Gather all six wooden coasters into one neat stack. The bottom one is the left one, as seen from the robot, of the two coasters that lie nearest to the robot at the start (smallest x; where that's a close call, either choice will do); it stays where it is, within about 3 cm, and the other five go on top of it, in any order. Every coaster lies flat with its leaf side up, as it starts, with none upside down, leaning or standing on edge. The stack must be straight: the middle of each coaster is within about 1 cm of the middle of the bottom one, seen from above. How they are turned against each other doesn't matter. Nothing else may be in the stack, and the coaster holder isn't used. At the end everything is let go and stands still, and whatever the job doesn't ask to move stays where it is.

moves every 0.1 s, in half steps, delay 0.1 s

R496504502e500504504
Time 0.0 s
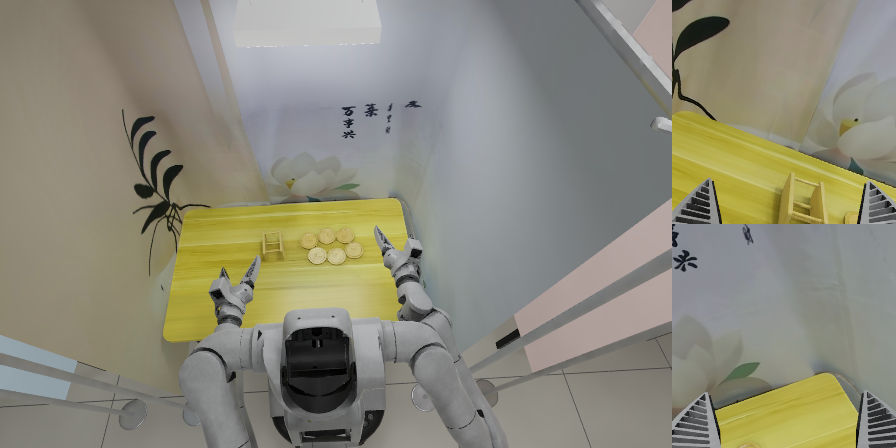C558 R547761403496539592596528492119e576753249 L418773378493536593593469520119e445730216

R484512507498496499500e498512515
R466524517497494498500e495524532
R446536524495490497500e493536550
R429540532496484495500e491544565
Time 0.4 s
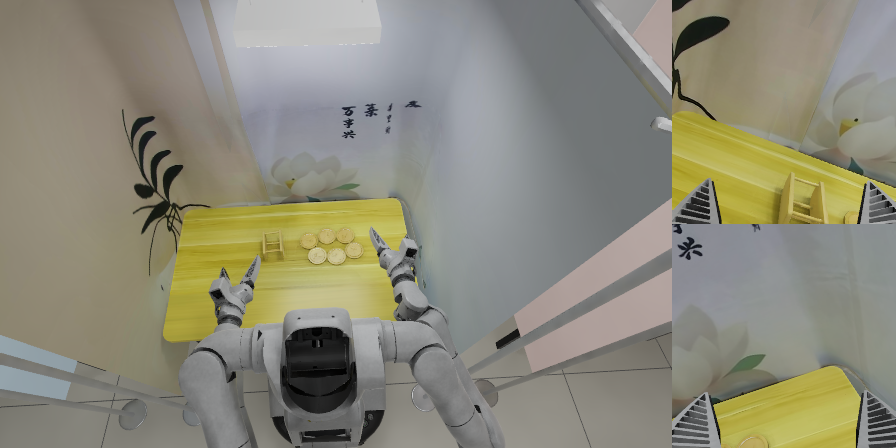C558 R540767405493541591596527495119e574757254 L418773378493536593593469520119e445730216

R415546537493480491500e489548580
R399550540494478487500e489548596
R391546542495474481500e489544608
R391544542498470473500e489538615
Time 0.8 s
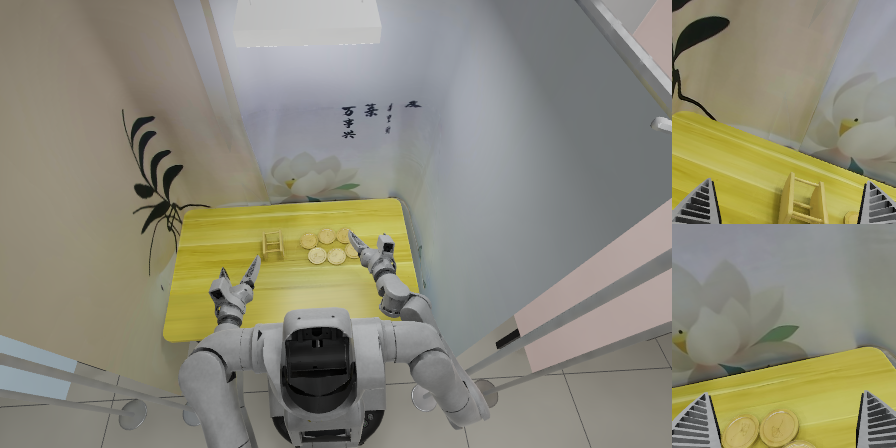C558 R519779410482548586597521509119e572765270 L418773378493536593593469520119e445730216

R395542542501468468500e491530620
R405540541503468460500e493520624
R424536541506470455500e494510627
R444530546509472450500e498500625
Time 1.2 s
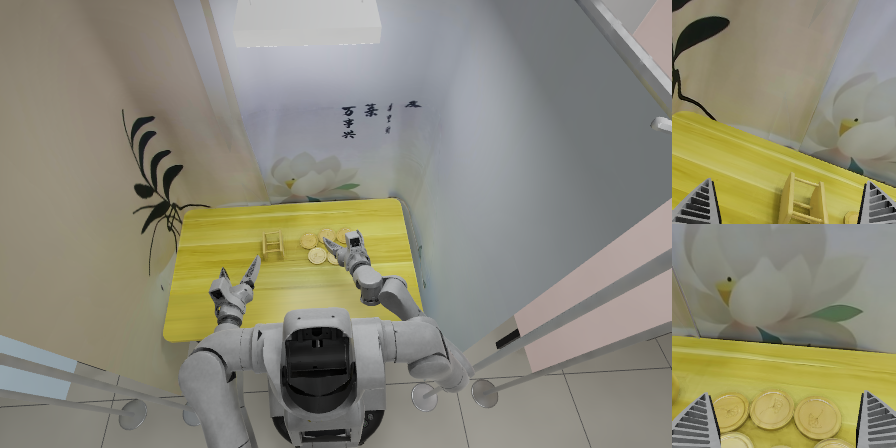C558 R499789415475554581596500529119e570770290 L418773378493536593593469520119e445730216

R467526550511474446500e501490619
R489516557515478444500e502482613
R509508559519482446500e505476601
R524500561518486450500e509472587
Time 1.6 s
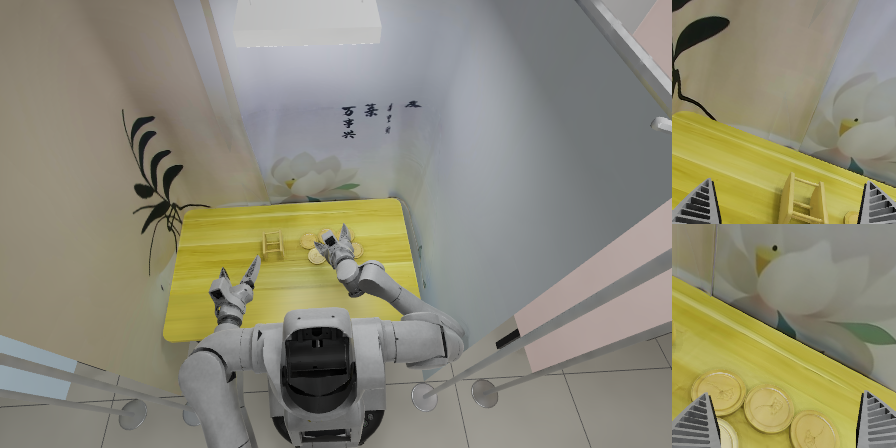C558 R492797422482556581580460545119e570767313 L418773378493536593593469520119e445730216

R533494557515488455500e507472574
R534488553514492462500e505474561
R527488540510494471500e503478546
R520488528509498482500e504486528
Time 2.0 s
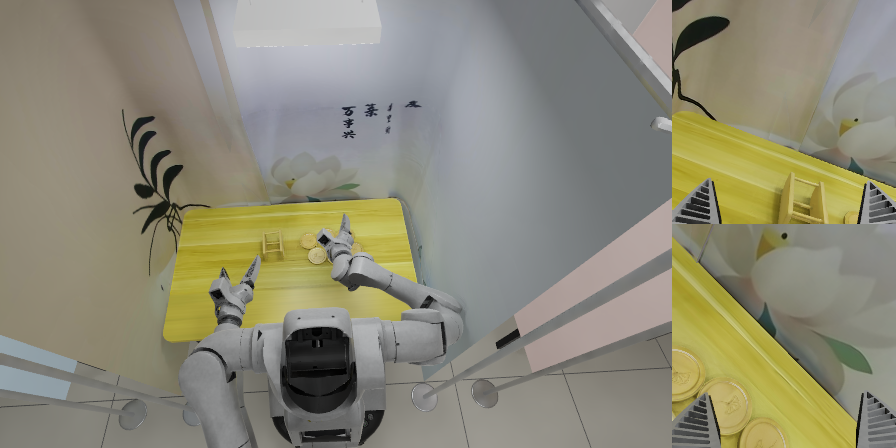C558 R496797431491553584563438546119e571763324 L418773378493536593593469520119e445730216

R512492514505500491500e502494513
R506498506
R503500502
R503500502
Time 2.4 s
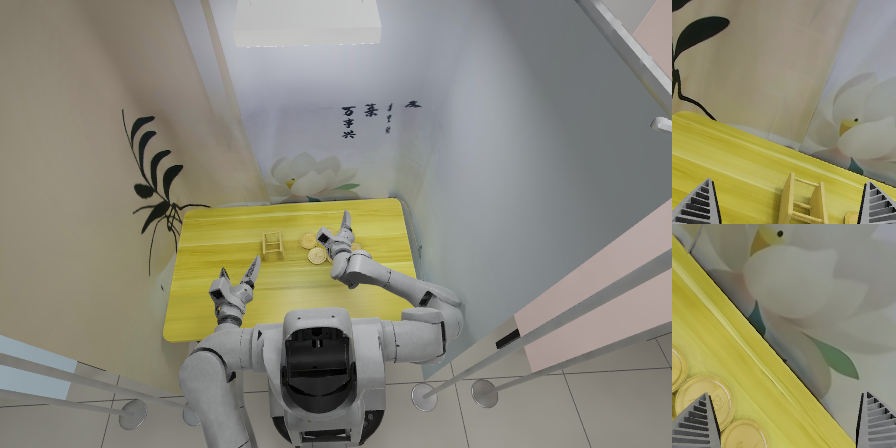C558 R498796432492552585561435545119e571762327 L418773378493536593593469520119e445730216

R503500502
R503500502
R503500502
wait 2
R493502500497498501500e500496507
R474510501494492499500e500488523
R447522499488482497500e497478545
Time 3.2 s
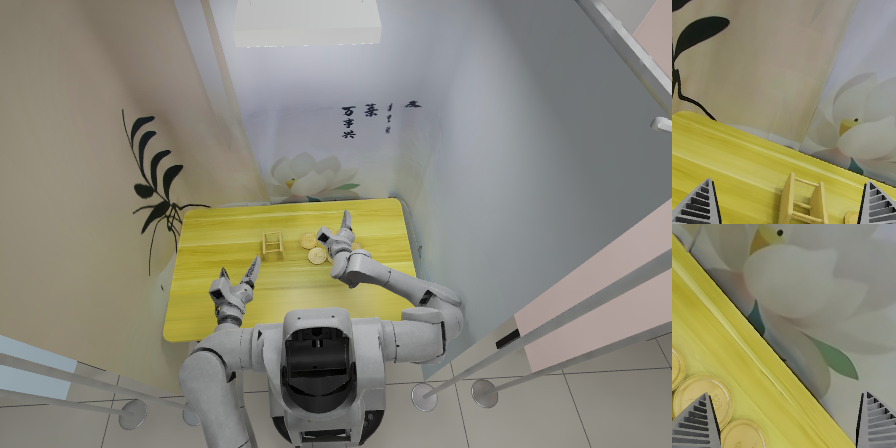C558 R497797432492553585560435546119e571761329 L418773378493536593593469520119e445730216

R429524502481476496500e494464564
R425524501478472494500e491450581
R432522501476470490500e491434593
R450520498473472486500e493418596
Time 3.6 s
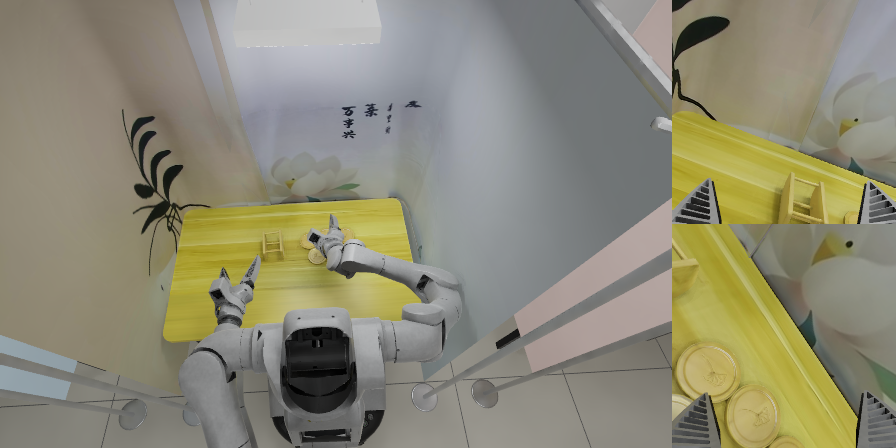C558 R484805429480566573547441566119e570754340 L418773378493536593593469520119e445730216

R475508503473476484500e491404597
R499496506473482484500e492394591
R523484512474488482500e496386581
R542472516476492481500e496382570
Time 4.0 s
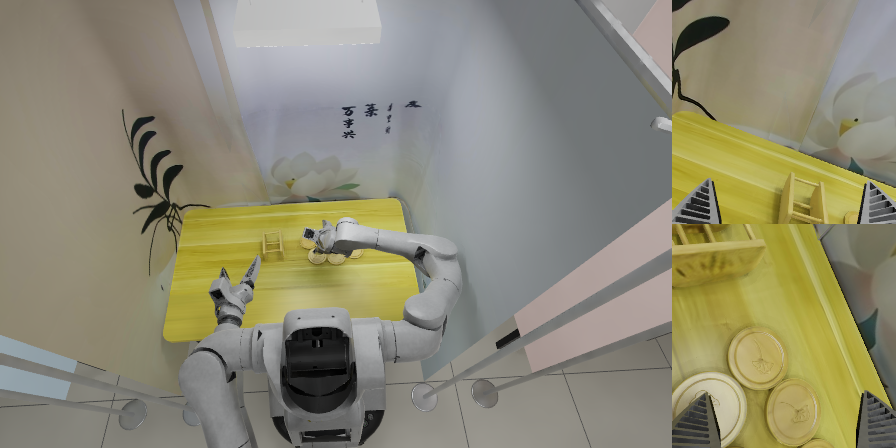C558 R483813425481585549526456586119e569733359 L418773378493536593593469520119e445730216

R551458519480498483500e497386556
R551450519482502487500e499394541
R545448518485504491500e499410529
R533454515490506494500e498430520
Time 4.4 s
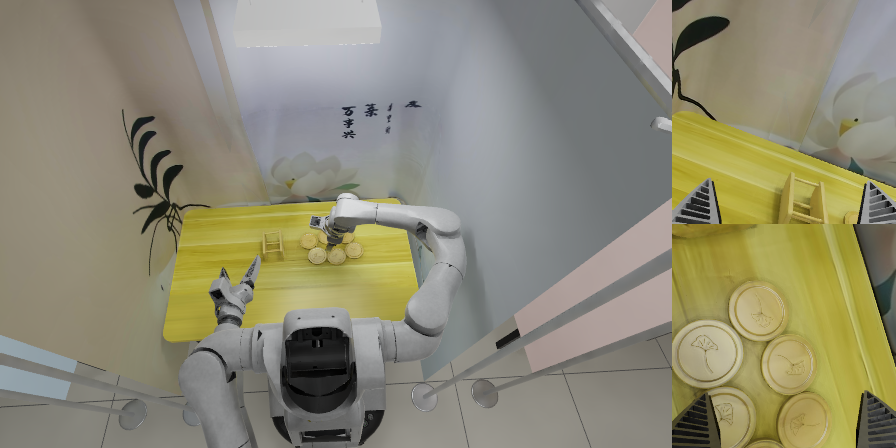C558 R495807426492593535522467592119e569715367 L418773378493536593593469520119e445730216

R517468510495504497500e498456511
R501484505e499480506
R493494500
R490500497
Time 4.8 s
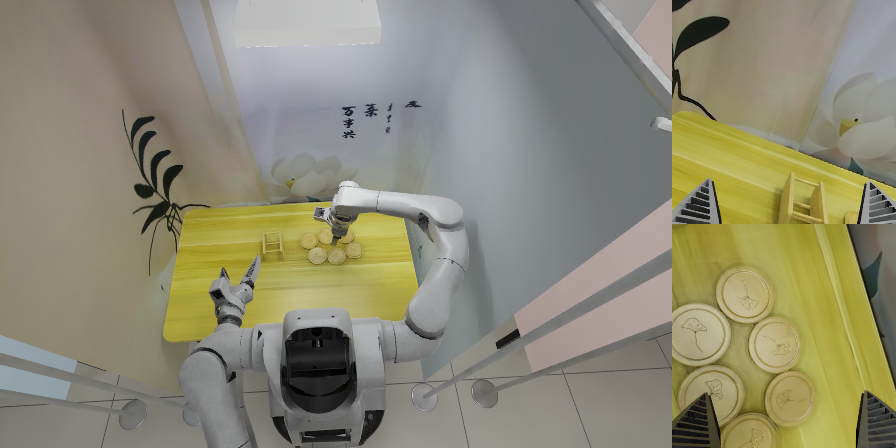C558 R498803428494594534523468592119e569708369 L418773378493536593593469520119e445730216

R490500497
R491500495
R491500495
R493500496
R494500499
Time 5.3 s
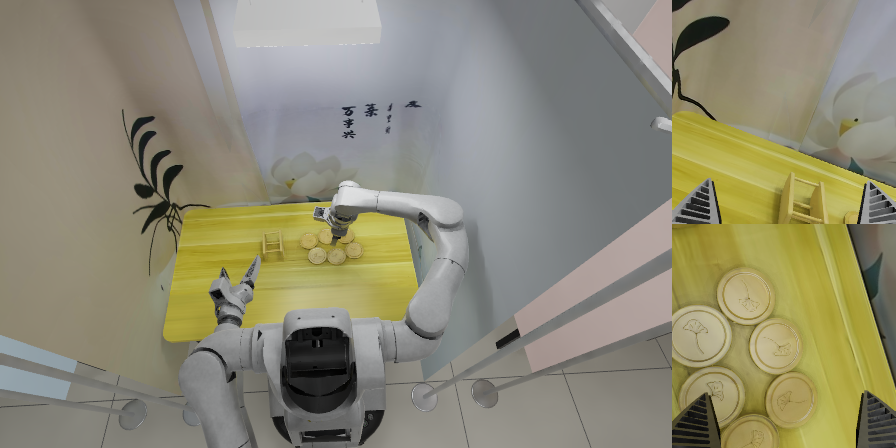C558 R498803428494594533523469592119e569708369 L418773378493536593593469520119e445730216

R497500498
hold
R495514485493500500500e493496503
R488544458478502498500e472486511
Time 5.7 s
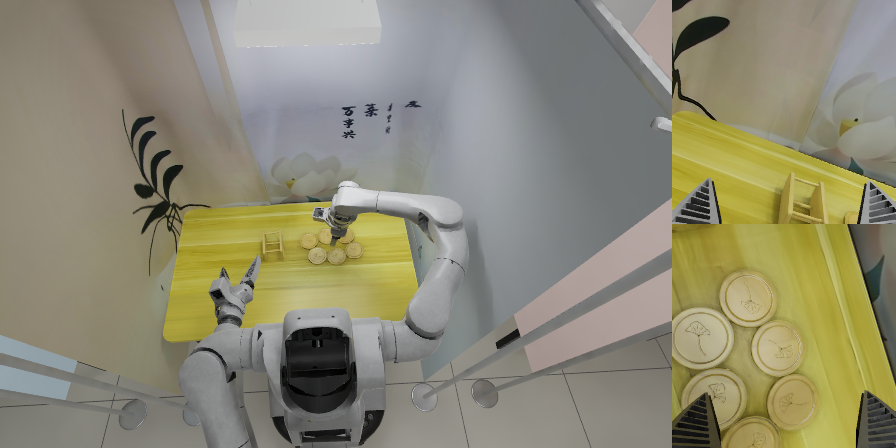C558 R497803427493594532523470593119e568707370 L418773378493536593593469520119e445730216

R483566431464502495500e448472520
R486562433462506493500e433458523
R492540458467508492500e431452522
R497514493480508495500e438454514
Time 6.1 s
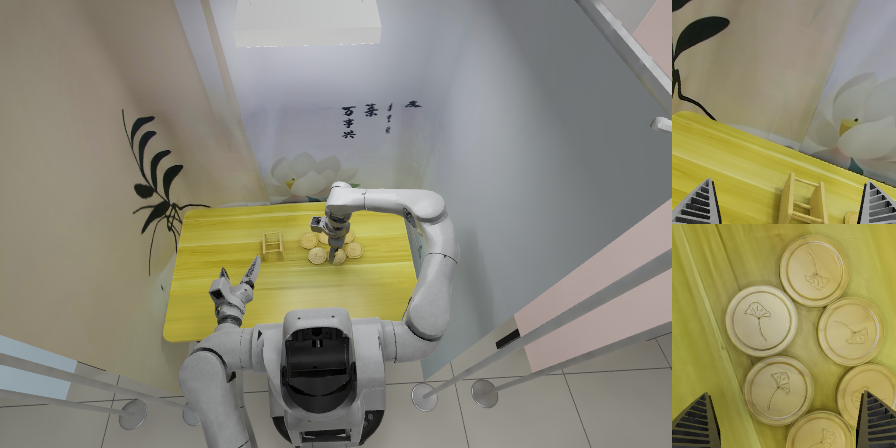C558 R497818411499600504527496596119e559702373 L418773378493536593593469520119e445730216

R493498512489506498500e458466508
R493492515e479482504
R496494507
hold
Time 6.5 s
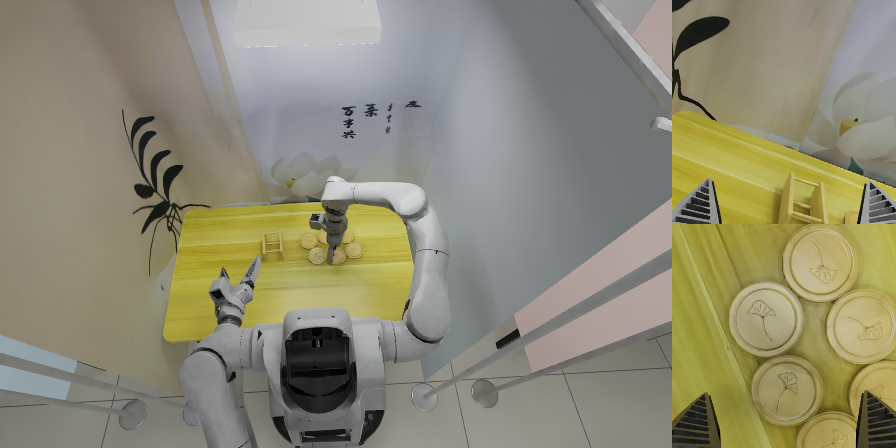C558 R496818413500600500529500596119e553697374 L418773378493536593593469520119e445730216

hold
hold
R504512500501500498475
R507524500501500498475
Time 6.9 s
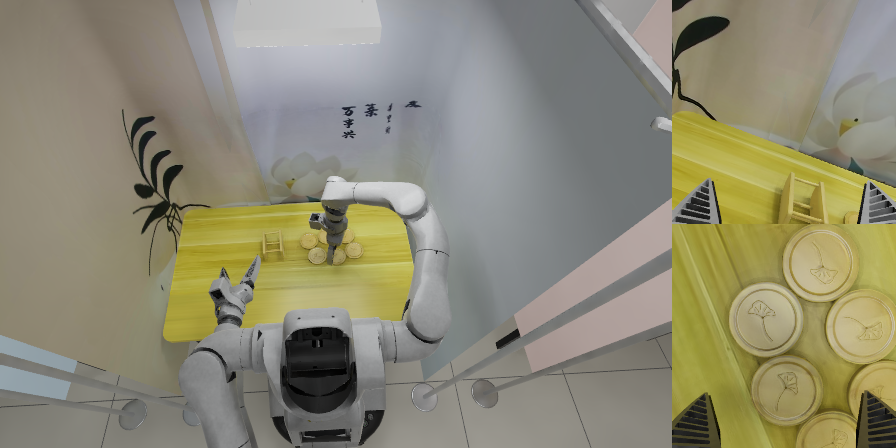C558 R497818413500600500529500596112e553697374 L418773378493536593593469520119e445730216

R506532494500500500489
R506532494
R507522497
R507522500e497500501
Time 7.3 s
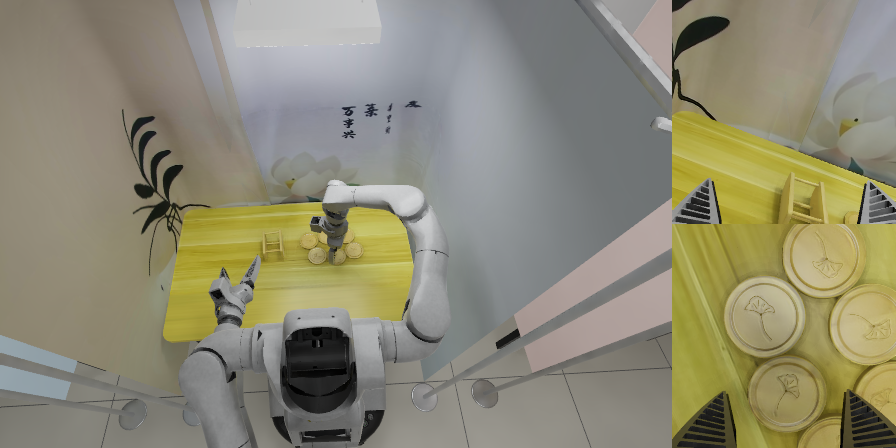C558 R497823412500600500529500596093e553700374 L418773378493536593593469520119e445730216

R506522501e496500500
R498516503
R498510503
R501514498
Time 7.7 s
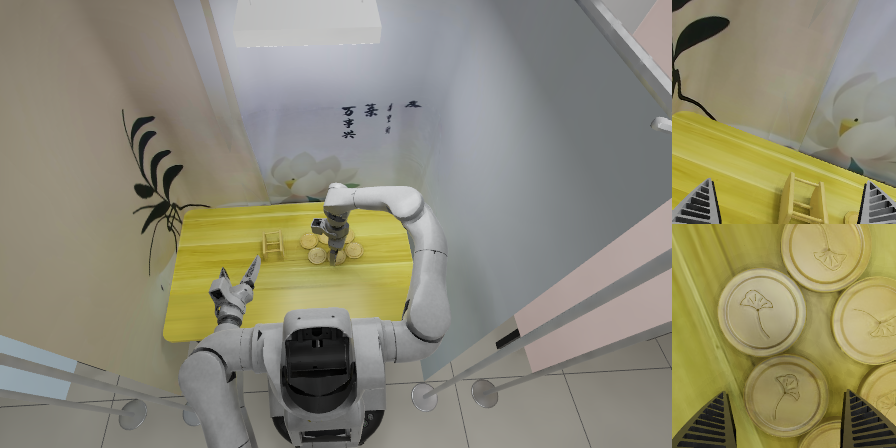C558 R498826412500600500529500596093e553700374 L418773378493536593593469520119e445730216

R501516498
R503518499
R502516501
R501514498
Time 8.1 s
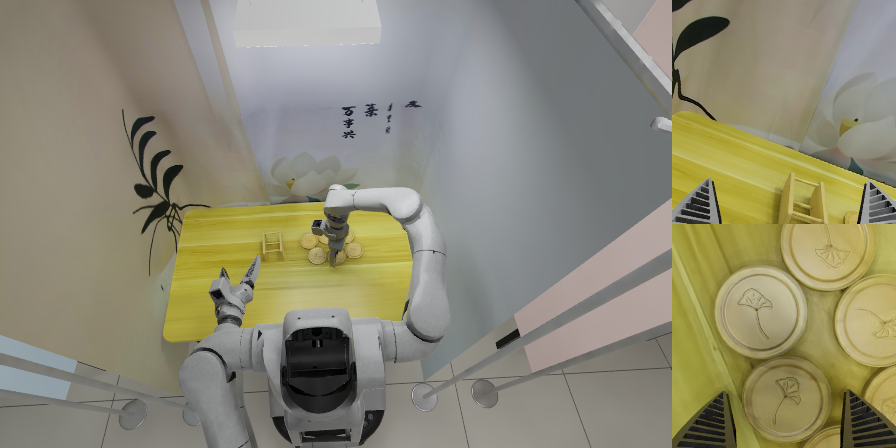C558 R498828412500600500529500596093e552701374 L418773378493536593593469520119e445730216

R501510498500500500493
R503506499500500500493
R502504501500500500495
R503504499
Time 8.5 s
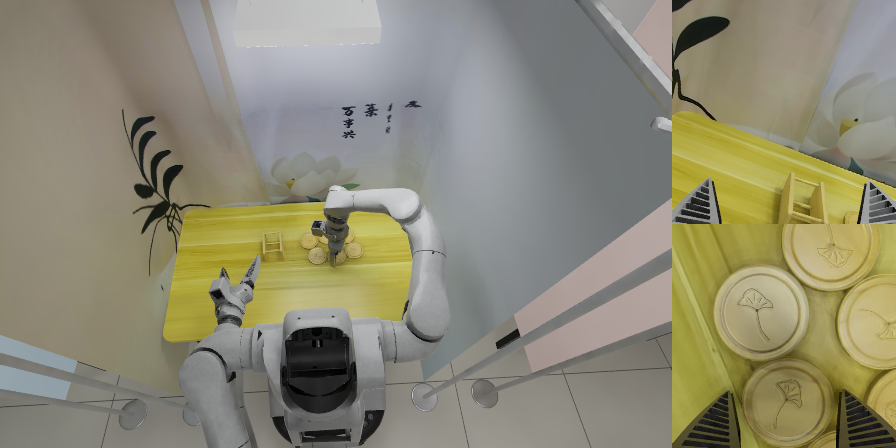C558 R498829412500600500529500596085e552702374 L418773378493536593593469520119e445730216

R503504499
hold
R502502501500500500480
R502500501500500500480
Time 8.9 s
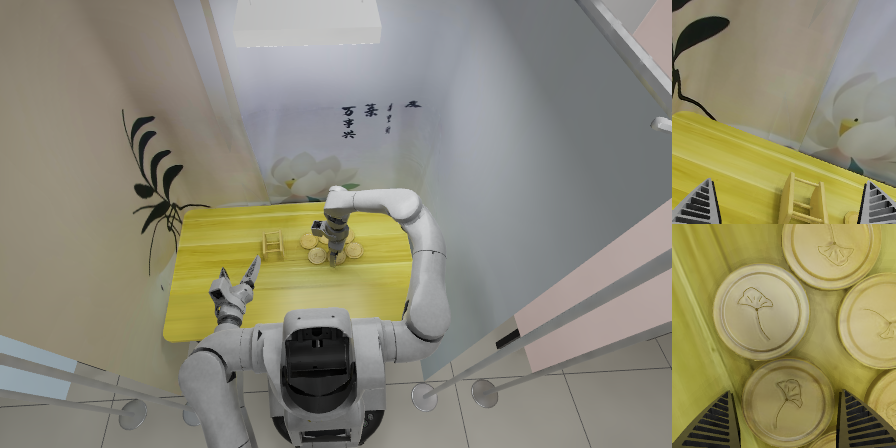C558 R498829412500600500529500596075e552702374 L418773378493536593593469520119e445730216

R500488500500500500490
R500476500500500500491
R500466500500500500491
R499472502
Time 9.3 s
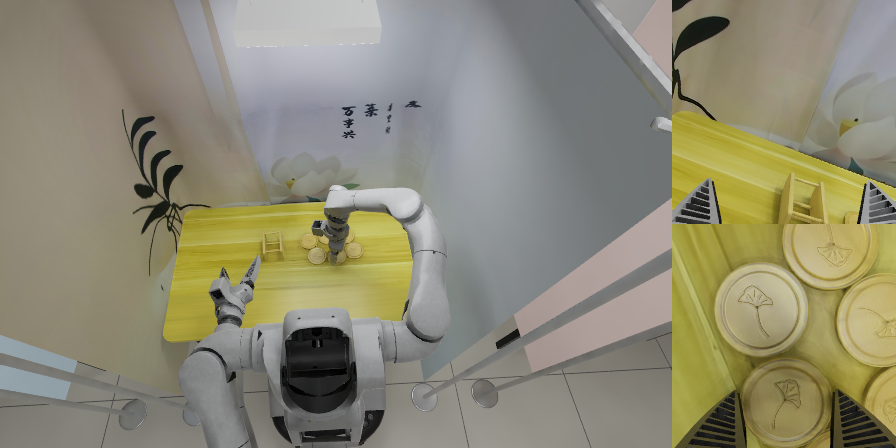C558 R498827412500600500529500596075e553701374 L418773378493536593593469520119e445730216

R499484502
R500492500
R501494498
R498494499
R498496499
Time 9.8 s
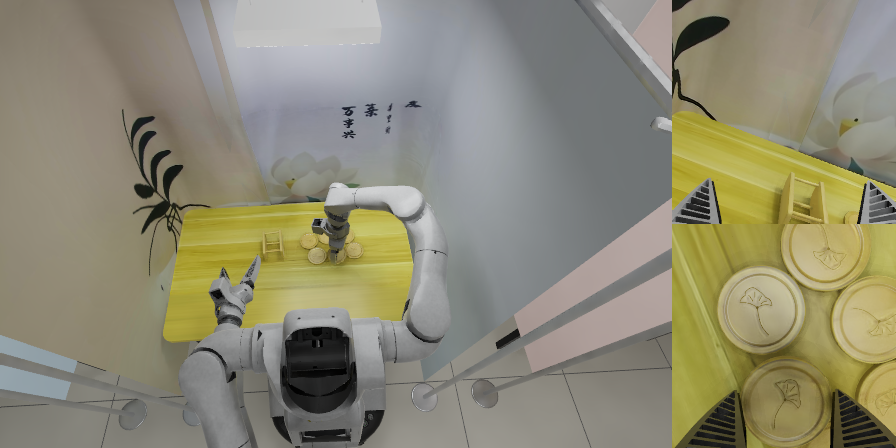C558 R498825412500600500529500596075e553699374 L418773378493536593593469520119e445730216

hold
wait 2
R476500504500496500490e474508501
R424504510501490498490e425524501
R379510504501484498490e385540494
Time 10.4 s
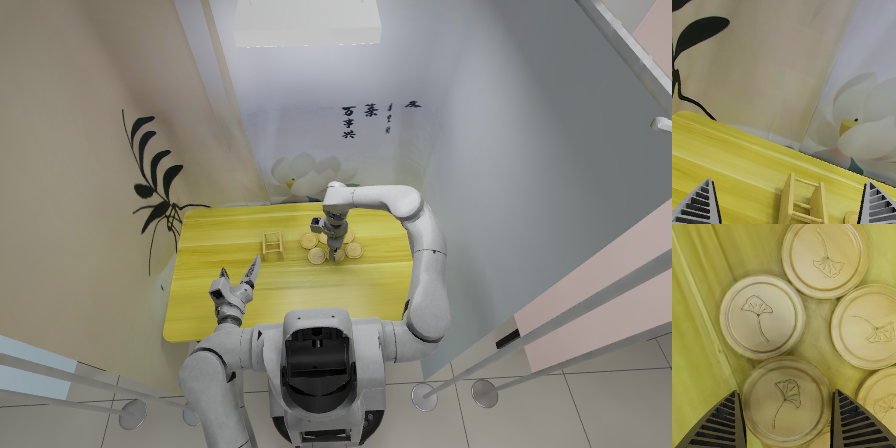C558 R492824414500600501527499596075e548701374 L418773378493536593593469520119e445730216

R386512488498486499490e397538489
R441510486498492499490e447522491
R485508493
R501506498
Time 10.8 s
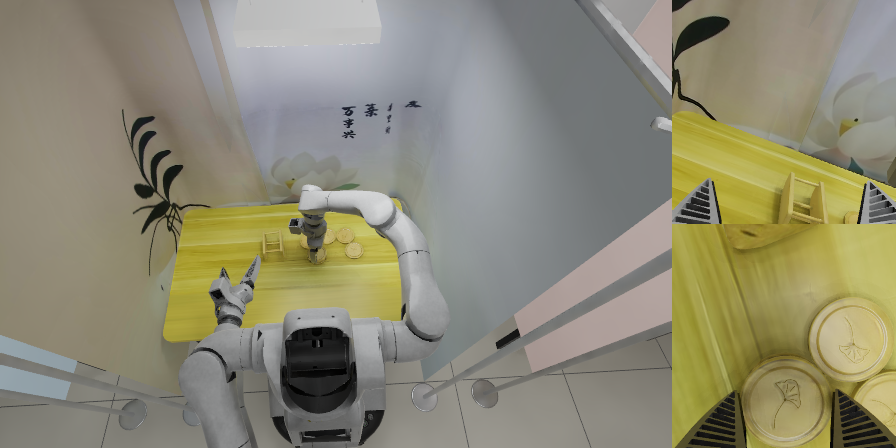C558 R478825413500600500521500598075e535705373 L418773378493536593593469520119e445730216

R501504498
R503504499
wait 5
R502504501
R502506501
R502506501
R501504503
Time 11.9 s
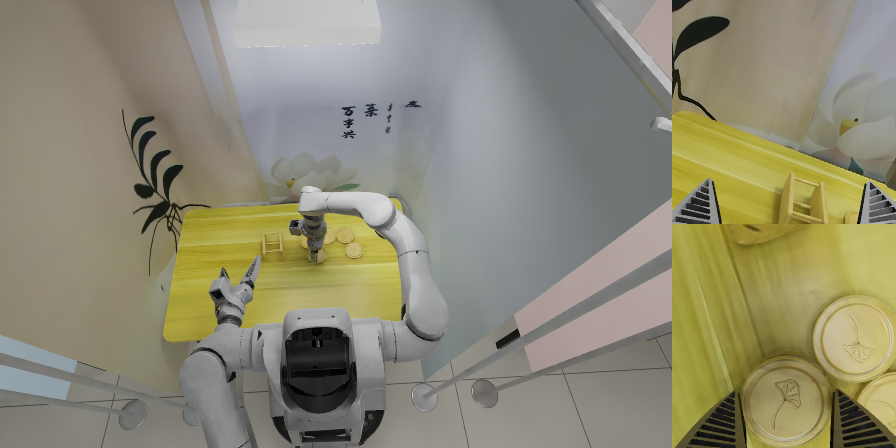C558 R478826412501600500521500598075e535706373 L418773378493536593593469520119e445730216

R501504503
R501502503
R501502503500500500520
R499500502499500502520
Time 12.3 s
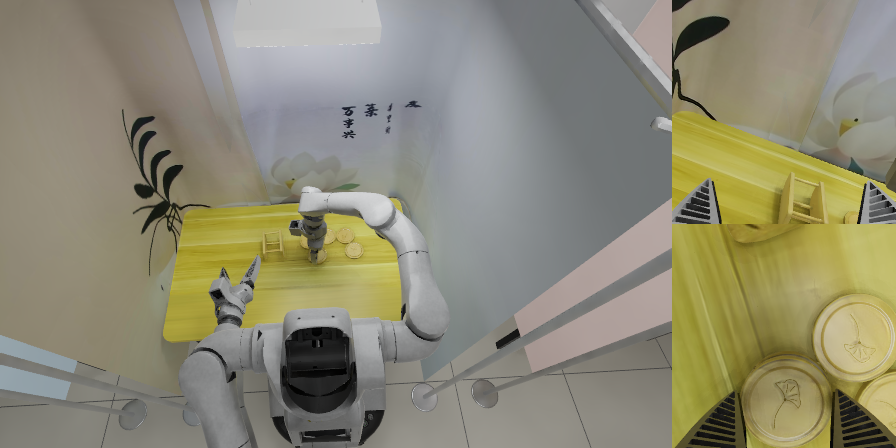C558 R479826413501600500521500598079e535705373 L418773378493536593593469520119e445730216

R499490502499500502515e501480503
R499480502e501470505
R493478508
R493488503
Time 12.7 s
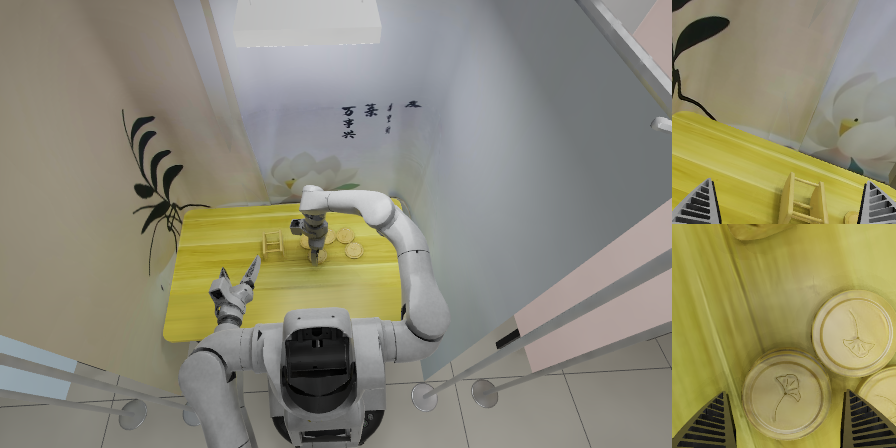C558 R479825413501600500521500598093e535703373 L418773378493536593593469520119e445730216

R496496500
R496496500
R497496501
R497496501
hold
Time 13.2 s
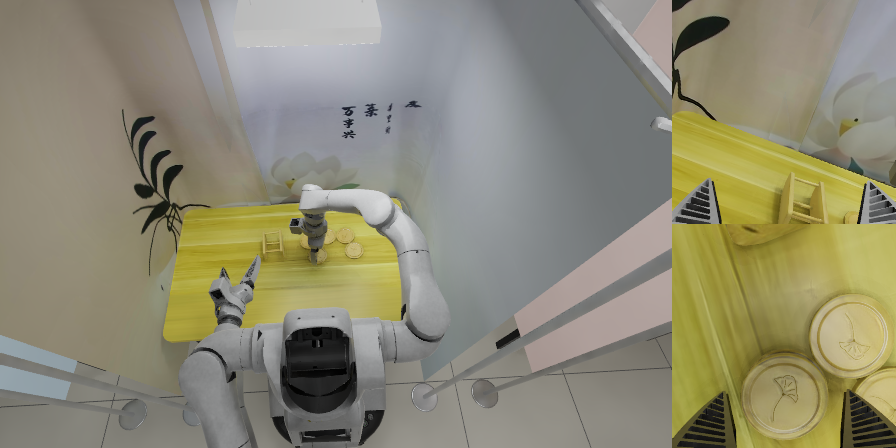C558 R479824413500600500521500598093e535703373 L418773378493536593593469520119e445730216

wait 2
R473500533504510512500e507510500
R438496600510528534500e517530499
R441496626511536539500e521538496
R481502575508522521500e515524498
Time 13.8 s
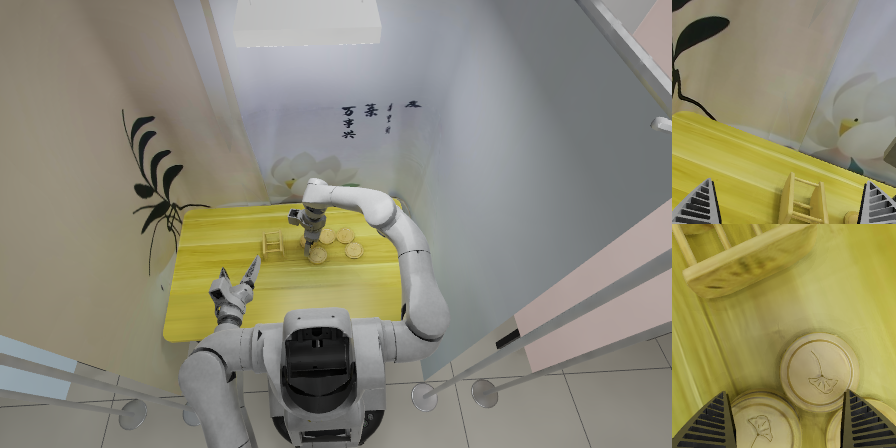C558 R469822428483598506535500594093e536705373 L418773378493536593593469520119e445730216

R498504520501506505500
R499504497
R500504500
R504506498
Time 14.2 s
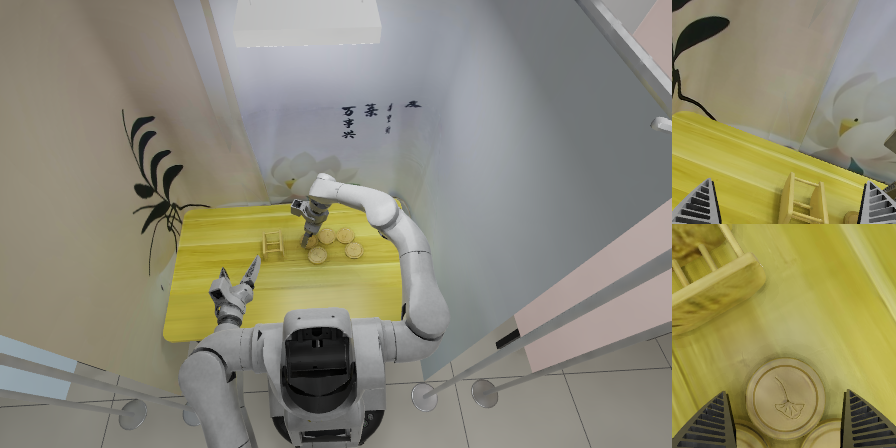C558 R469822431481598507537500593093e537707373 L418773378493536593593469520119e445730216

R504506498
R503504499
hold
hold
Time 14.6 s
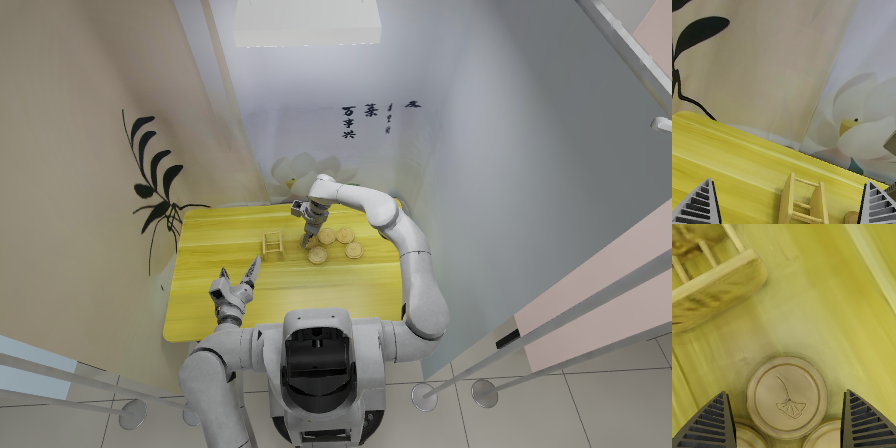C558 R469823430481598507537500593093e537708373 L418773378493536593593469520119e445730216

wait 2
R500508500
R500516500
R500522500
R499522497
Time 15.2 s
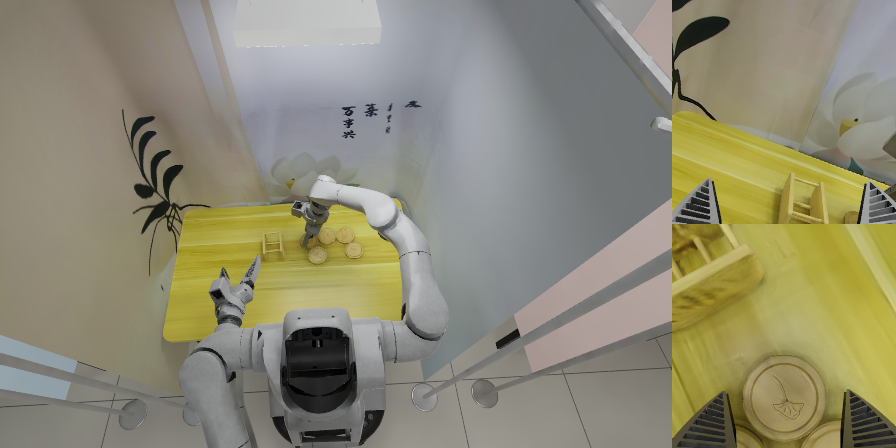C558 R469825431481598508537500593093e537709373 L418773378493536593593469520119e445730216

R498514496
R496512495
R498514496
R498516496
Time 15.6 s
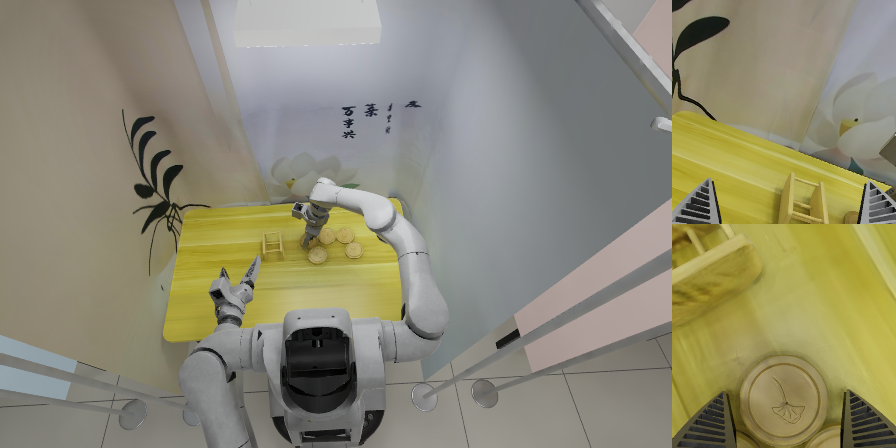C558 R469828431481598508537500593093e536711372 L418773378493536593593469520119e445730216

R498508496500500500493
R498504496500500500493
R498500496500500500495
R498500496
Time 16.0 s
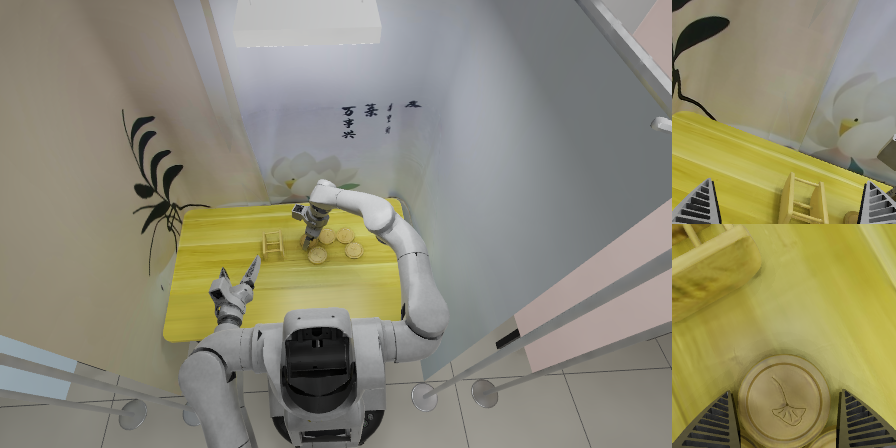C558 R469829431482598508537499593086e536712372 L418773378493536593593469520119e445730216

R498500496
R498498496
R498498496499500502480
R498498499500500500480
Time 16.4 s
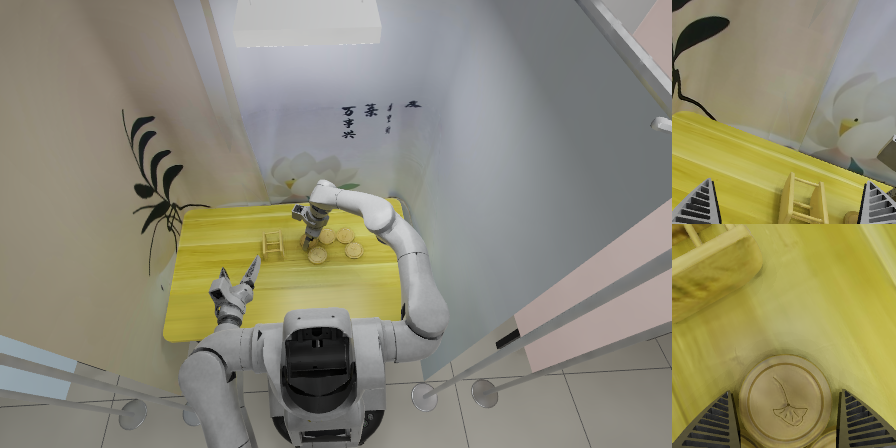C558 R469829430481598508537500593081e536712372 L418773378493536593593469520119e445730216

R497490505500500500490
R494482510500500500491
R498474508500500500491
R503470507
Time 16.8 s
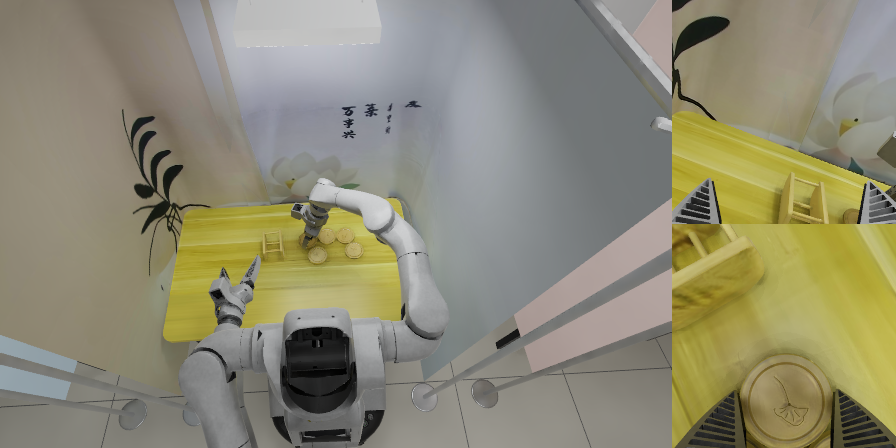C558 R468827431481598507537500593075e536711372 L418773378493536593593469520119e445730216

R503468502
R503480502
R503492502
R503498502
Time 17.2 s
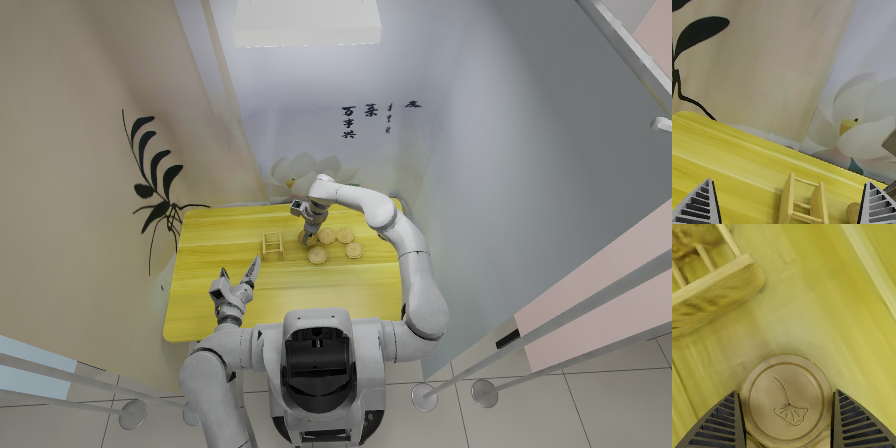C558 R468823431481598508537500593075e536708373 L418773378493536593593469520119e445730216

R503498502
R503498502
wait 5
R504500498e506494501
R506498490503496499490e519484504
R512498477503492499490e534472509
R517498464502490501490e548462510
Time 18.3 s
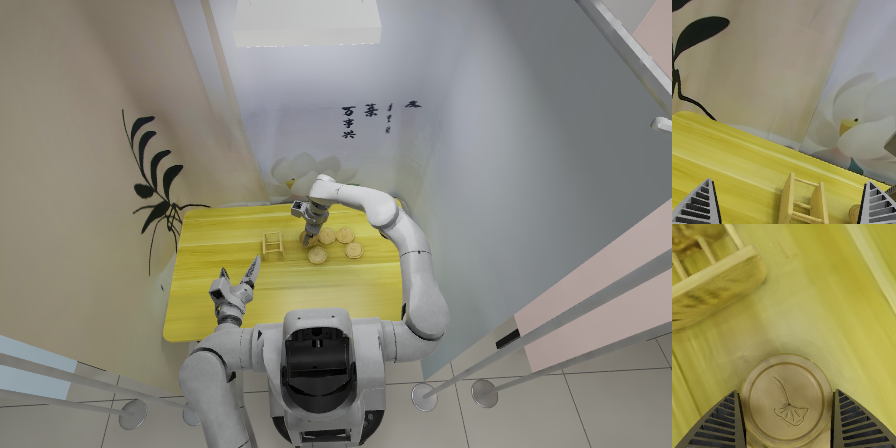C558 R470823429482598508535499594075e540705374 L418773378493536593593469520119e445730216

R524496452502490501490e556454508
R528494442501492503490e560450505
R530494439499494502490e556454501
R525492447e545464499
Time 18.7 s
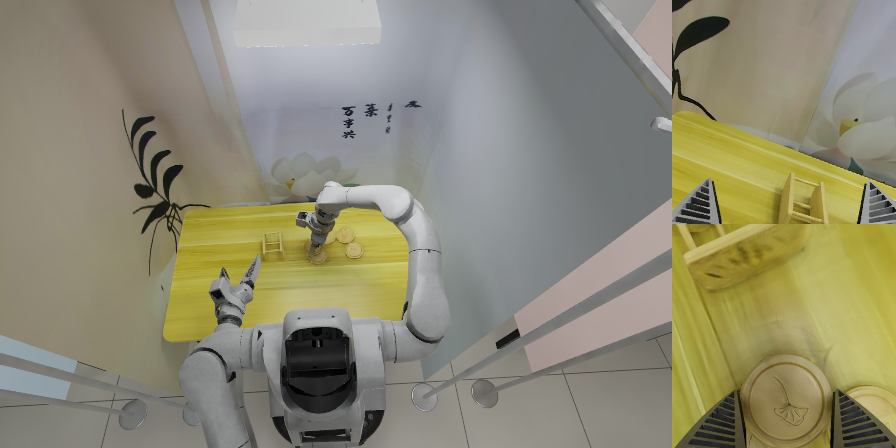C558 R476824417482598507530499596075e549697375 L418773378493536593593469520119e445730216

R514494464e530476497
R504496486e514488499
R497498498
R496498500
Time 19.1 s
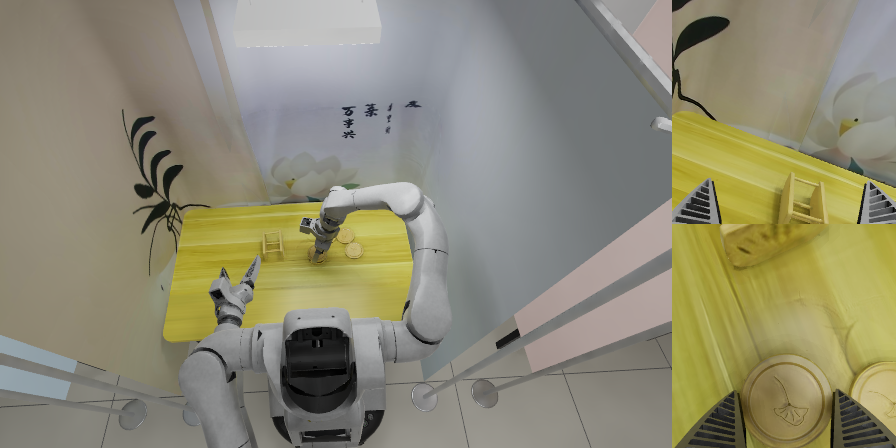C558 R479823413482598507529499596075e553694374 L418773378493536593593469520119e445730216

hold
hold
hold
hold
hold
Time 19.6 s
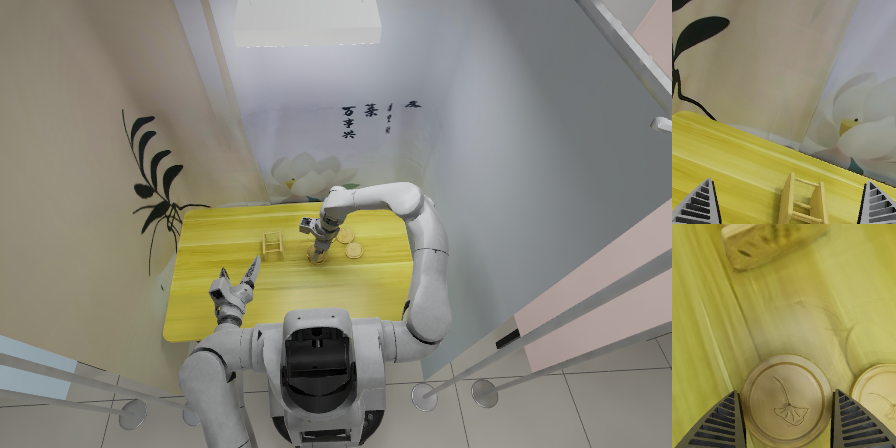C558 R478823413481598507529499596075e554694374 L418773378493536593593469520119e445730216

R500504500
R503506499
R503508499
R501508498
R501506498
R501504498
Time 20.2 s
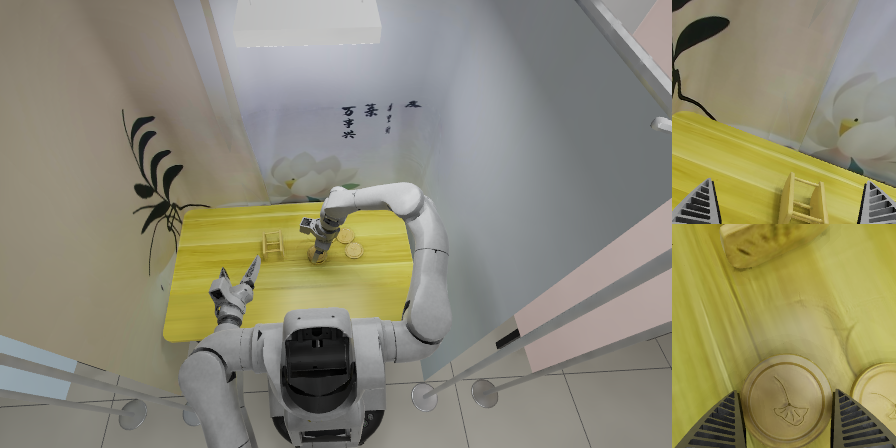C558 R478823413481598507529499596075e554694374 L418773378493536593593469520119e445730216

R501504498499500502520
R501504498499500502520
R501492498500500500515
R499478497
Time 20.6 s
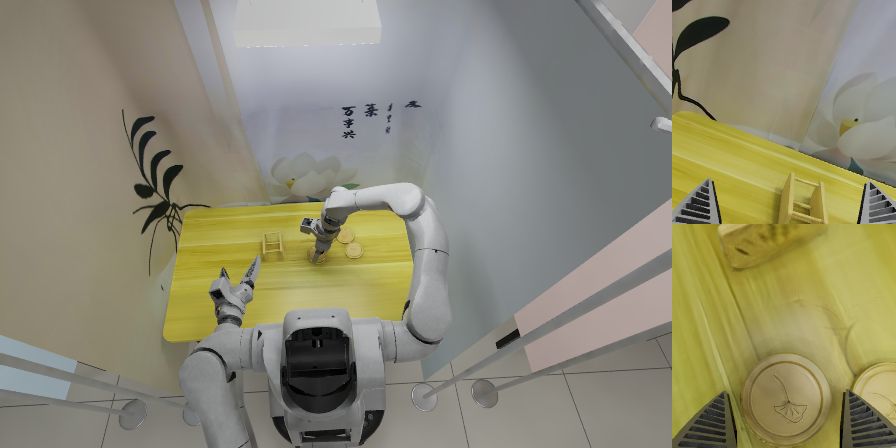C558 R478824412480598506529500596093e554693374 L418773378493536593593469520119e445730216

R502468501
R501472503
R501484503
R499492502
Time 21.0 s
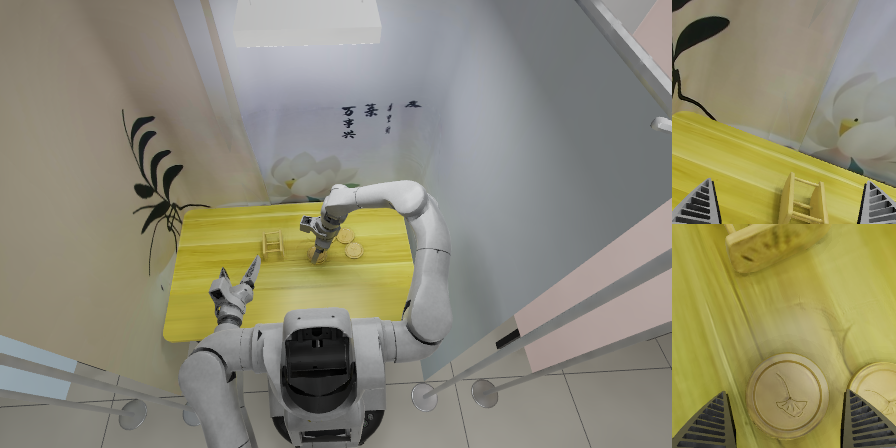C558 R478820413480598507529499596093e555691374 L418773378493536593593469520119e445730216

R500496500
R500496500
R500496500
R500496500
R500496500
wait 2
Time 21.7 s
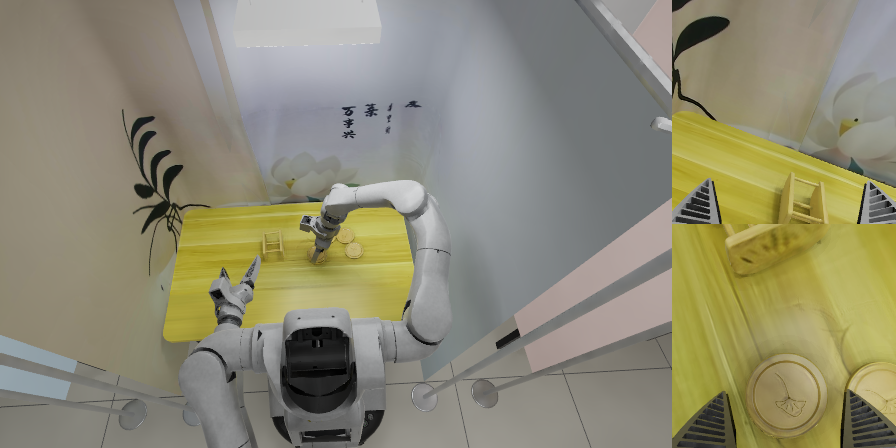C558 R478819413480598507530499596093e555691374 L418773378493536593593469520119e445730216

R545512511497502493500e504500500
R647536530490508478500e518500497
R737546549489514463500e529498494
R705528539492514470500e526498495
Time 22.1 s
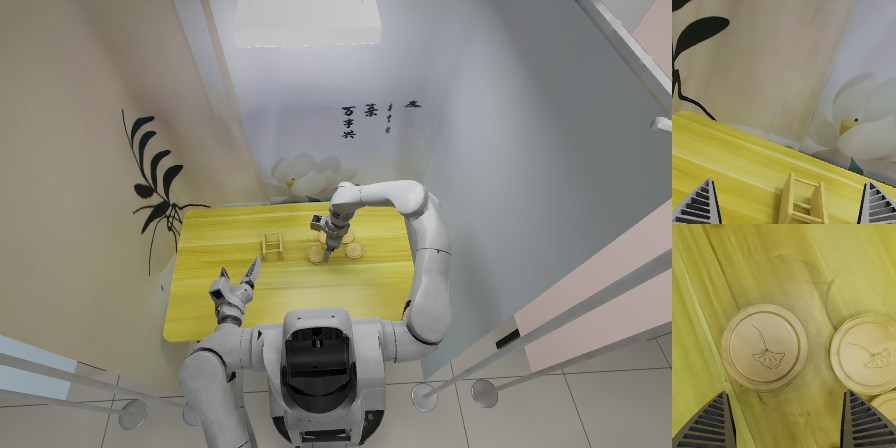C558 R497824415490600502533501595093e557691374 L418773378493536593593469520119e445730216

R597508521497508486500e514498497
R524500510
R504500505
R503502502
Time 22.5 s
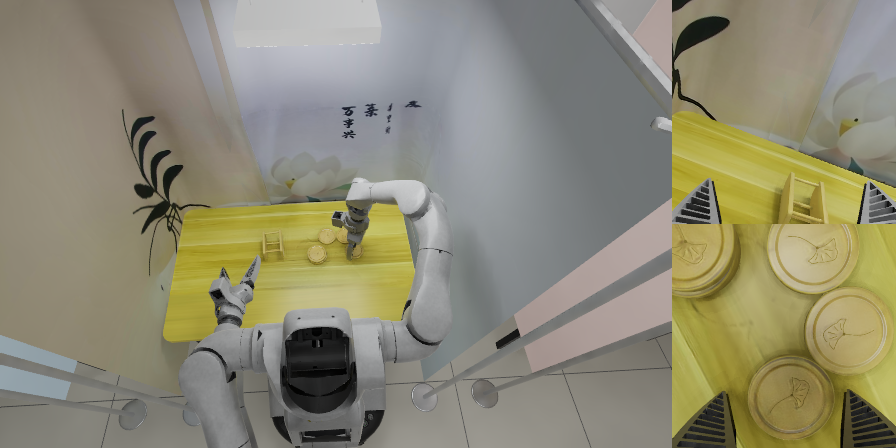C558 R516826419500600499538501593093e560691373 L418773378493536593593469520119e445730216

R503502502
R503502502
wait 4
R502508501
R502514504
R502516501
R496518500
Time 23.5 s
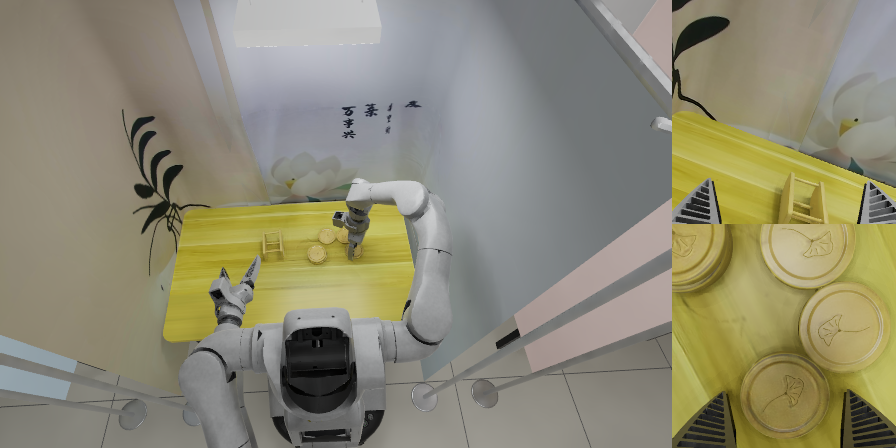C558 R517828420501600500538500593093e559692373 L418773378493536593593469520119e445730216

R494512499502500501493
R494506499502500501493
R493500496499500502495
R492500498
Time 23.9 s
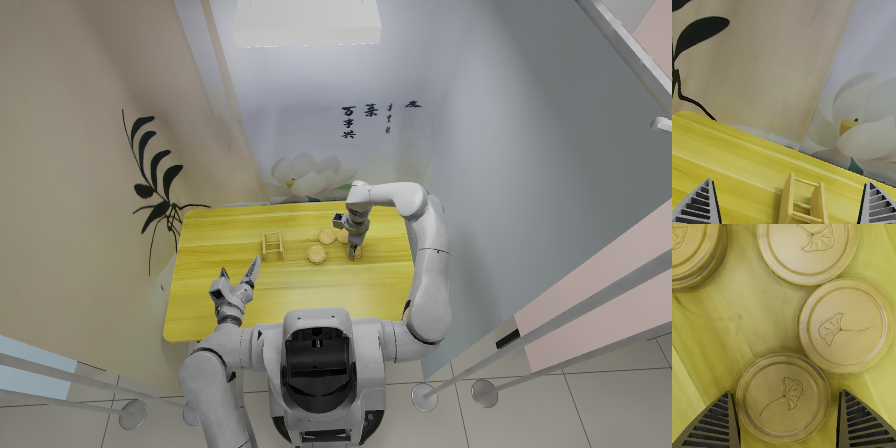C558 R518830420501600501537499593086e559693374 L418773378493536593593469520119e445730216

R494500499
R494500499
R494500499499500502480
R494500499499500502480
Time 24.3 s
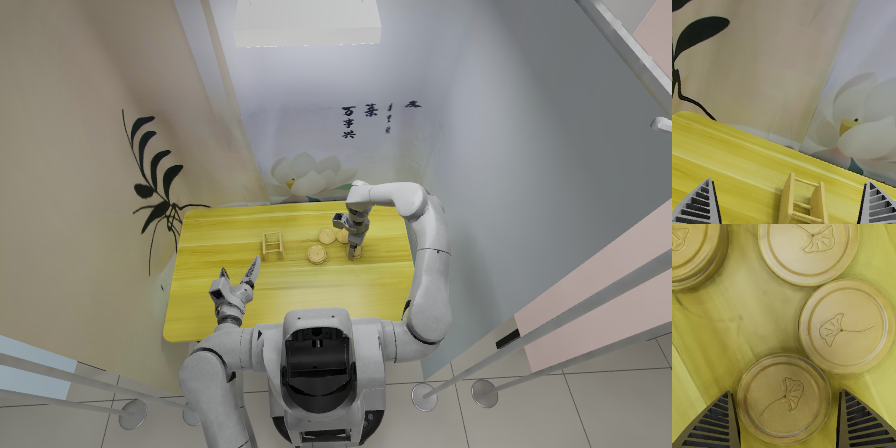C558 R517830420501600500537499593081e559693374 L418773378493536593593469520119e445730216

R497488501499500502490
R497476501500500500491
R500470504502500501491
R502468504
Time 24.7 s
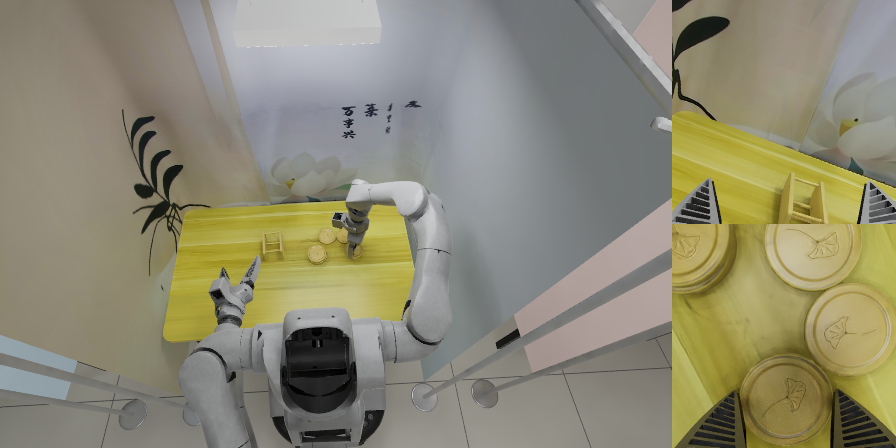C558 R516828419500600500537500593075e559692373 L418773378493536593593469520119e445730216

R505466503
R504468505
R502480504
R502490501
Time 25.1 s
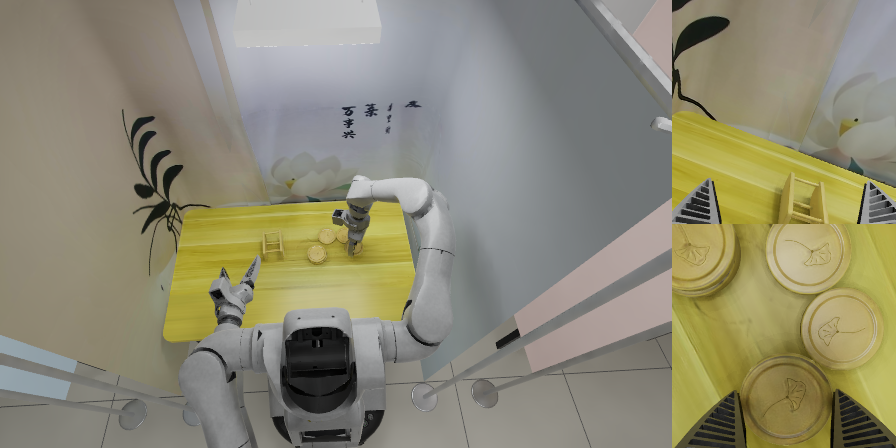C558 R516823420500600500537500593075e561688373 L418773378493536593593469520119e445730216

R503494499
R503494502
R503496502
R503496502
R503496502
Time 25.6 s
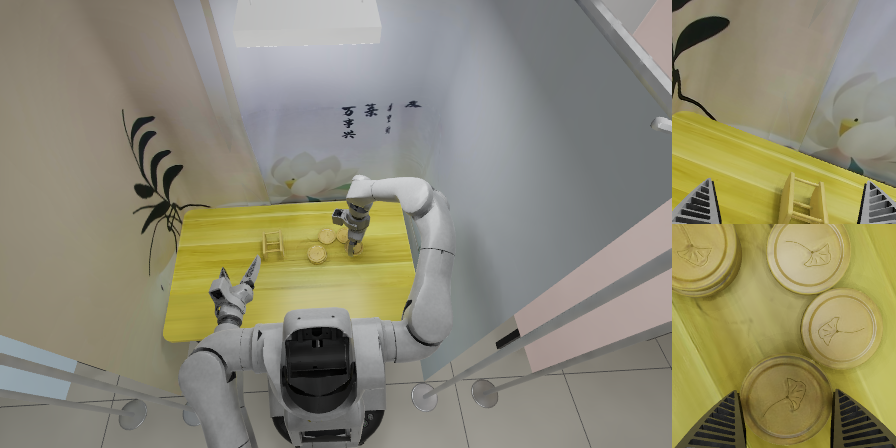C558 R517822419500600500537500593075e561688373 L418773378493536593593469520119e445730216

hold
hold
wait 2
R477498500500492500490e482504503
R421496499501474498490e447512510
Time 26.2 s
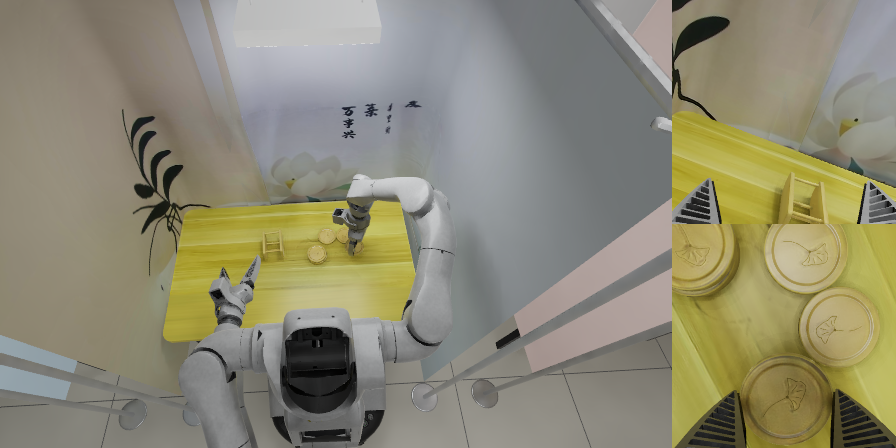C558 R516821419500600500536500593075e557688373 L418773378493536593593469520119e445730216

R358496492501452498490e406524513
R322502466498442499490e384532507
R329504451498444499490e389534499
R378506455498462499490e421526495
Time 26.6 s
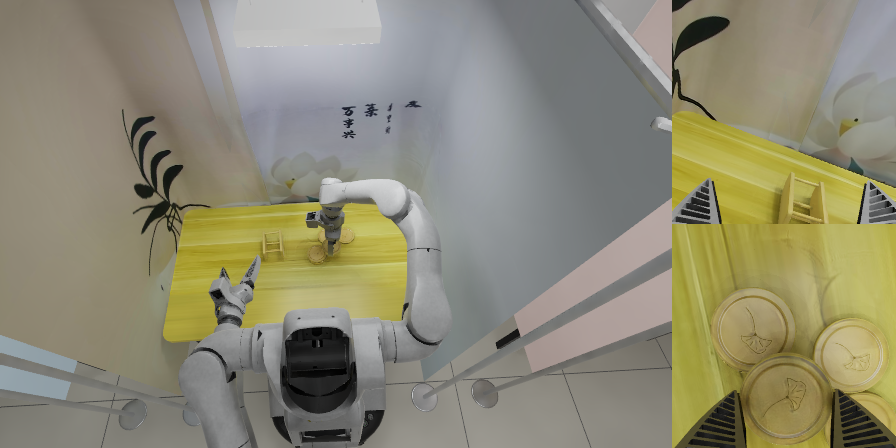C558 R485819416500600501502499600075e544691375 L418773378493536593593469520119e445730216

R445508472498482499490e463514496
R487506490
R498504499
R498504499
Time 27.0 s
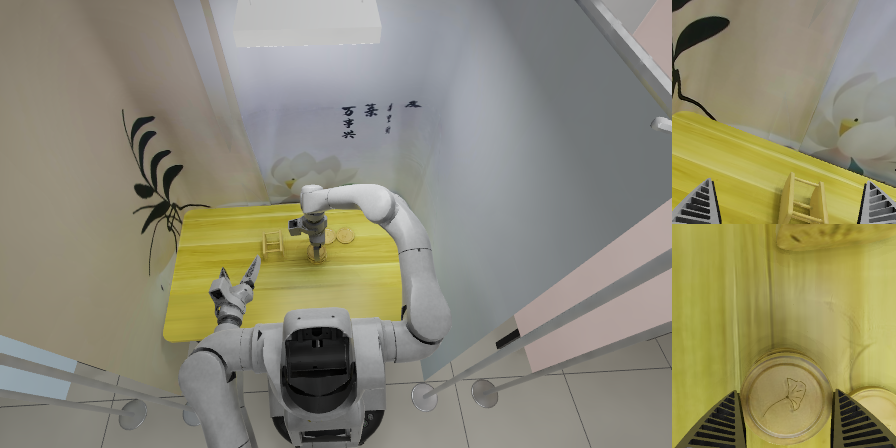C558 R479819413500600500495500600075e536693374 L418773378493536593593469520119e445730216

R498504499
R499506497
R499504497
hold
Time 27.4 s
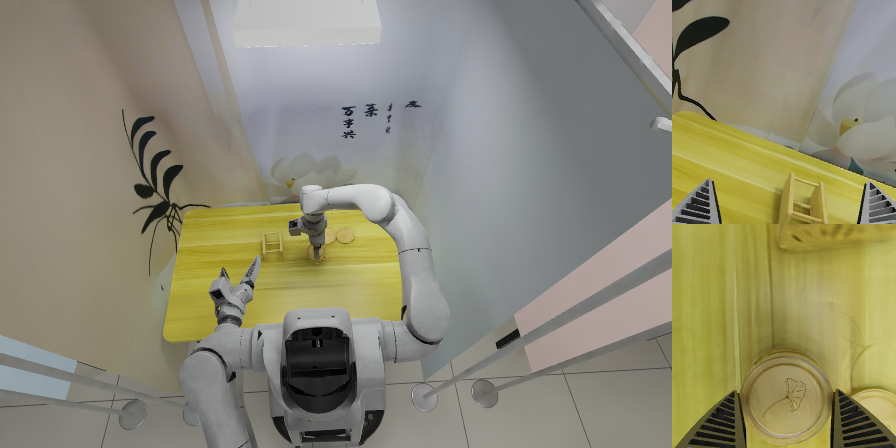C558 R478820413501600500495500600075e536694374 L418773378493536593593469520119e445730216

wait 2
R500504500
R499508502
R500510500
R502508501
R502506501
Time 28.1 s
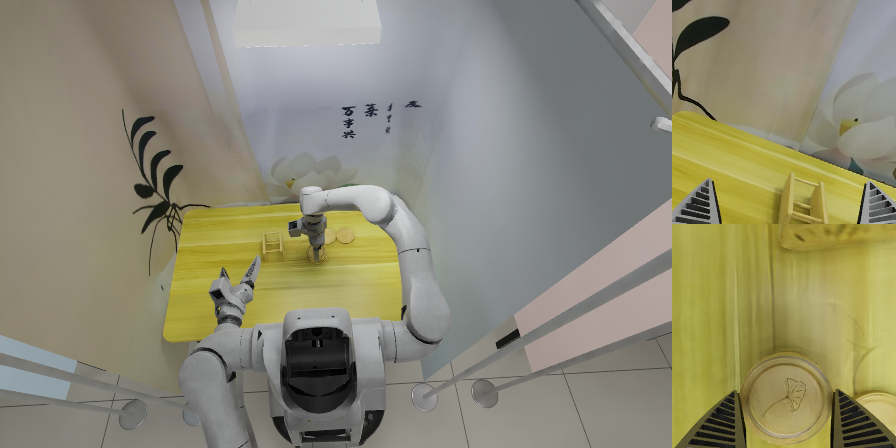C558 R478821413500600500494500600075e536695374 L418773378493536593593469520119e445730216

R501504503
hold
hold
R502500501500502500520
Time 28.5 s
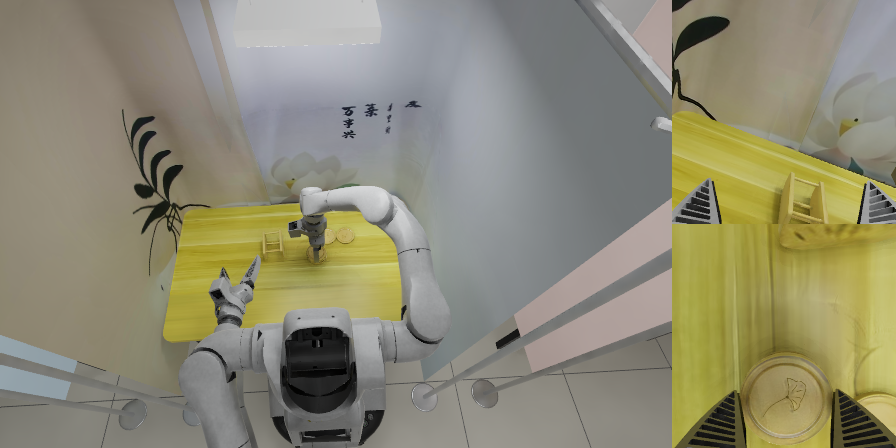C558 R478822413500600500494500600075e536695374 L418773378493536593593469520119e445730216

R502500501500502500520
R502490501500502500515
R503478499
R502480501
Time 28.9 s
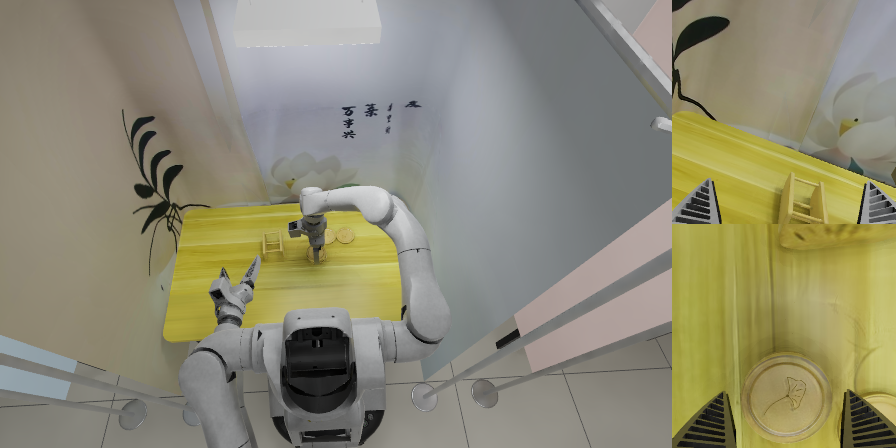C558 R478821413500600500494500600093e536695374 L418773378493536593593469520119e445730216

R501488503
R500494500
R500494500
R500494500
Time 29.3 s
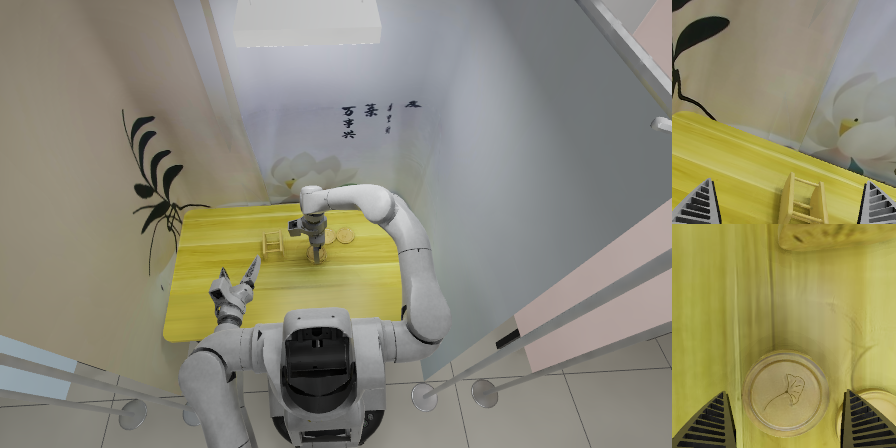C558 R478820413500600500495500600093e536694374 L418773378493536593593469520119e445730216

hold
hold
hold
R497500510501498503500e502502501
R485500533501494505500e503514499
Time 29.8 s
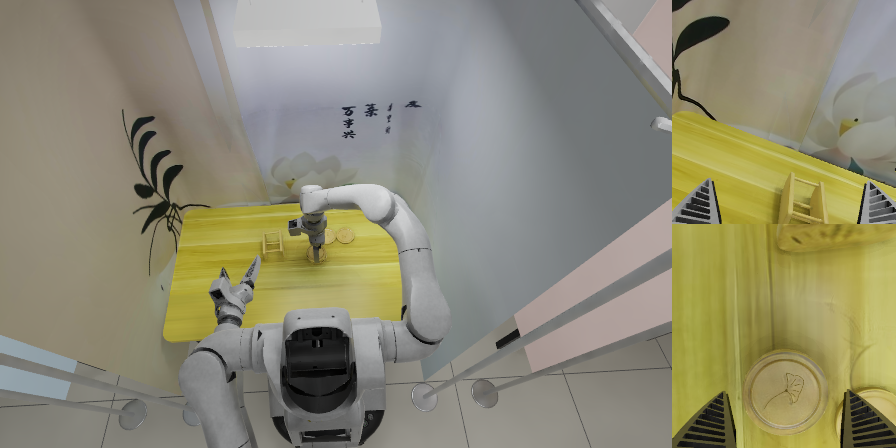C558 R478819413500600500495500600093e536694374 L418773378493536593593469520119e445730216

R480500565503486511500e501528498
R484504577503480511500e501540498
R507506579501476505500e502546497
R535510570500476500500e500548496
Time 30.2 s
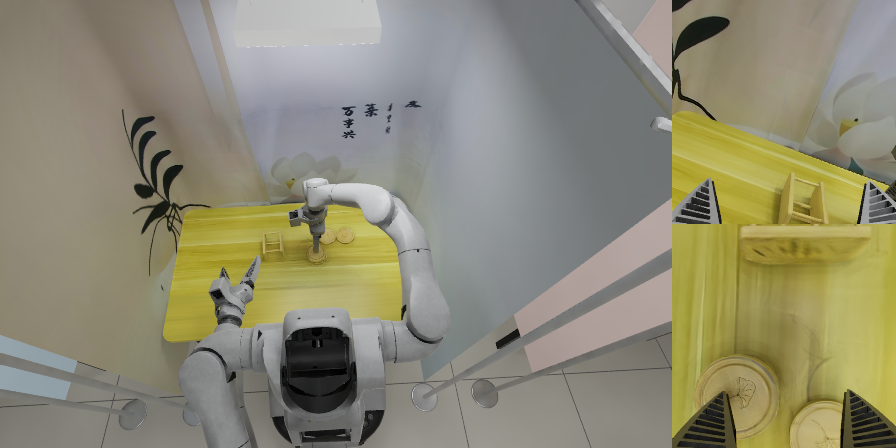C558 R477818428495600502482497598093e536699374 L418773378493536593593469520119e445730216

R554512554499476495500e501544494
R563514535497480489500e501538494
R547512519498488492500e500526496
R519510504499494497500e501514498
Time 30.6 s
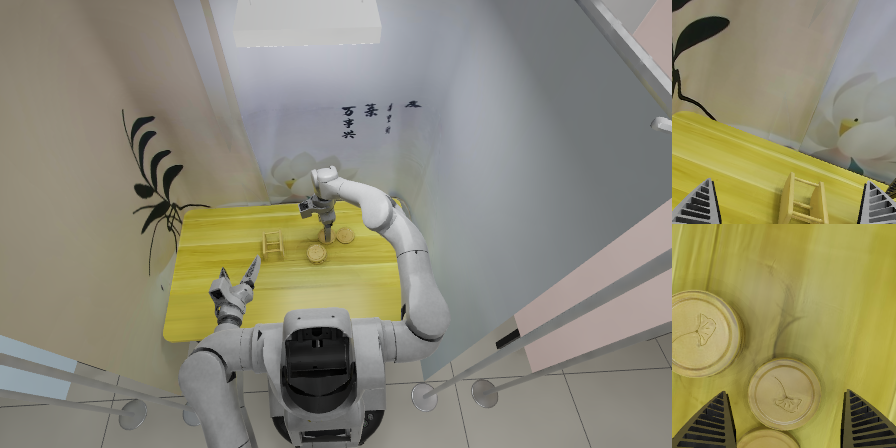C558 R487819437500600501470499595093e537705373 L418773378493536593593469520119e445730216

R504506498
R502506497
R501506498
R501504498
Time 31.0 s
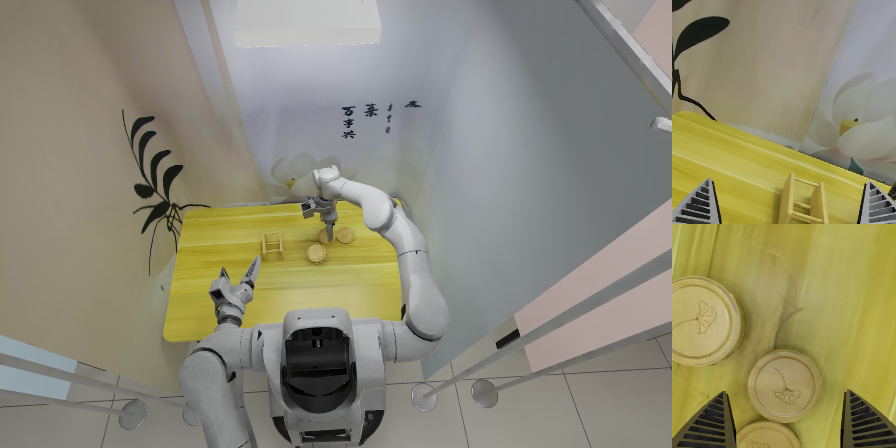C558 R488819436500600500469500595093e537706373 L418773378493536593593469520119e445730216

R500504500
hold
hold
hold
hold
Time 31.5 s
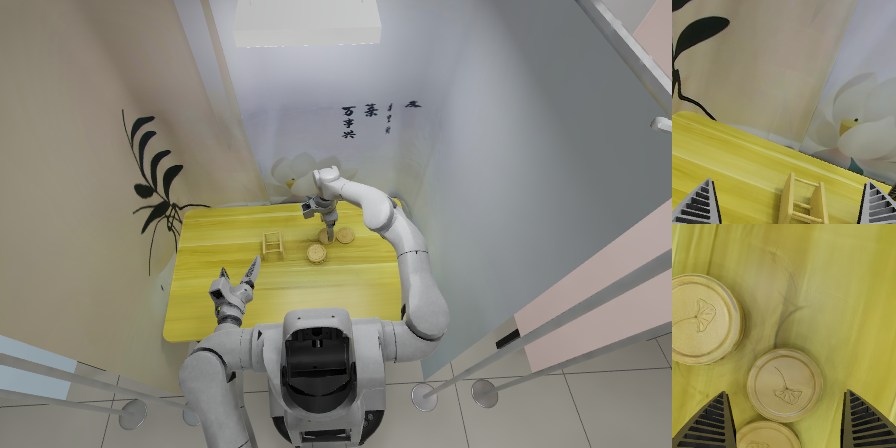C558 R488820437500600501469499595093e537707373 L418773378493536593593469520119e445730216

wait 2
R500510500
R500520500
R501526498
R501528498
R503528499
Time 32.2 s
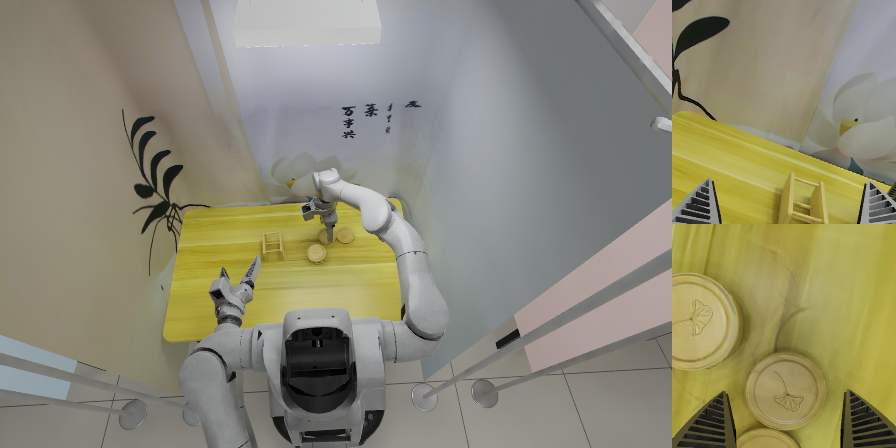C558 R488823436500600500469500595093e536710372 L418773378493536593593469520119e445730216

R503528499
R502528501
R502528501
R504518498
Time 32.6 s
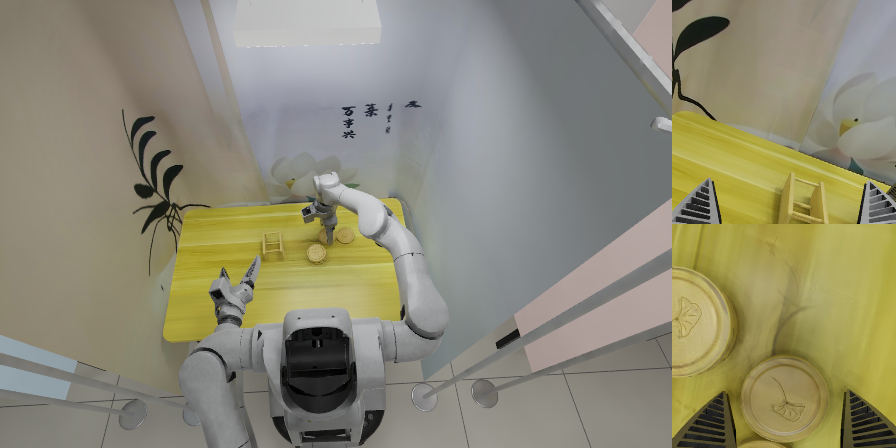C558 R488828437499600501469499595093e534714371 L418773378493536593593469520119e445730216

R504508498498500499493
R503502499501500498493
R502502501501500498495
R505500503
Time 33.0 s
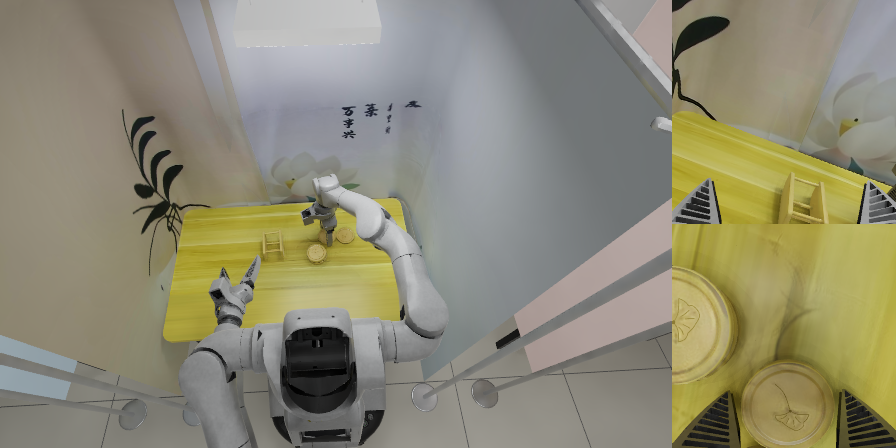C558 R487830436500600500468500595086e533716370 L418773378493536593593469520119e445730216

R506498506
R501502498
R499502497500500500480
R501500498500500500480
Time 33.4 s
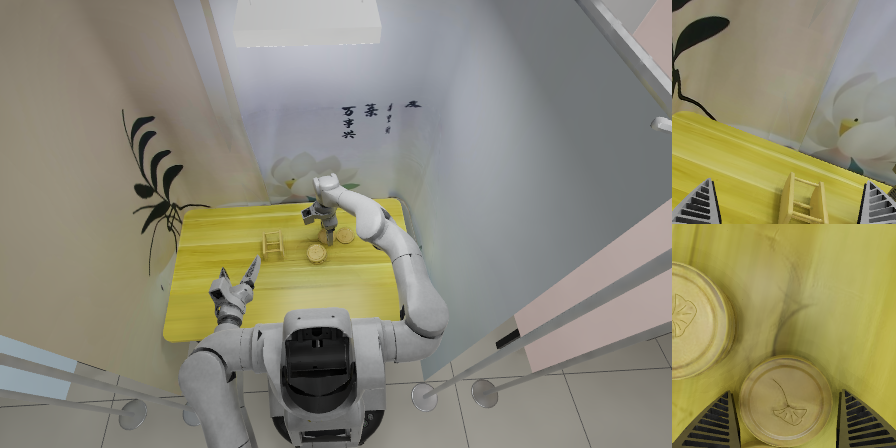C558 R488830436500600500469500595076e533716370 L418773378493536593593469520119e445730216

R502486501500500500490
R503474502500502500490
R501466505500502500490
R500470507
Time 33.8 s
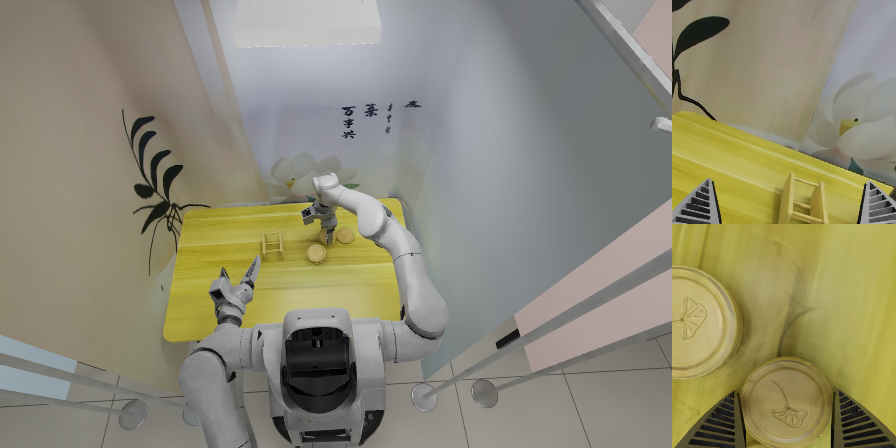C558 R488827436501600500468500595076e534713371 L418773378493536593593469520119e445730216

R500470504
R499466502
R500462504
R499468506
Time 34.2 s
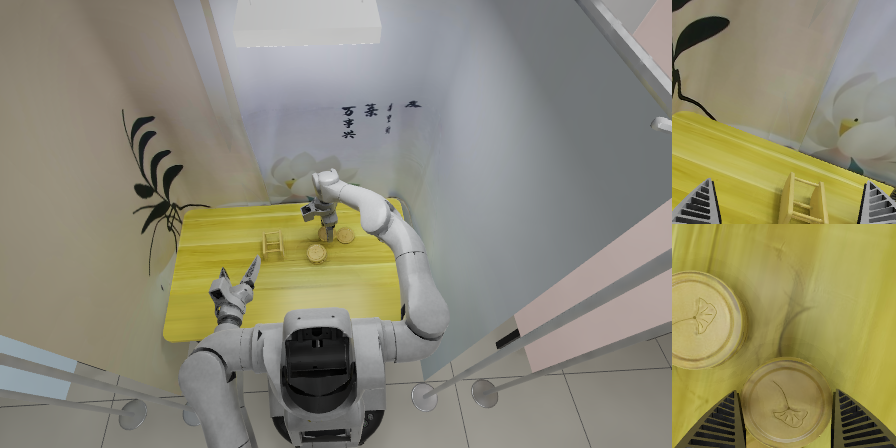C558 R488821436501600500468500595076e536709373 L418773378493536593593469520119e445730216

R500480504
R498490503e501484503
R498494503
R493492508
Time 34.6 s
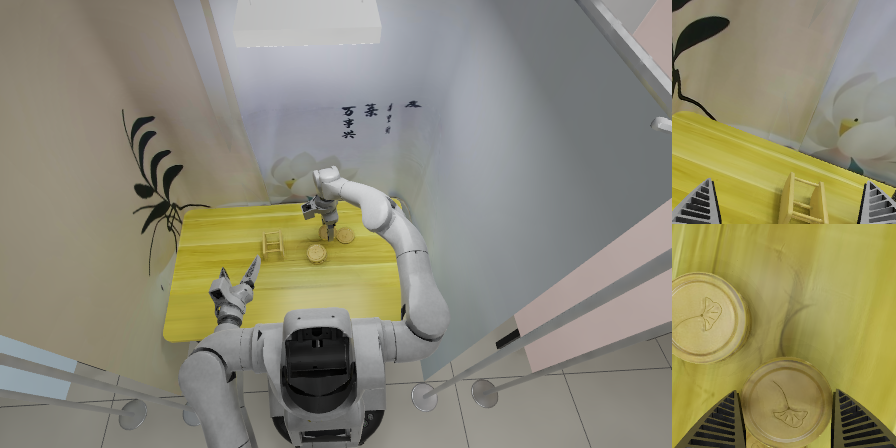C558 R489820436501600500469501595076e537706373 L418773378493536593593469520119e445730216

R493494503
R496496502
R498496503
hold
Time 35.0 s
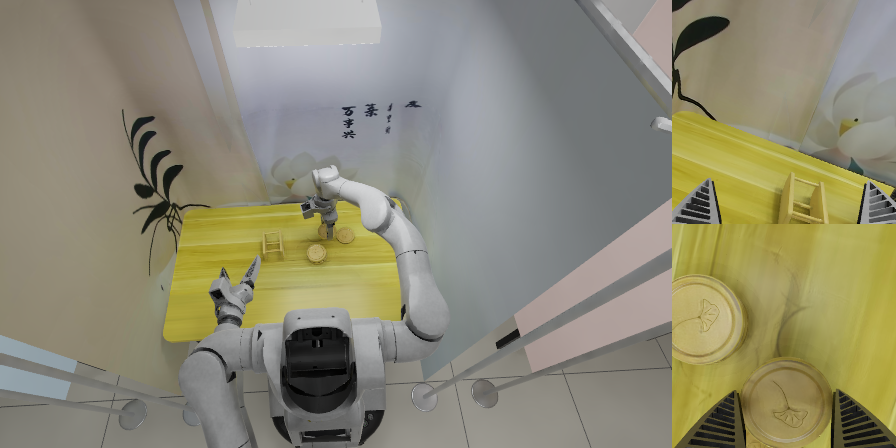C558 R488819436501600500469500595076e536705373 L418773378493536593593469520119e445730216

hold
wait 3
R484500492501504503490e502492501
R450498475502514508490e501478503
R430496449503524511490e500460504
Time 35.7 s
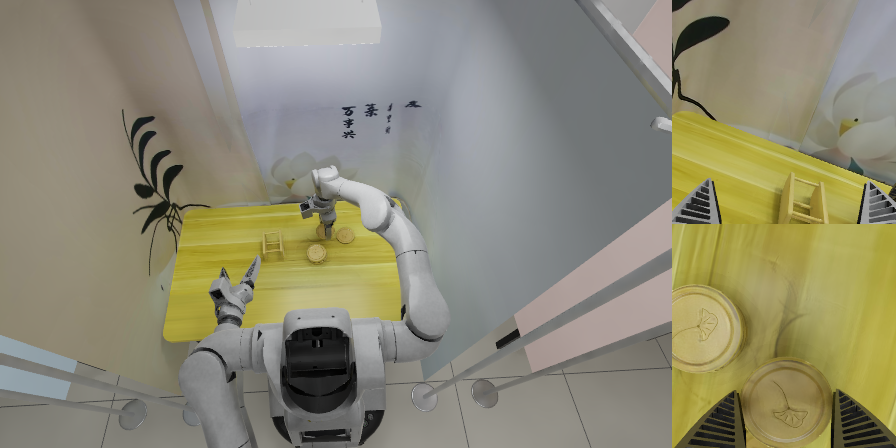C558 R483819434497600501473498596076e536703373 L418773378493536593593469520119e445730216

R441494420501530505490e500448504
R480492404499530495490e498446503
R515492404497522486490e496452502
R526492434498514487490e497466501
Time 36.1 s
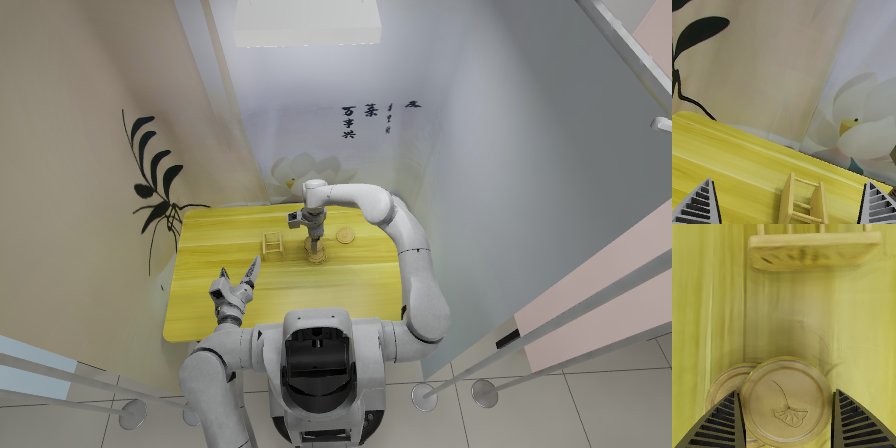C558 R476818416497600500492500600076e536695374 L418773378493536593593469520119e445730216

R516494473500506493490e498484499
R508498495
hold
hold
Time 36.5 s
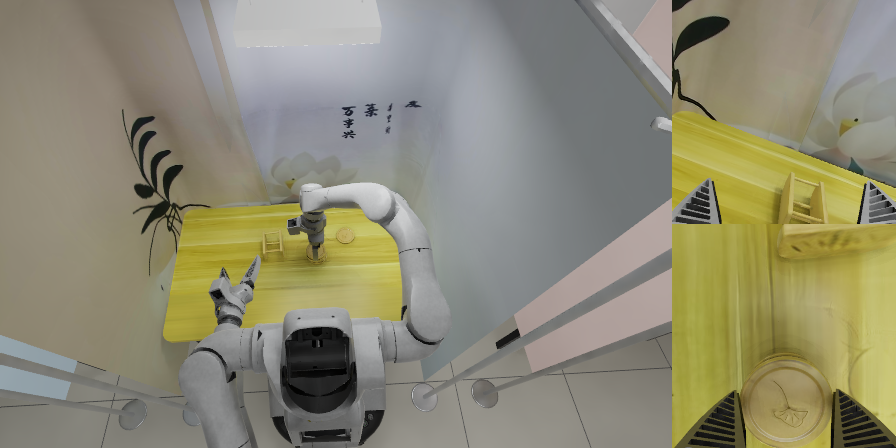C558 R477818413500600500495500600076e536692374 L418773378493536593593469520119e445730216

hold
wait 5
R500506500
R501512498
R501512498
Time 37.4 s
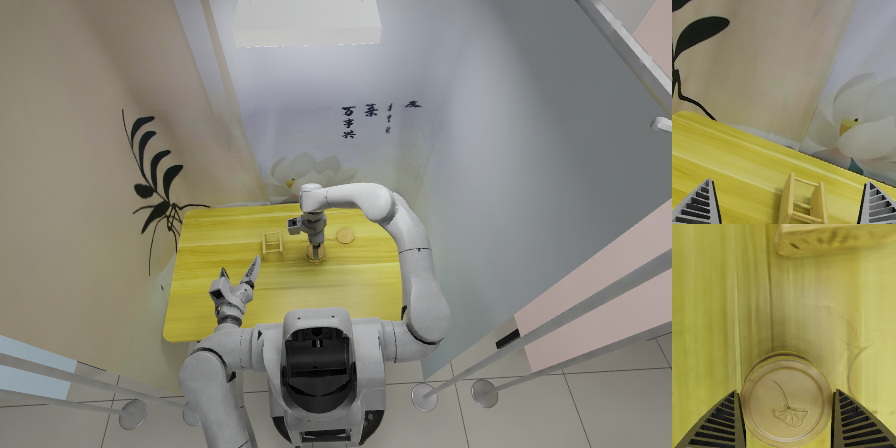C558 R478818413500600500495500600076e536692374 L418773378493536593593469520119e445730216

R500508500
R500506500
R501506498
R501504498500498500520
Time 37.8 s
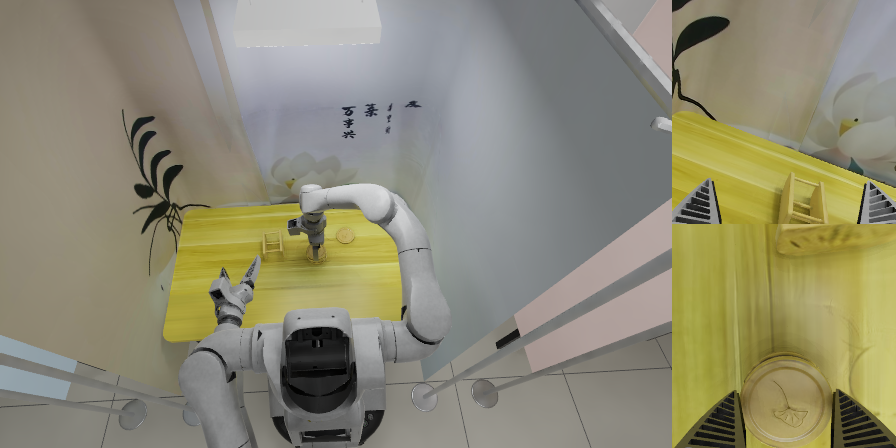C558 R478819413500600500495500600076e536693374 L418773378493536593593469520119e445730216

R501504498500498500520
R499490497500500500515
R500478500
R501470503
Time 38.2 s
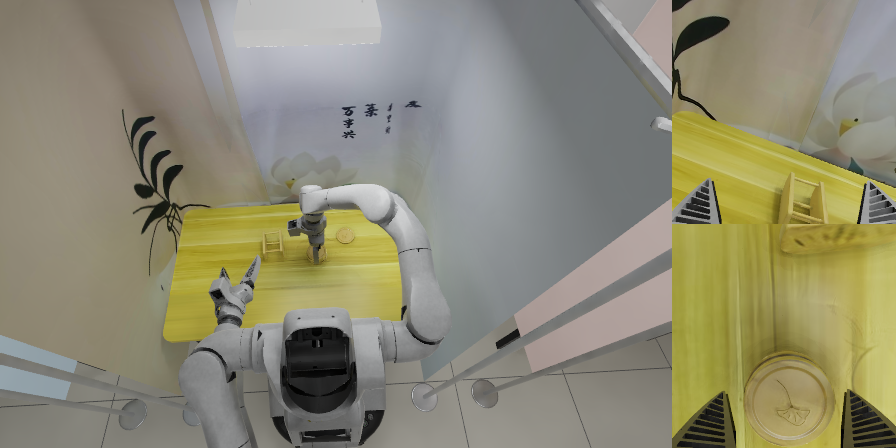C558 R478818413500600500494500600093e536692374 L418773378493536593593469520119e445730216

R501466503
R500466500
R500468500
R502468501
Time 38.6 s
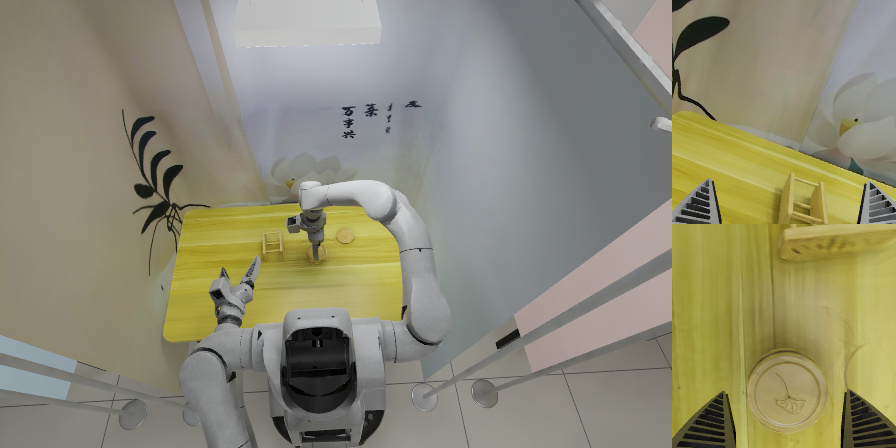C558 R478813413500600500494500600093e536688374 L418773378493536593593469520119e445730216

R502464501
R499466502
R499478502
R500490500
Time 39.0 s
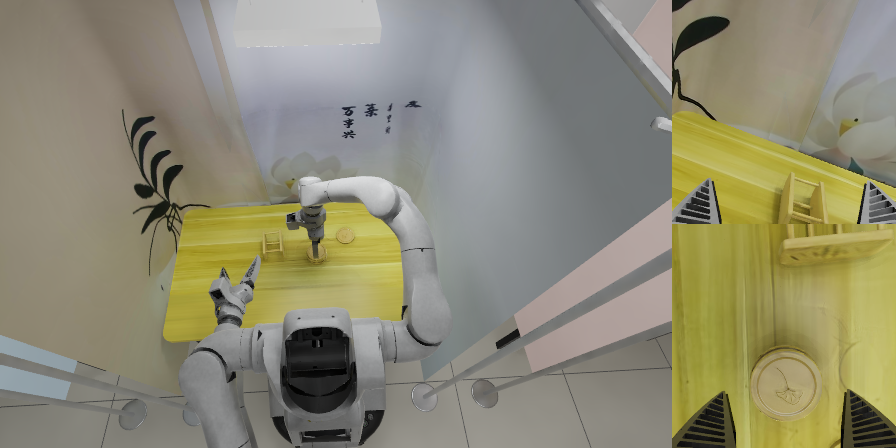C558 R478808413500600501494500600093e537685374 L418773378493536593593469520119e445730216

R501494498
R501496498
R500496500
R500496500
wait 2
R506506513e504506500
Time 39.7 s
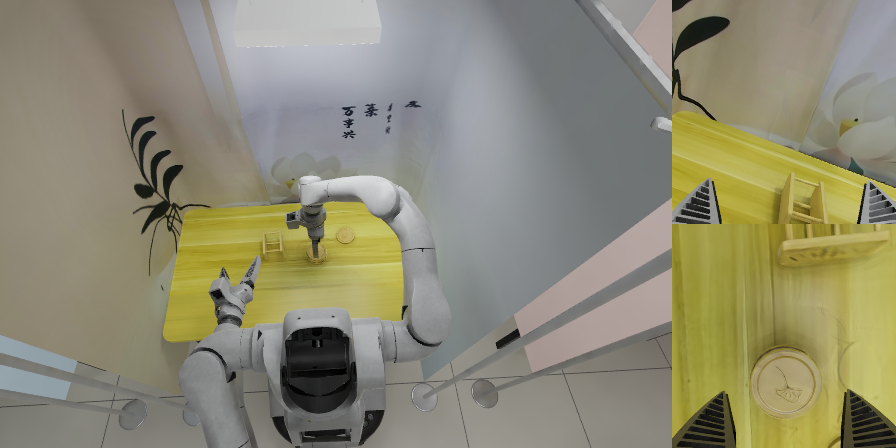C558 R478807413500600500495500600093e537685374 L418773378493536593593469520119e445730216

R528528547500506504500e516528505
R563558585499510506500e529554506
R602580603500512504500e537572504
R625584596500508500500e538578499
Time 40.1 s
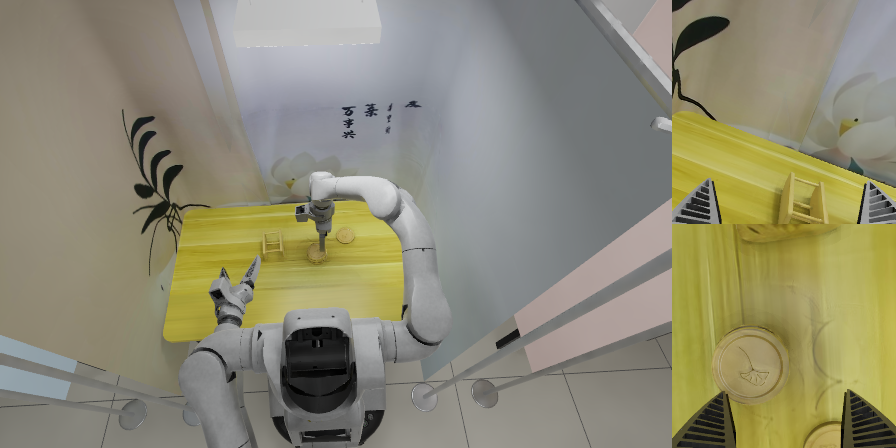C558 R490815428498600501501499600093e541692375 L418773378493536593593469520119e445730216

R626574571499506497500e534570497
R590552537498504496500e521548496
R539528512e508524498
R506512501
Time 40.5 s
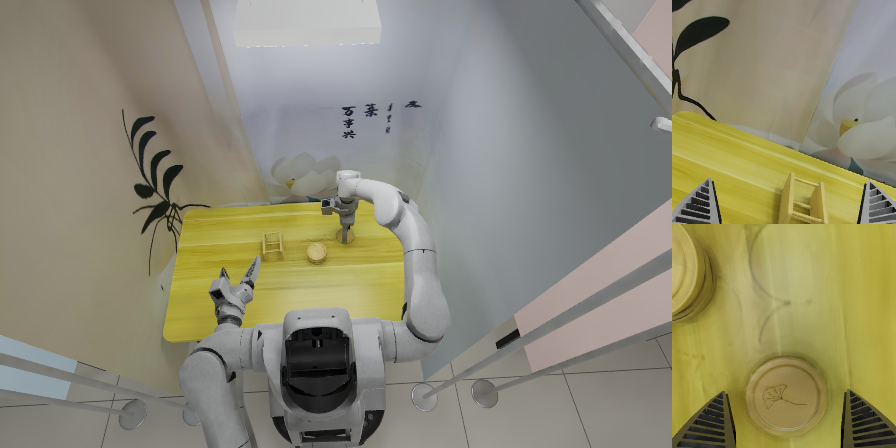C558 R507825437500600500505500600093e546701374 L418773378493536593593469520119e445730216

R499506497
R501504498
R501504498
R501504498
R501504498
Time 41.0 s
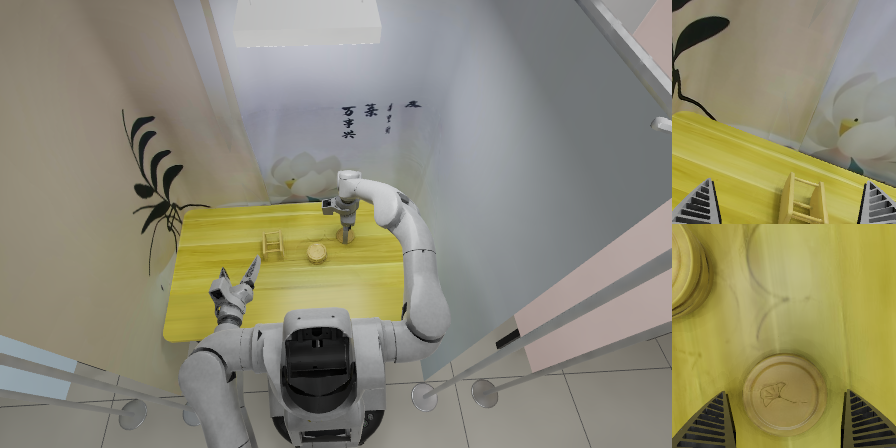C558 R508825438500600500504500600093e546702374 L418773378493536593593469520119e445730216

hold
hold
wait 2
R501508498
R501516498
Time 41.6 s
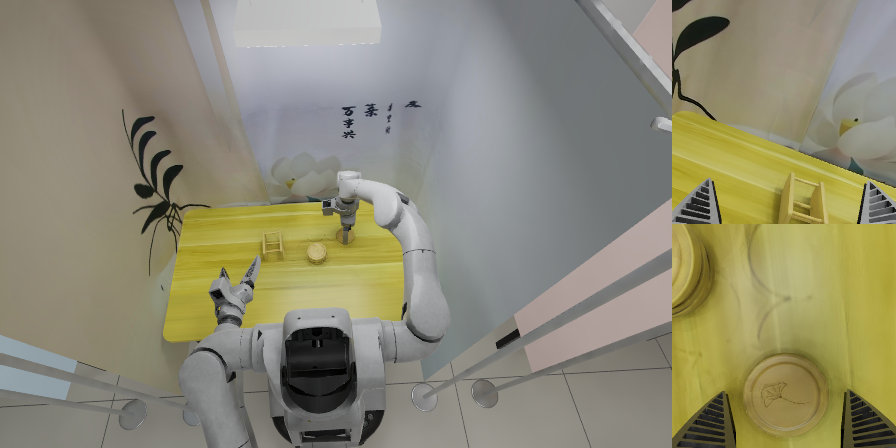C558 R508826437500600500504500600093e546703374 L418773378493536593593469520119e445730216

R500520500
R500522500
R500514500502500501492
R499506502502500501492
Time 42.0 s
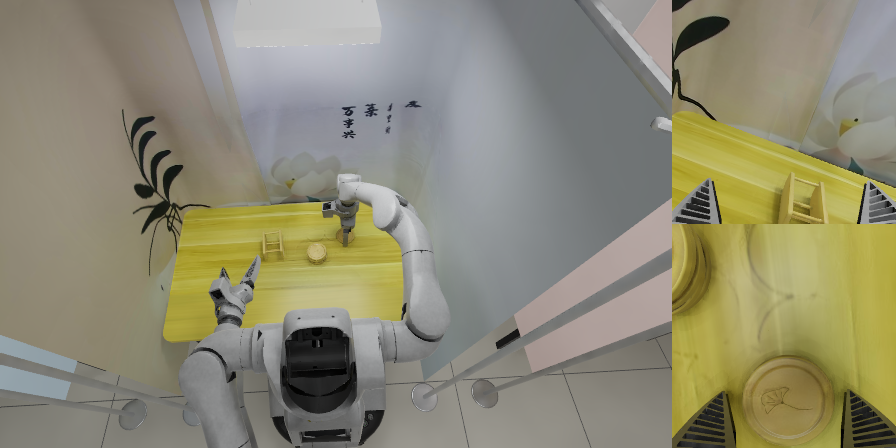C558 R508830437500600500503500600091e545705374 L418773378493536593593469520119e445730216

R499500502500500500495
R500496504
hold
hold
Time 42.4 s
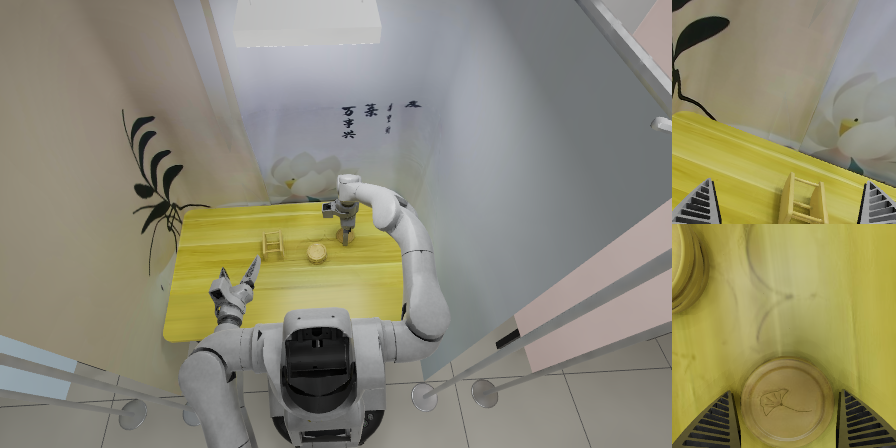C558 R508830437500600500504500600085e545705374 L418773378493536593593469520119e445730216

R500500500500500500480
R500500500500500500481
R500486500500500500490
R500474500500500500490
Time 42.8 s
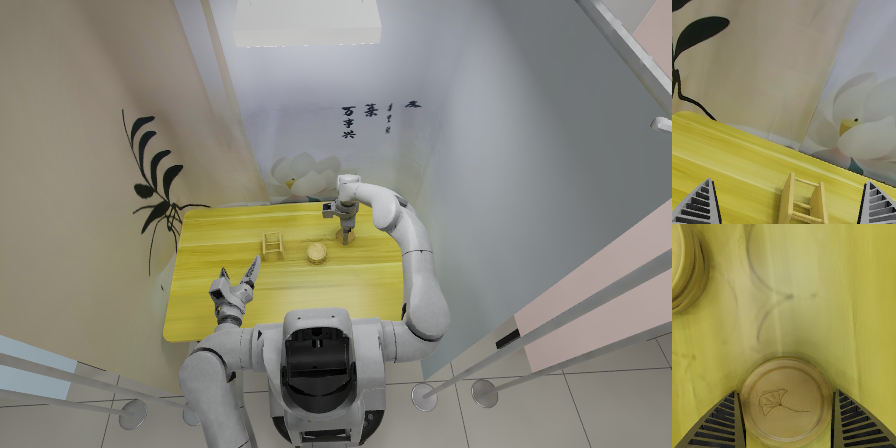C558 R507829436500600500503500600076e546704374 L418773378493536593593469520119e445730216

R502468504502500501490
R502466504
R501464505
R500462507
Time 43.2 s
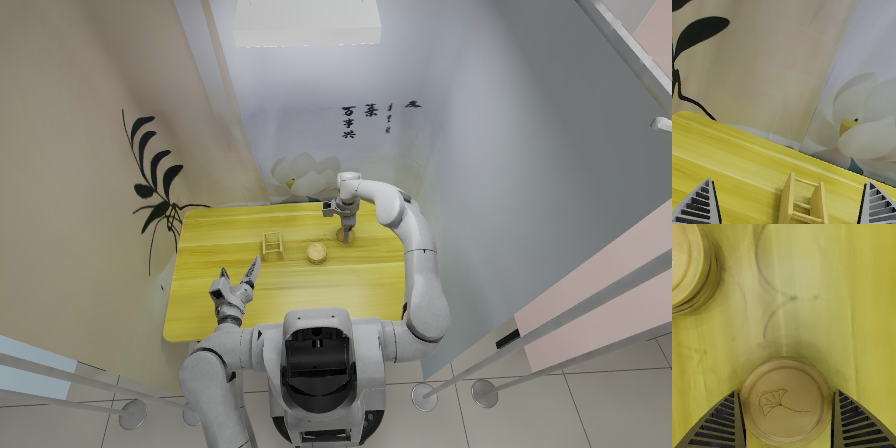C558 R508824437500600500502500600076e548700374 L418773378493536593593469520119e445730216

R498464503
R499464502
R499464502
R499476502
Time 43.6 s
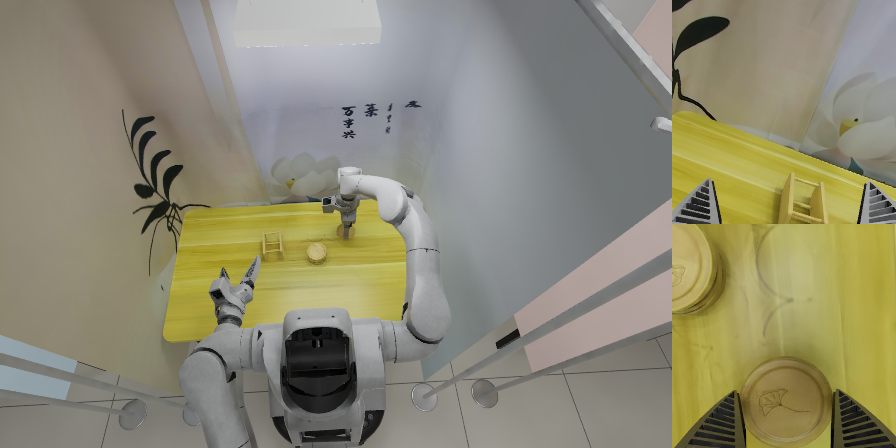C558 R508818437500600500502500600076e548696375 L418773378493536593593469520119e445730216

R499488502
R500494500
R499494502
R499494502
R499496502
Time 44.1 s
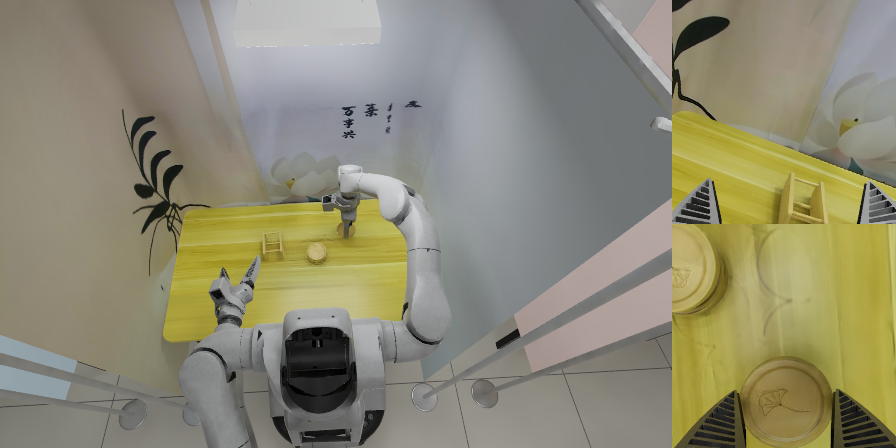C558 R508817437500600500502500600076e549694375 L418773378493536593593469520119e445730216

hold
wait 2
R476500490e488498500
R420500462501504503490e469494500
R367498422e449486500
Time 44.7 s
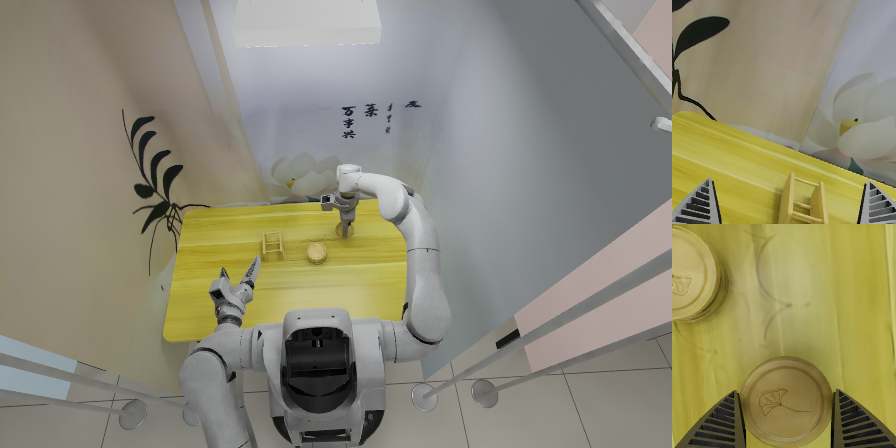C558 R501816435498600501505499600076e546693375 L418773378493536593593469520119e445730216

R360498388e438482498
R388496379499494495490e442480496
R438496409500494493490e459486494
R478498459500496496490e480494498
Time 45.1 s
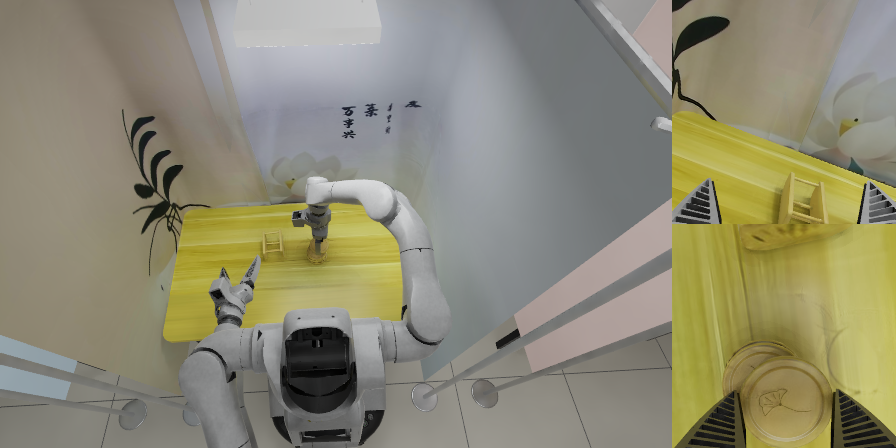C558 R478815414499600500504500600076e537691374 L418773378493536593593469520119e445730216

R498500492
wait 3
R500506500
R500510500
R502512501
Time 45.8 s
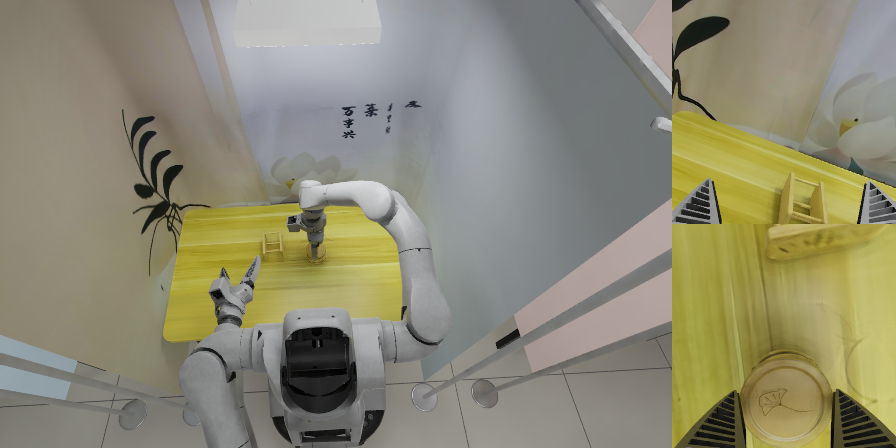C558 R478815413500600500504500600076e535690374 L418773378493536593593469520119e445730216

R503512499
R501510498
R500508500
R500508500
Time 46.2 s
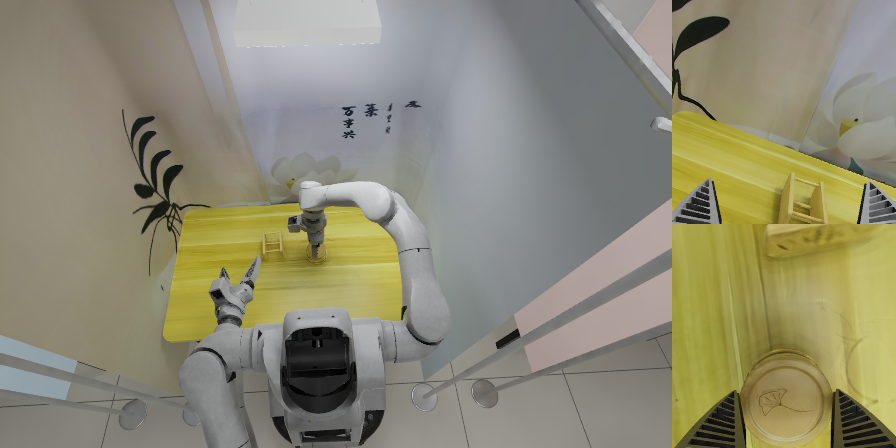C558 R478816413500600500504500600076e535691374 L418773378493536593593469520119e445730216

R501506498
R499506497500498500520
R498504499500500500520
R500492500500500500515
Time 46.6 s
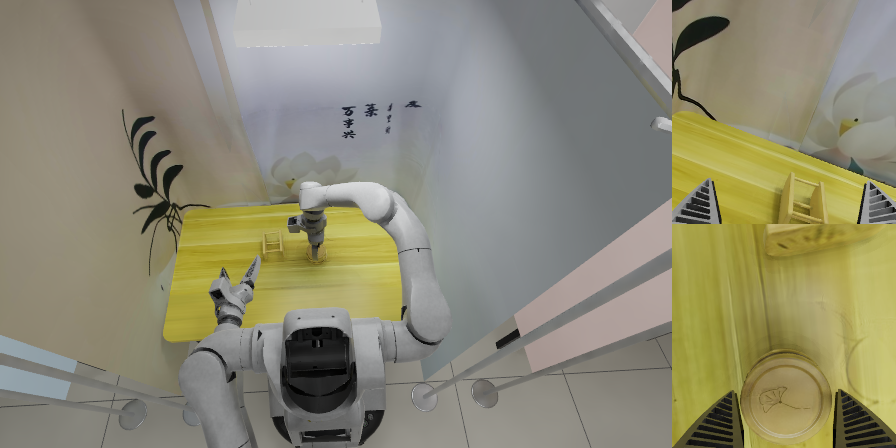C558 R478817413500600500503500600092e535691374 L418773378493536593593469520119e445730216

R500478500
R500476500
R500484500
R501492498
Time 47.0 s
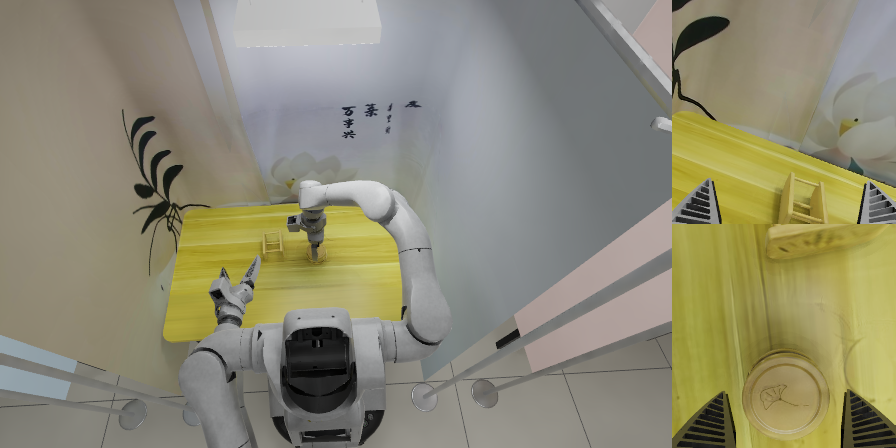C558 R478815413500600501503499600093e535690374 L418773378493536593593469520119e445730216

R500494500
R500494500
R500494500
hold
hold
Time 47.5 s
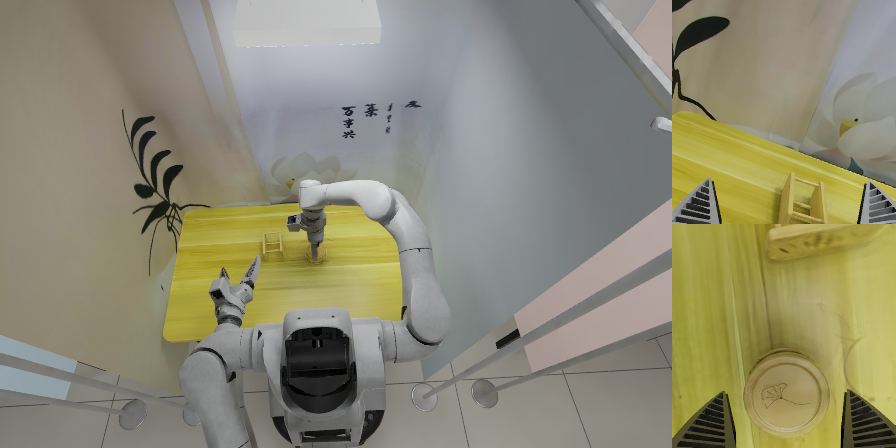C558 R478814413500600500503500600093e536689374 L418773378493536593593469520119e445730216

R508474495e510476499
R525418482e533422496
R541374471e550380486
R538386479e546392481
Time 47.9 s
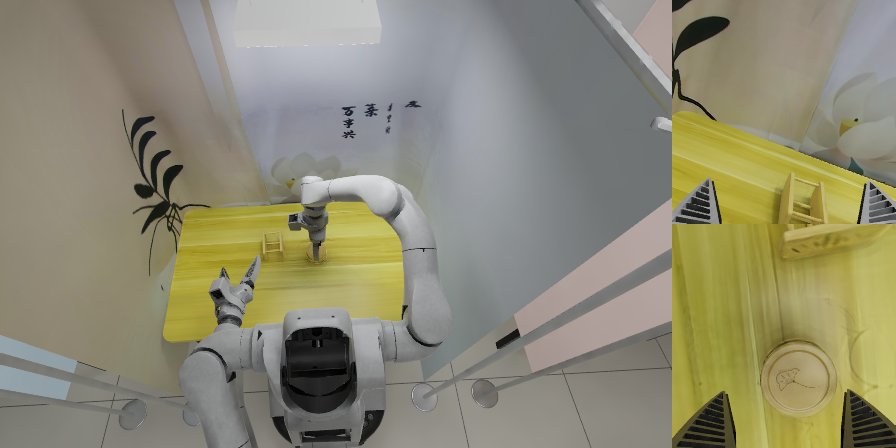C558 R482802407500600499503501600093e539680373 L418773378493536593593469520119e445730216

R522438495e524444487
R510480503
R503498502
hold
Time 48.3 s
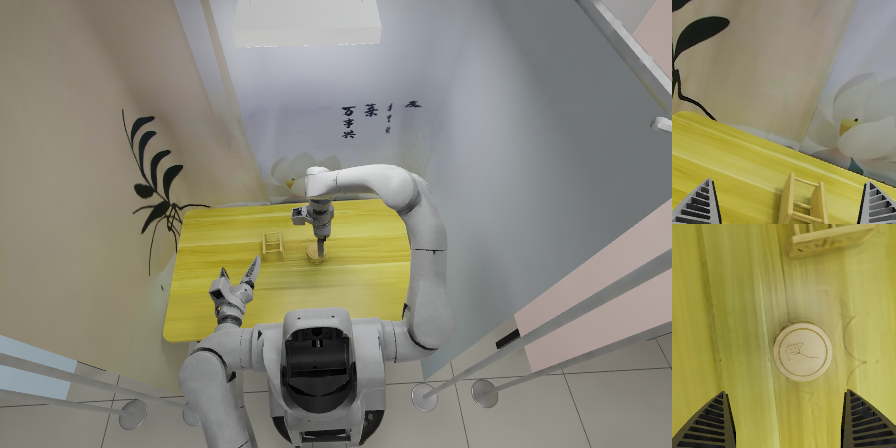C558 R484794407500600500503500600093e544670372 L418773378493536593593469520119e445730216

hold
hold
hold
hold
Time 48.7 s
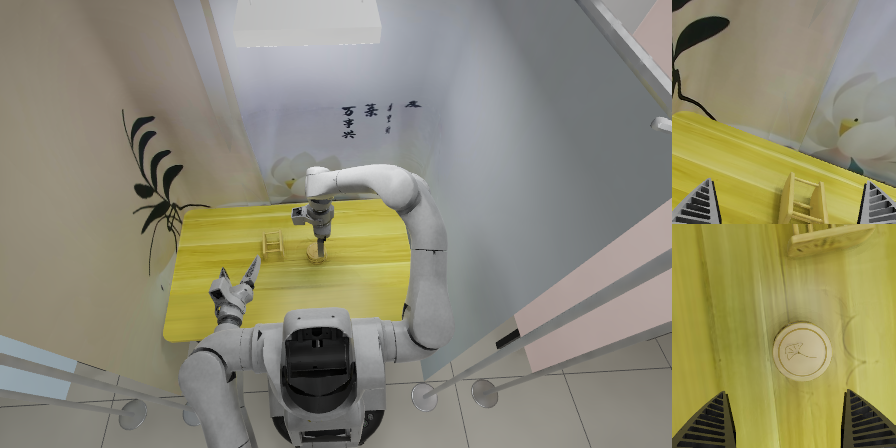C558 R484794407500600500503500600093e544670372 L418773378493536593593469520119e445730216

hold
hold
hold
hold
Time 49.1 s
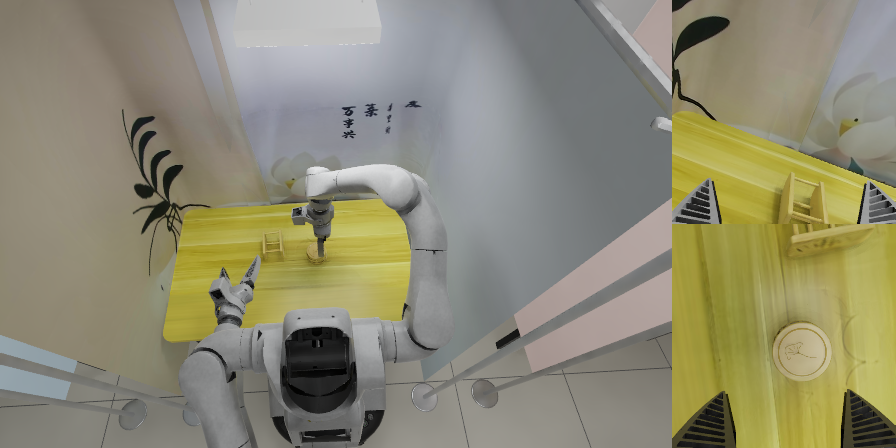C558 R484794407500600500503500600093e544670372 L418773378493536593593469520119e445730216

hold
hold
hold
hold
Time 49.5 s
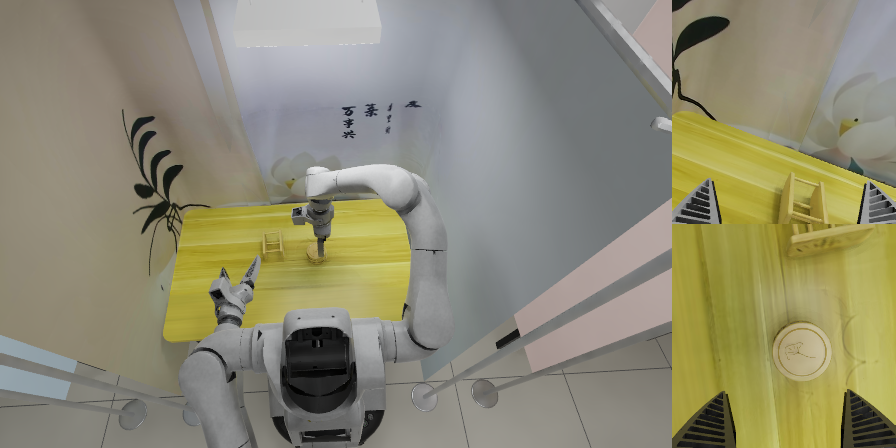C558 R484794407500600500503500600093e544670372 L418773378493536593593469520119e445730216

done
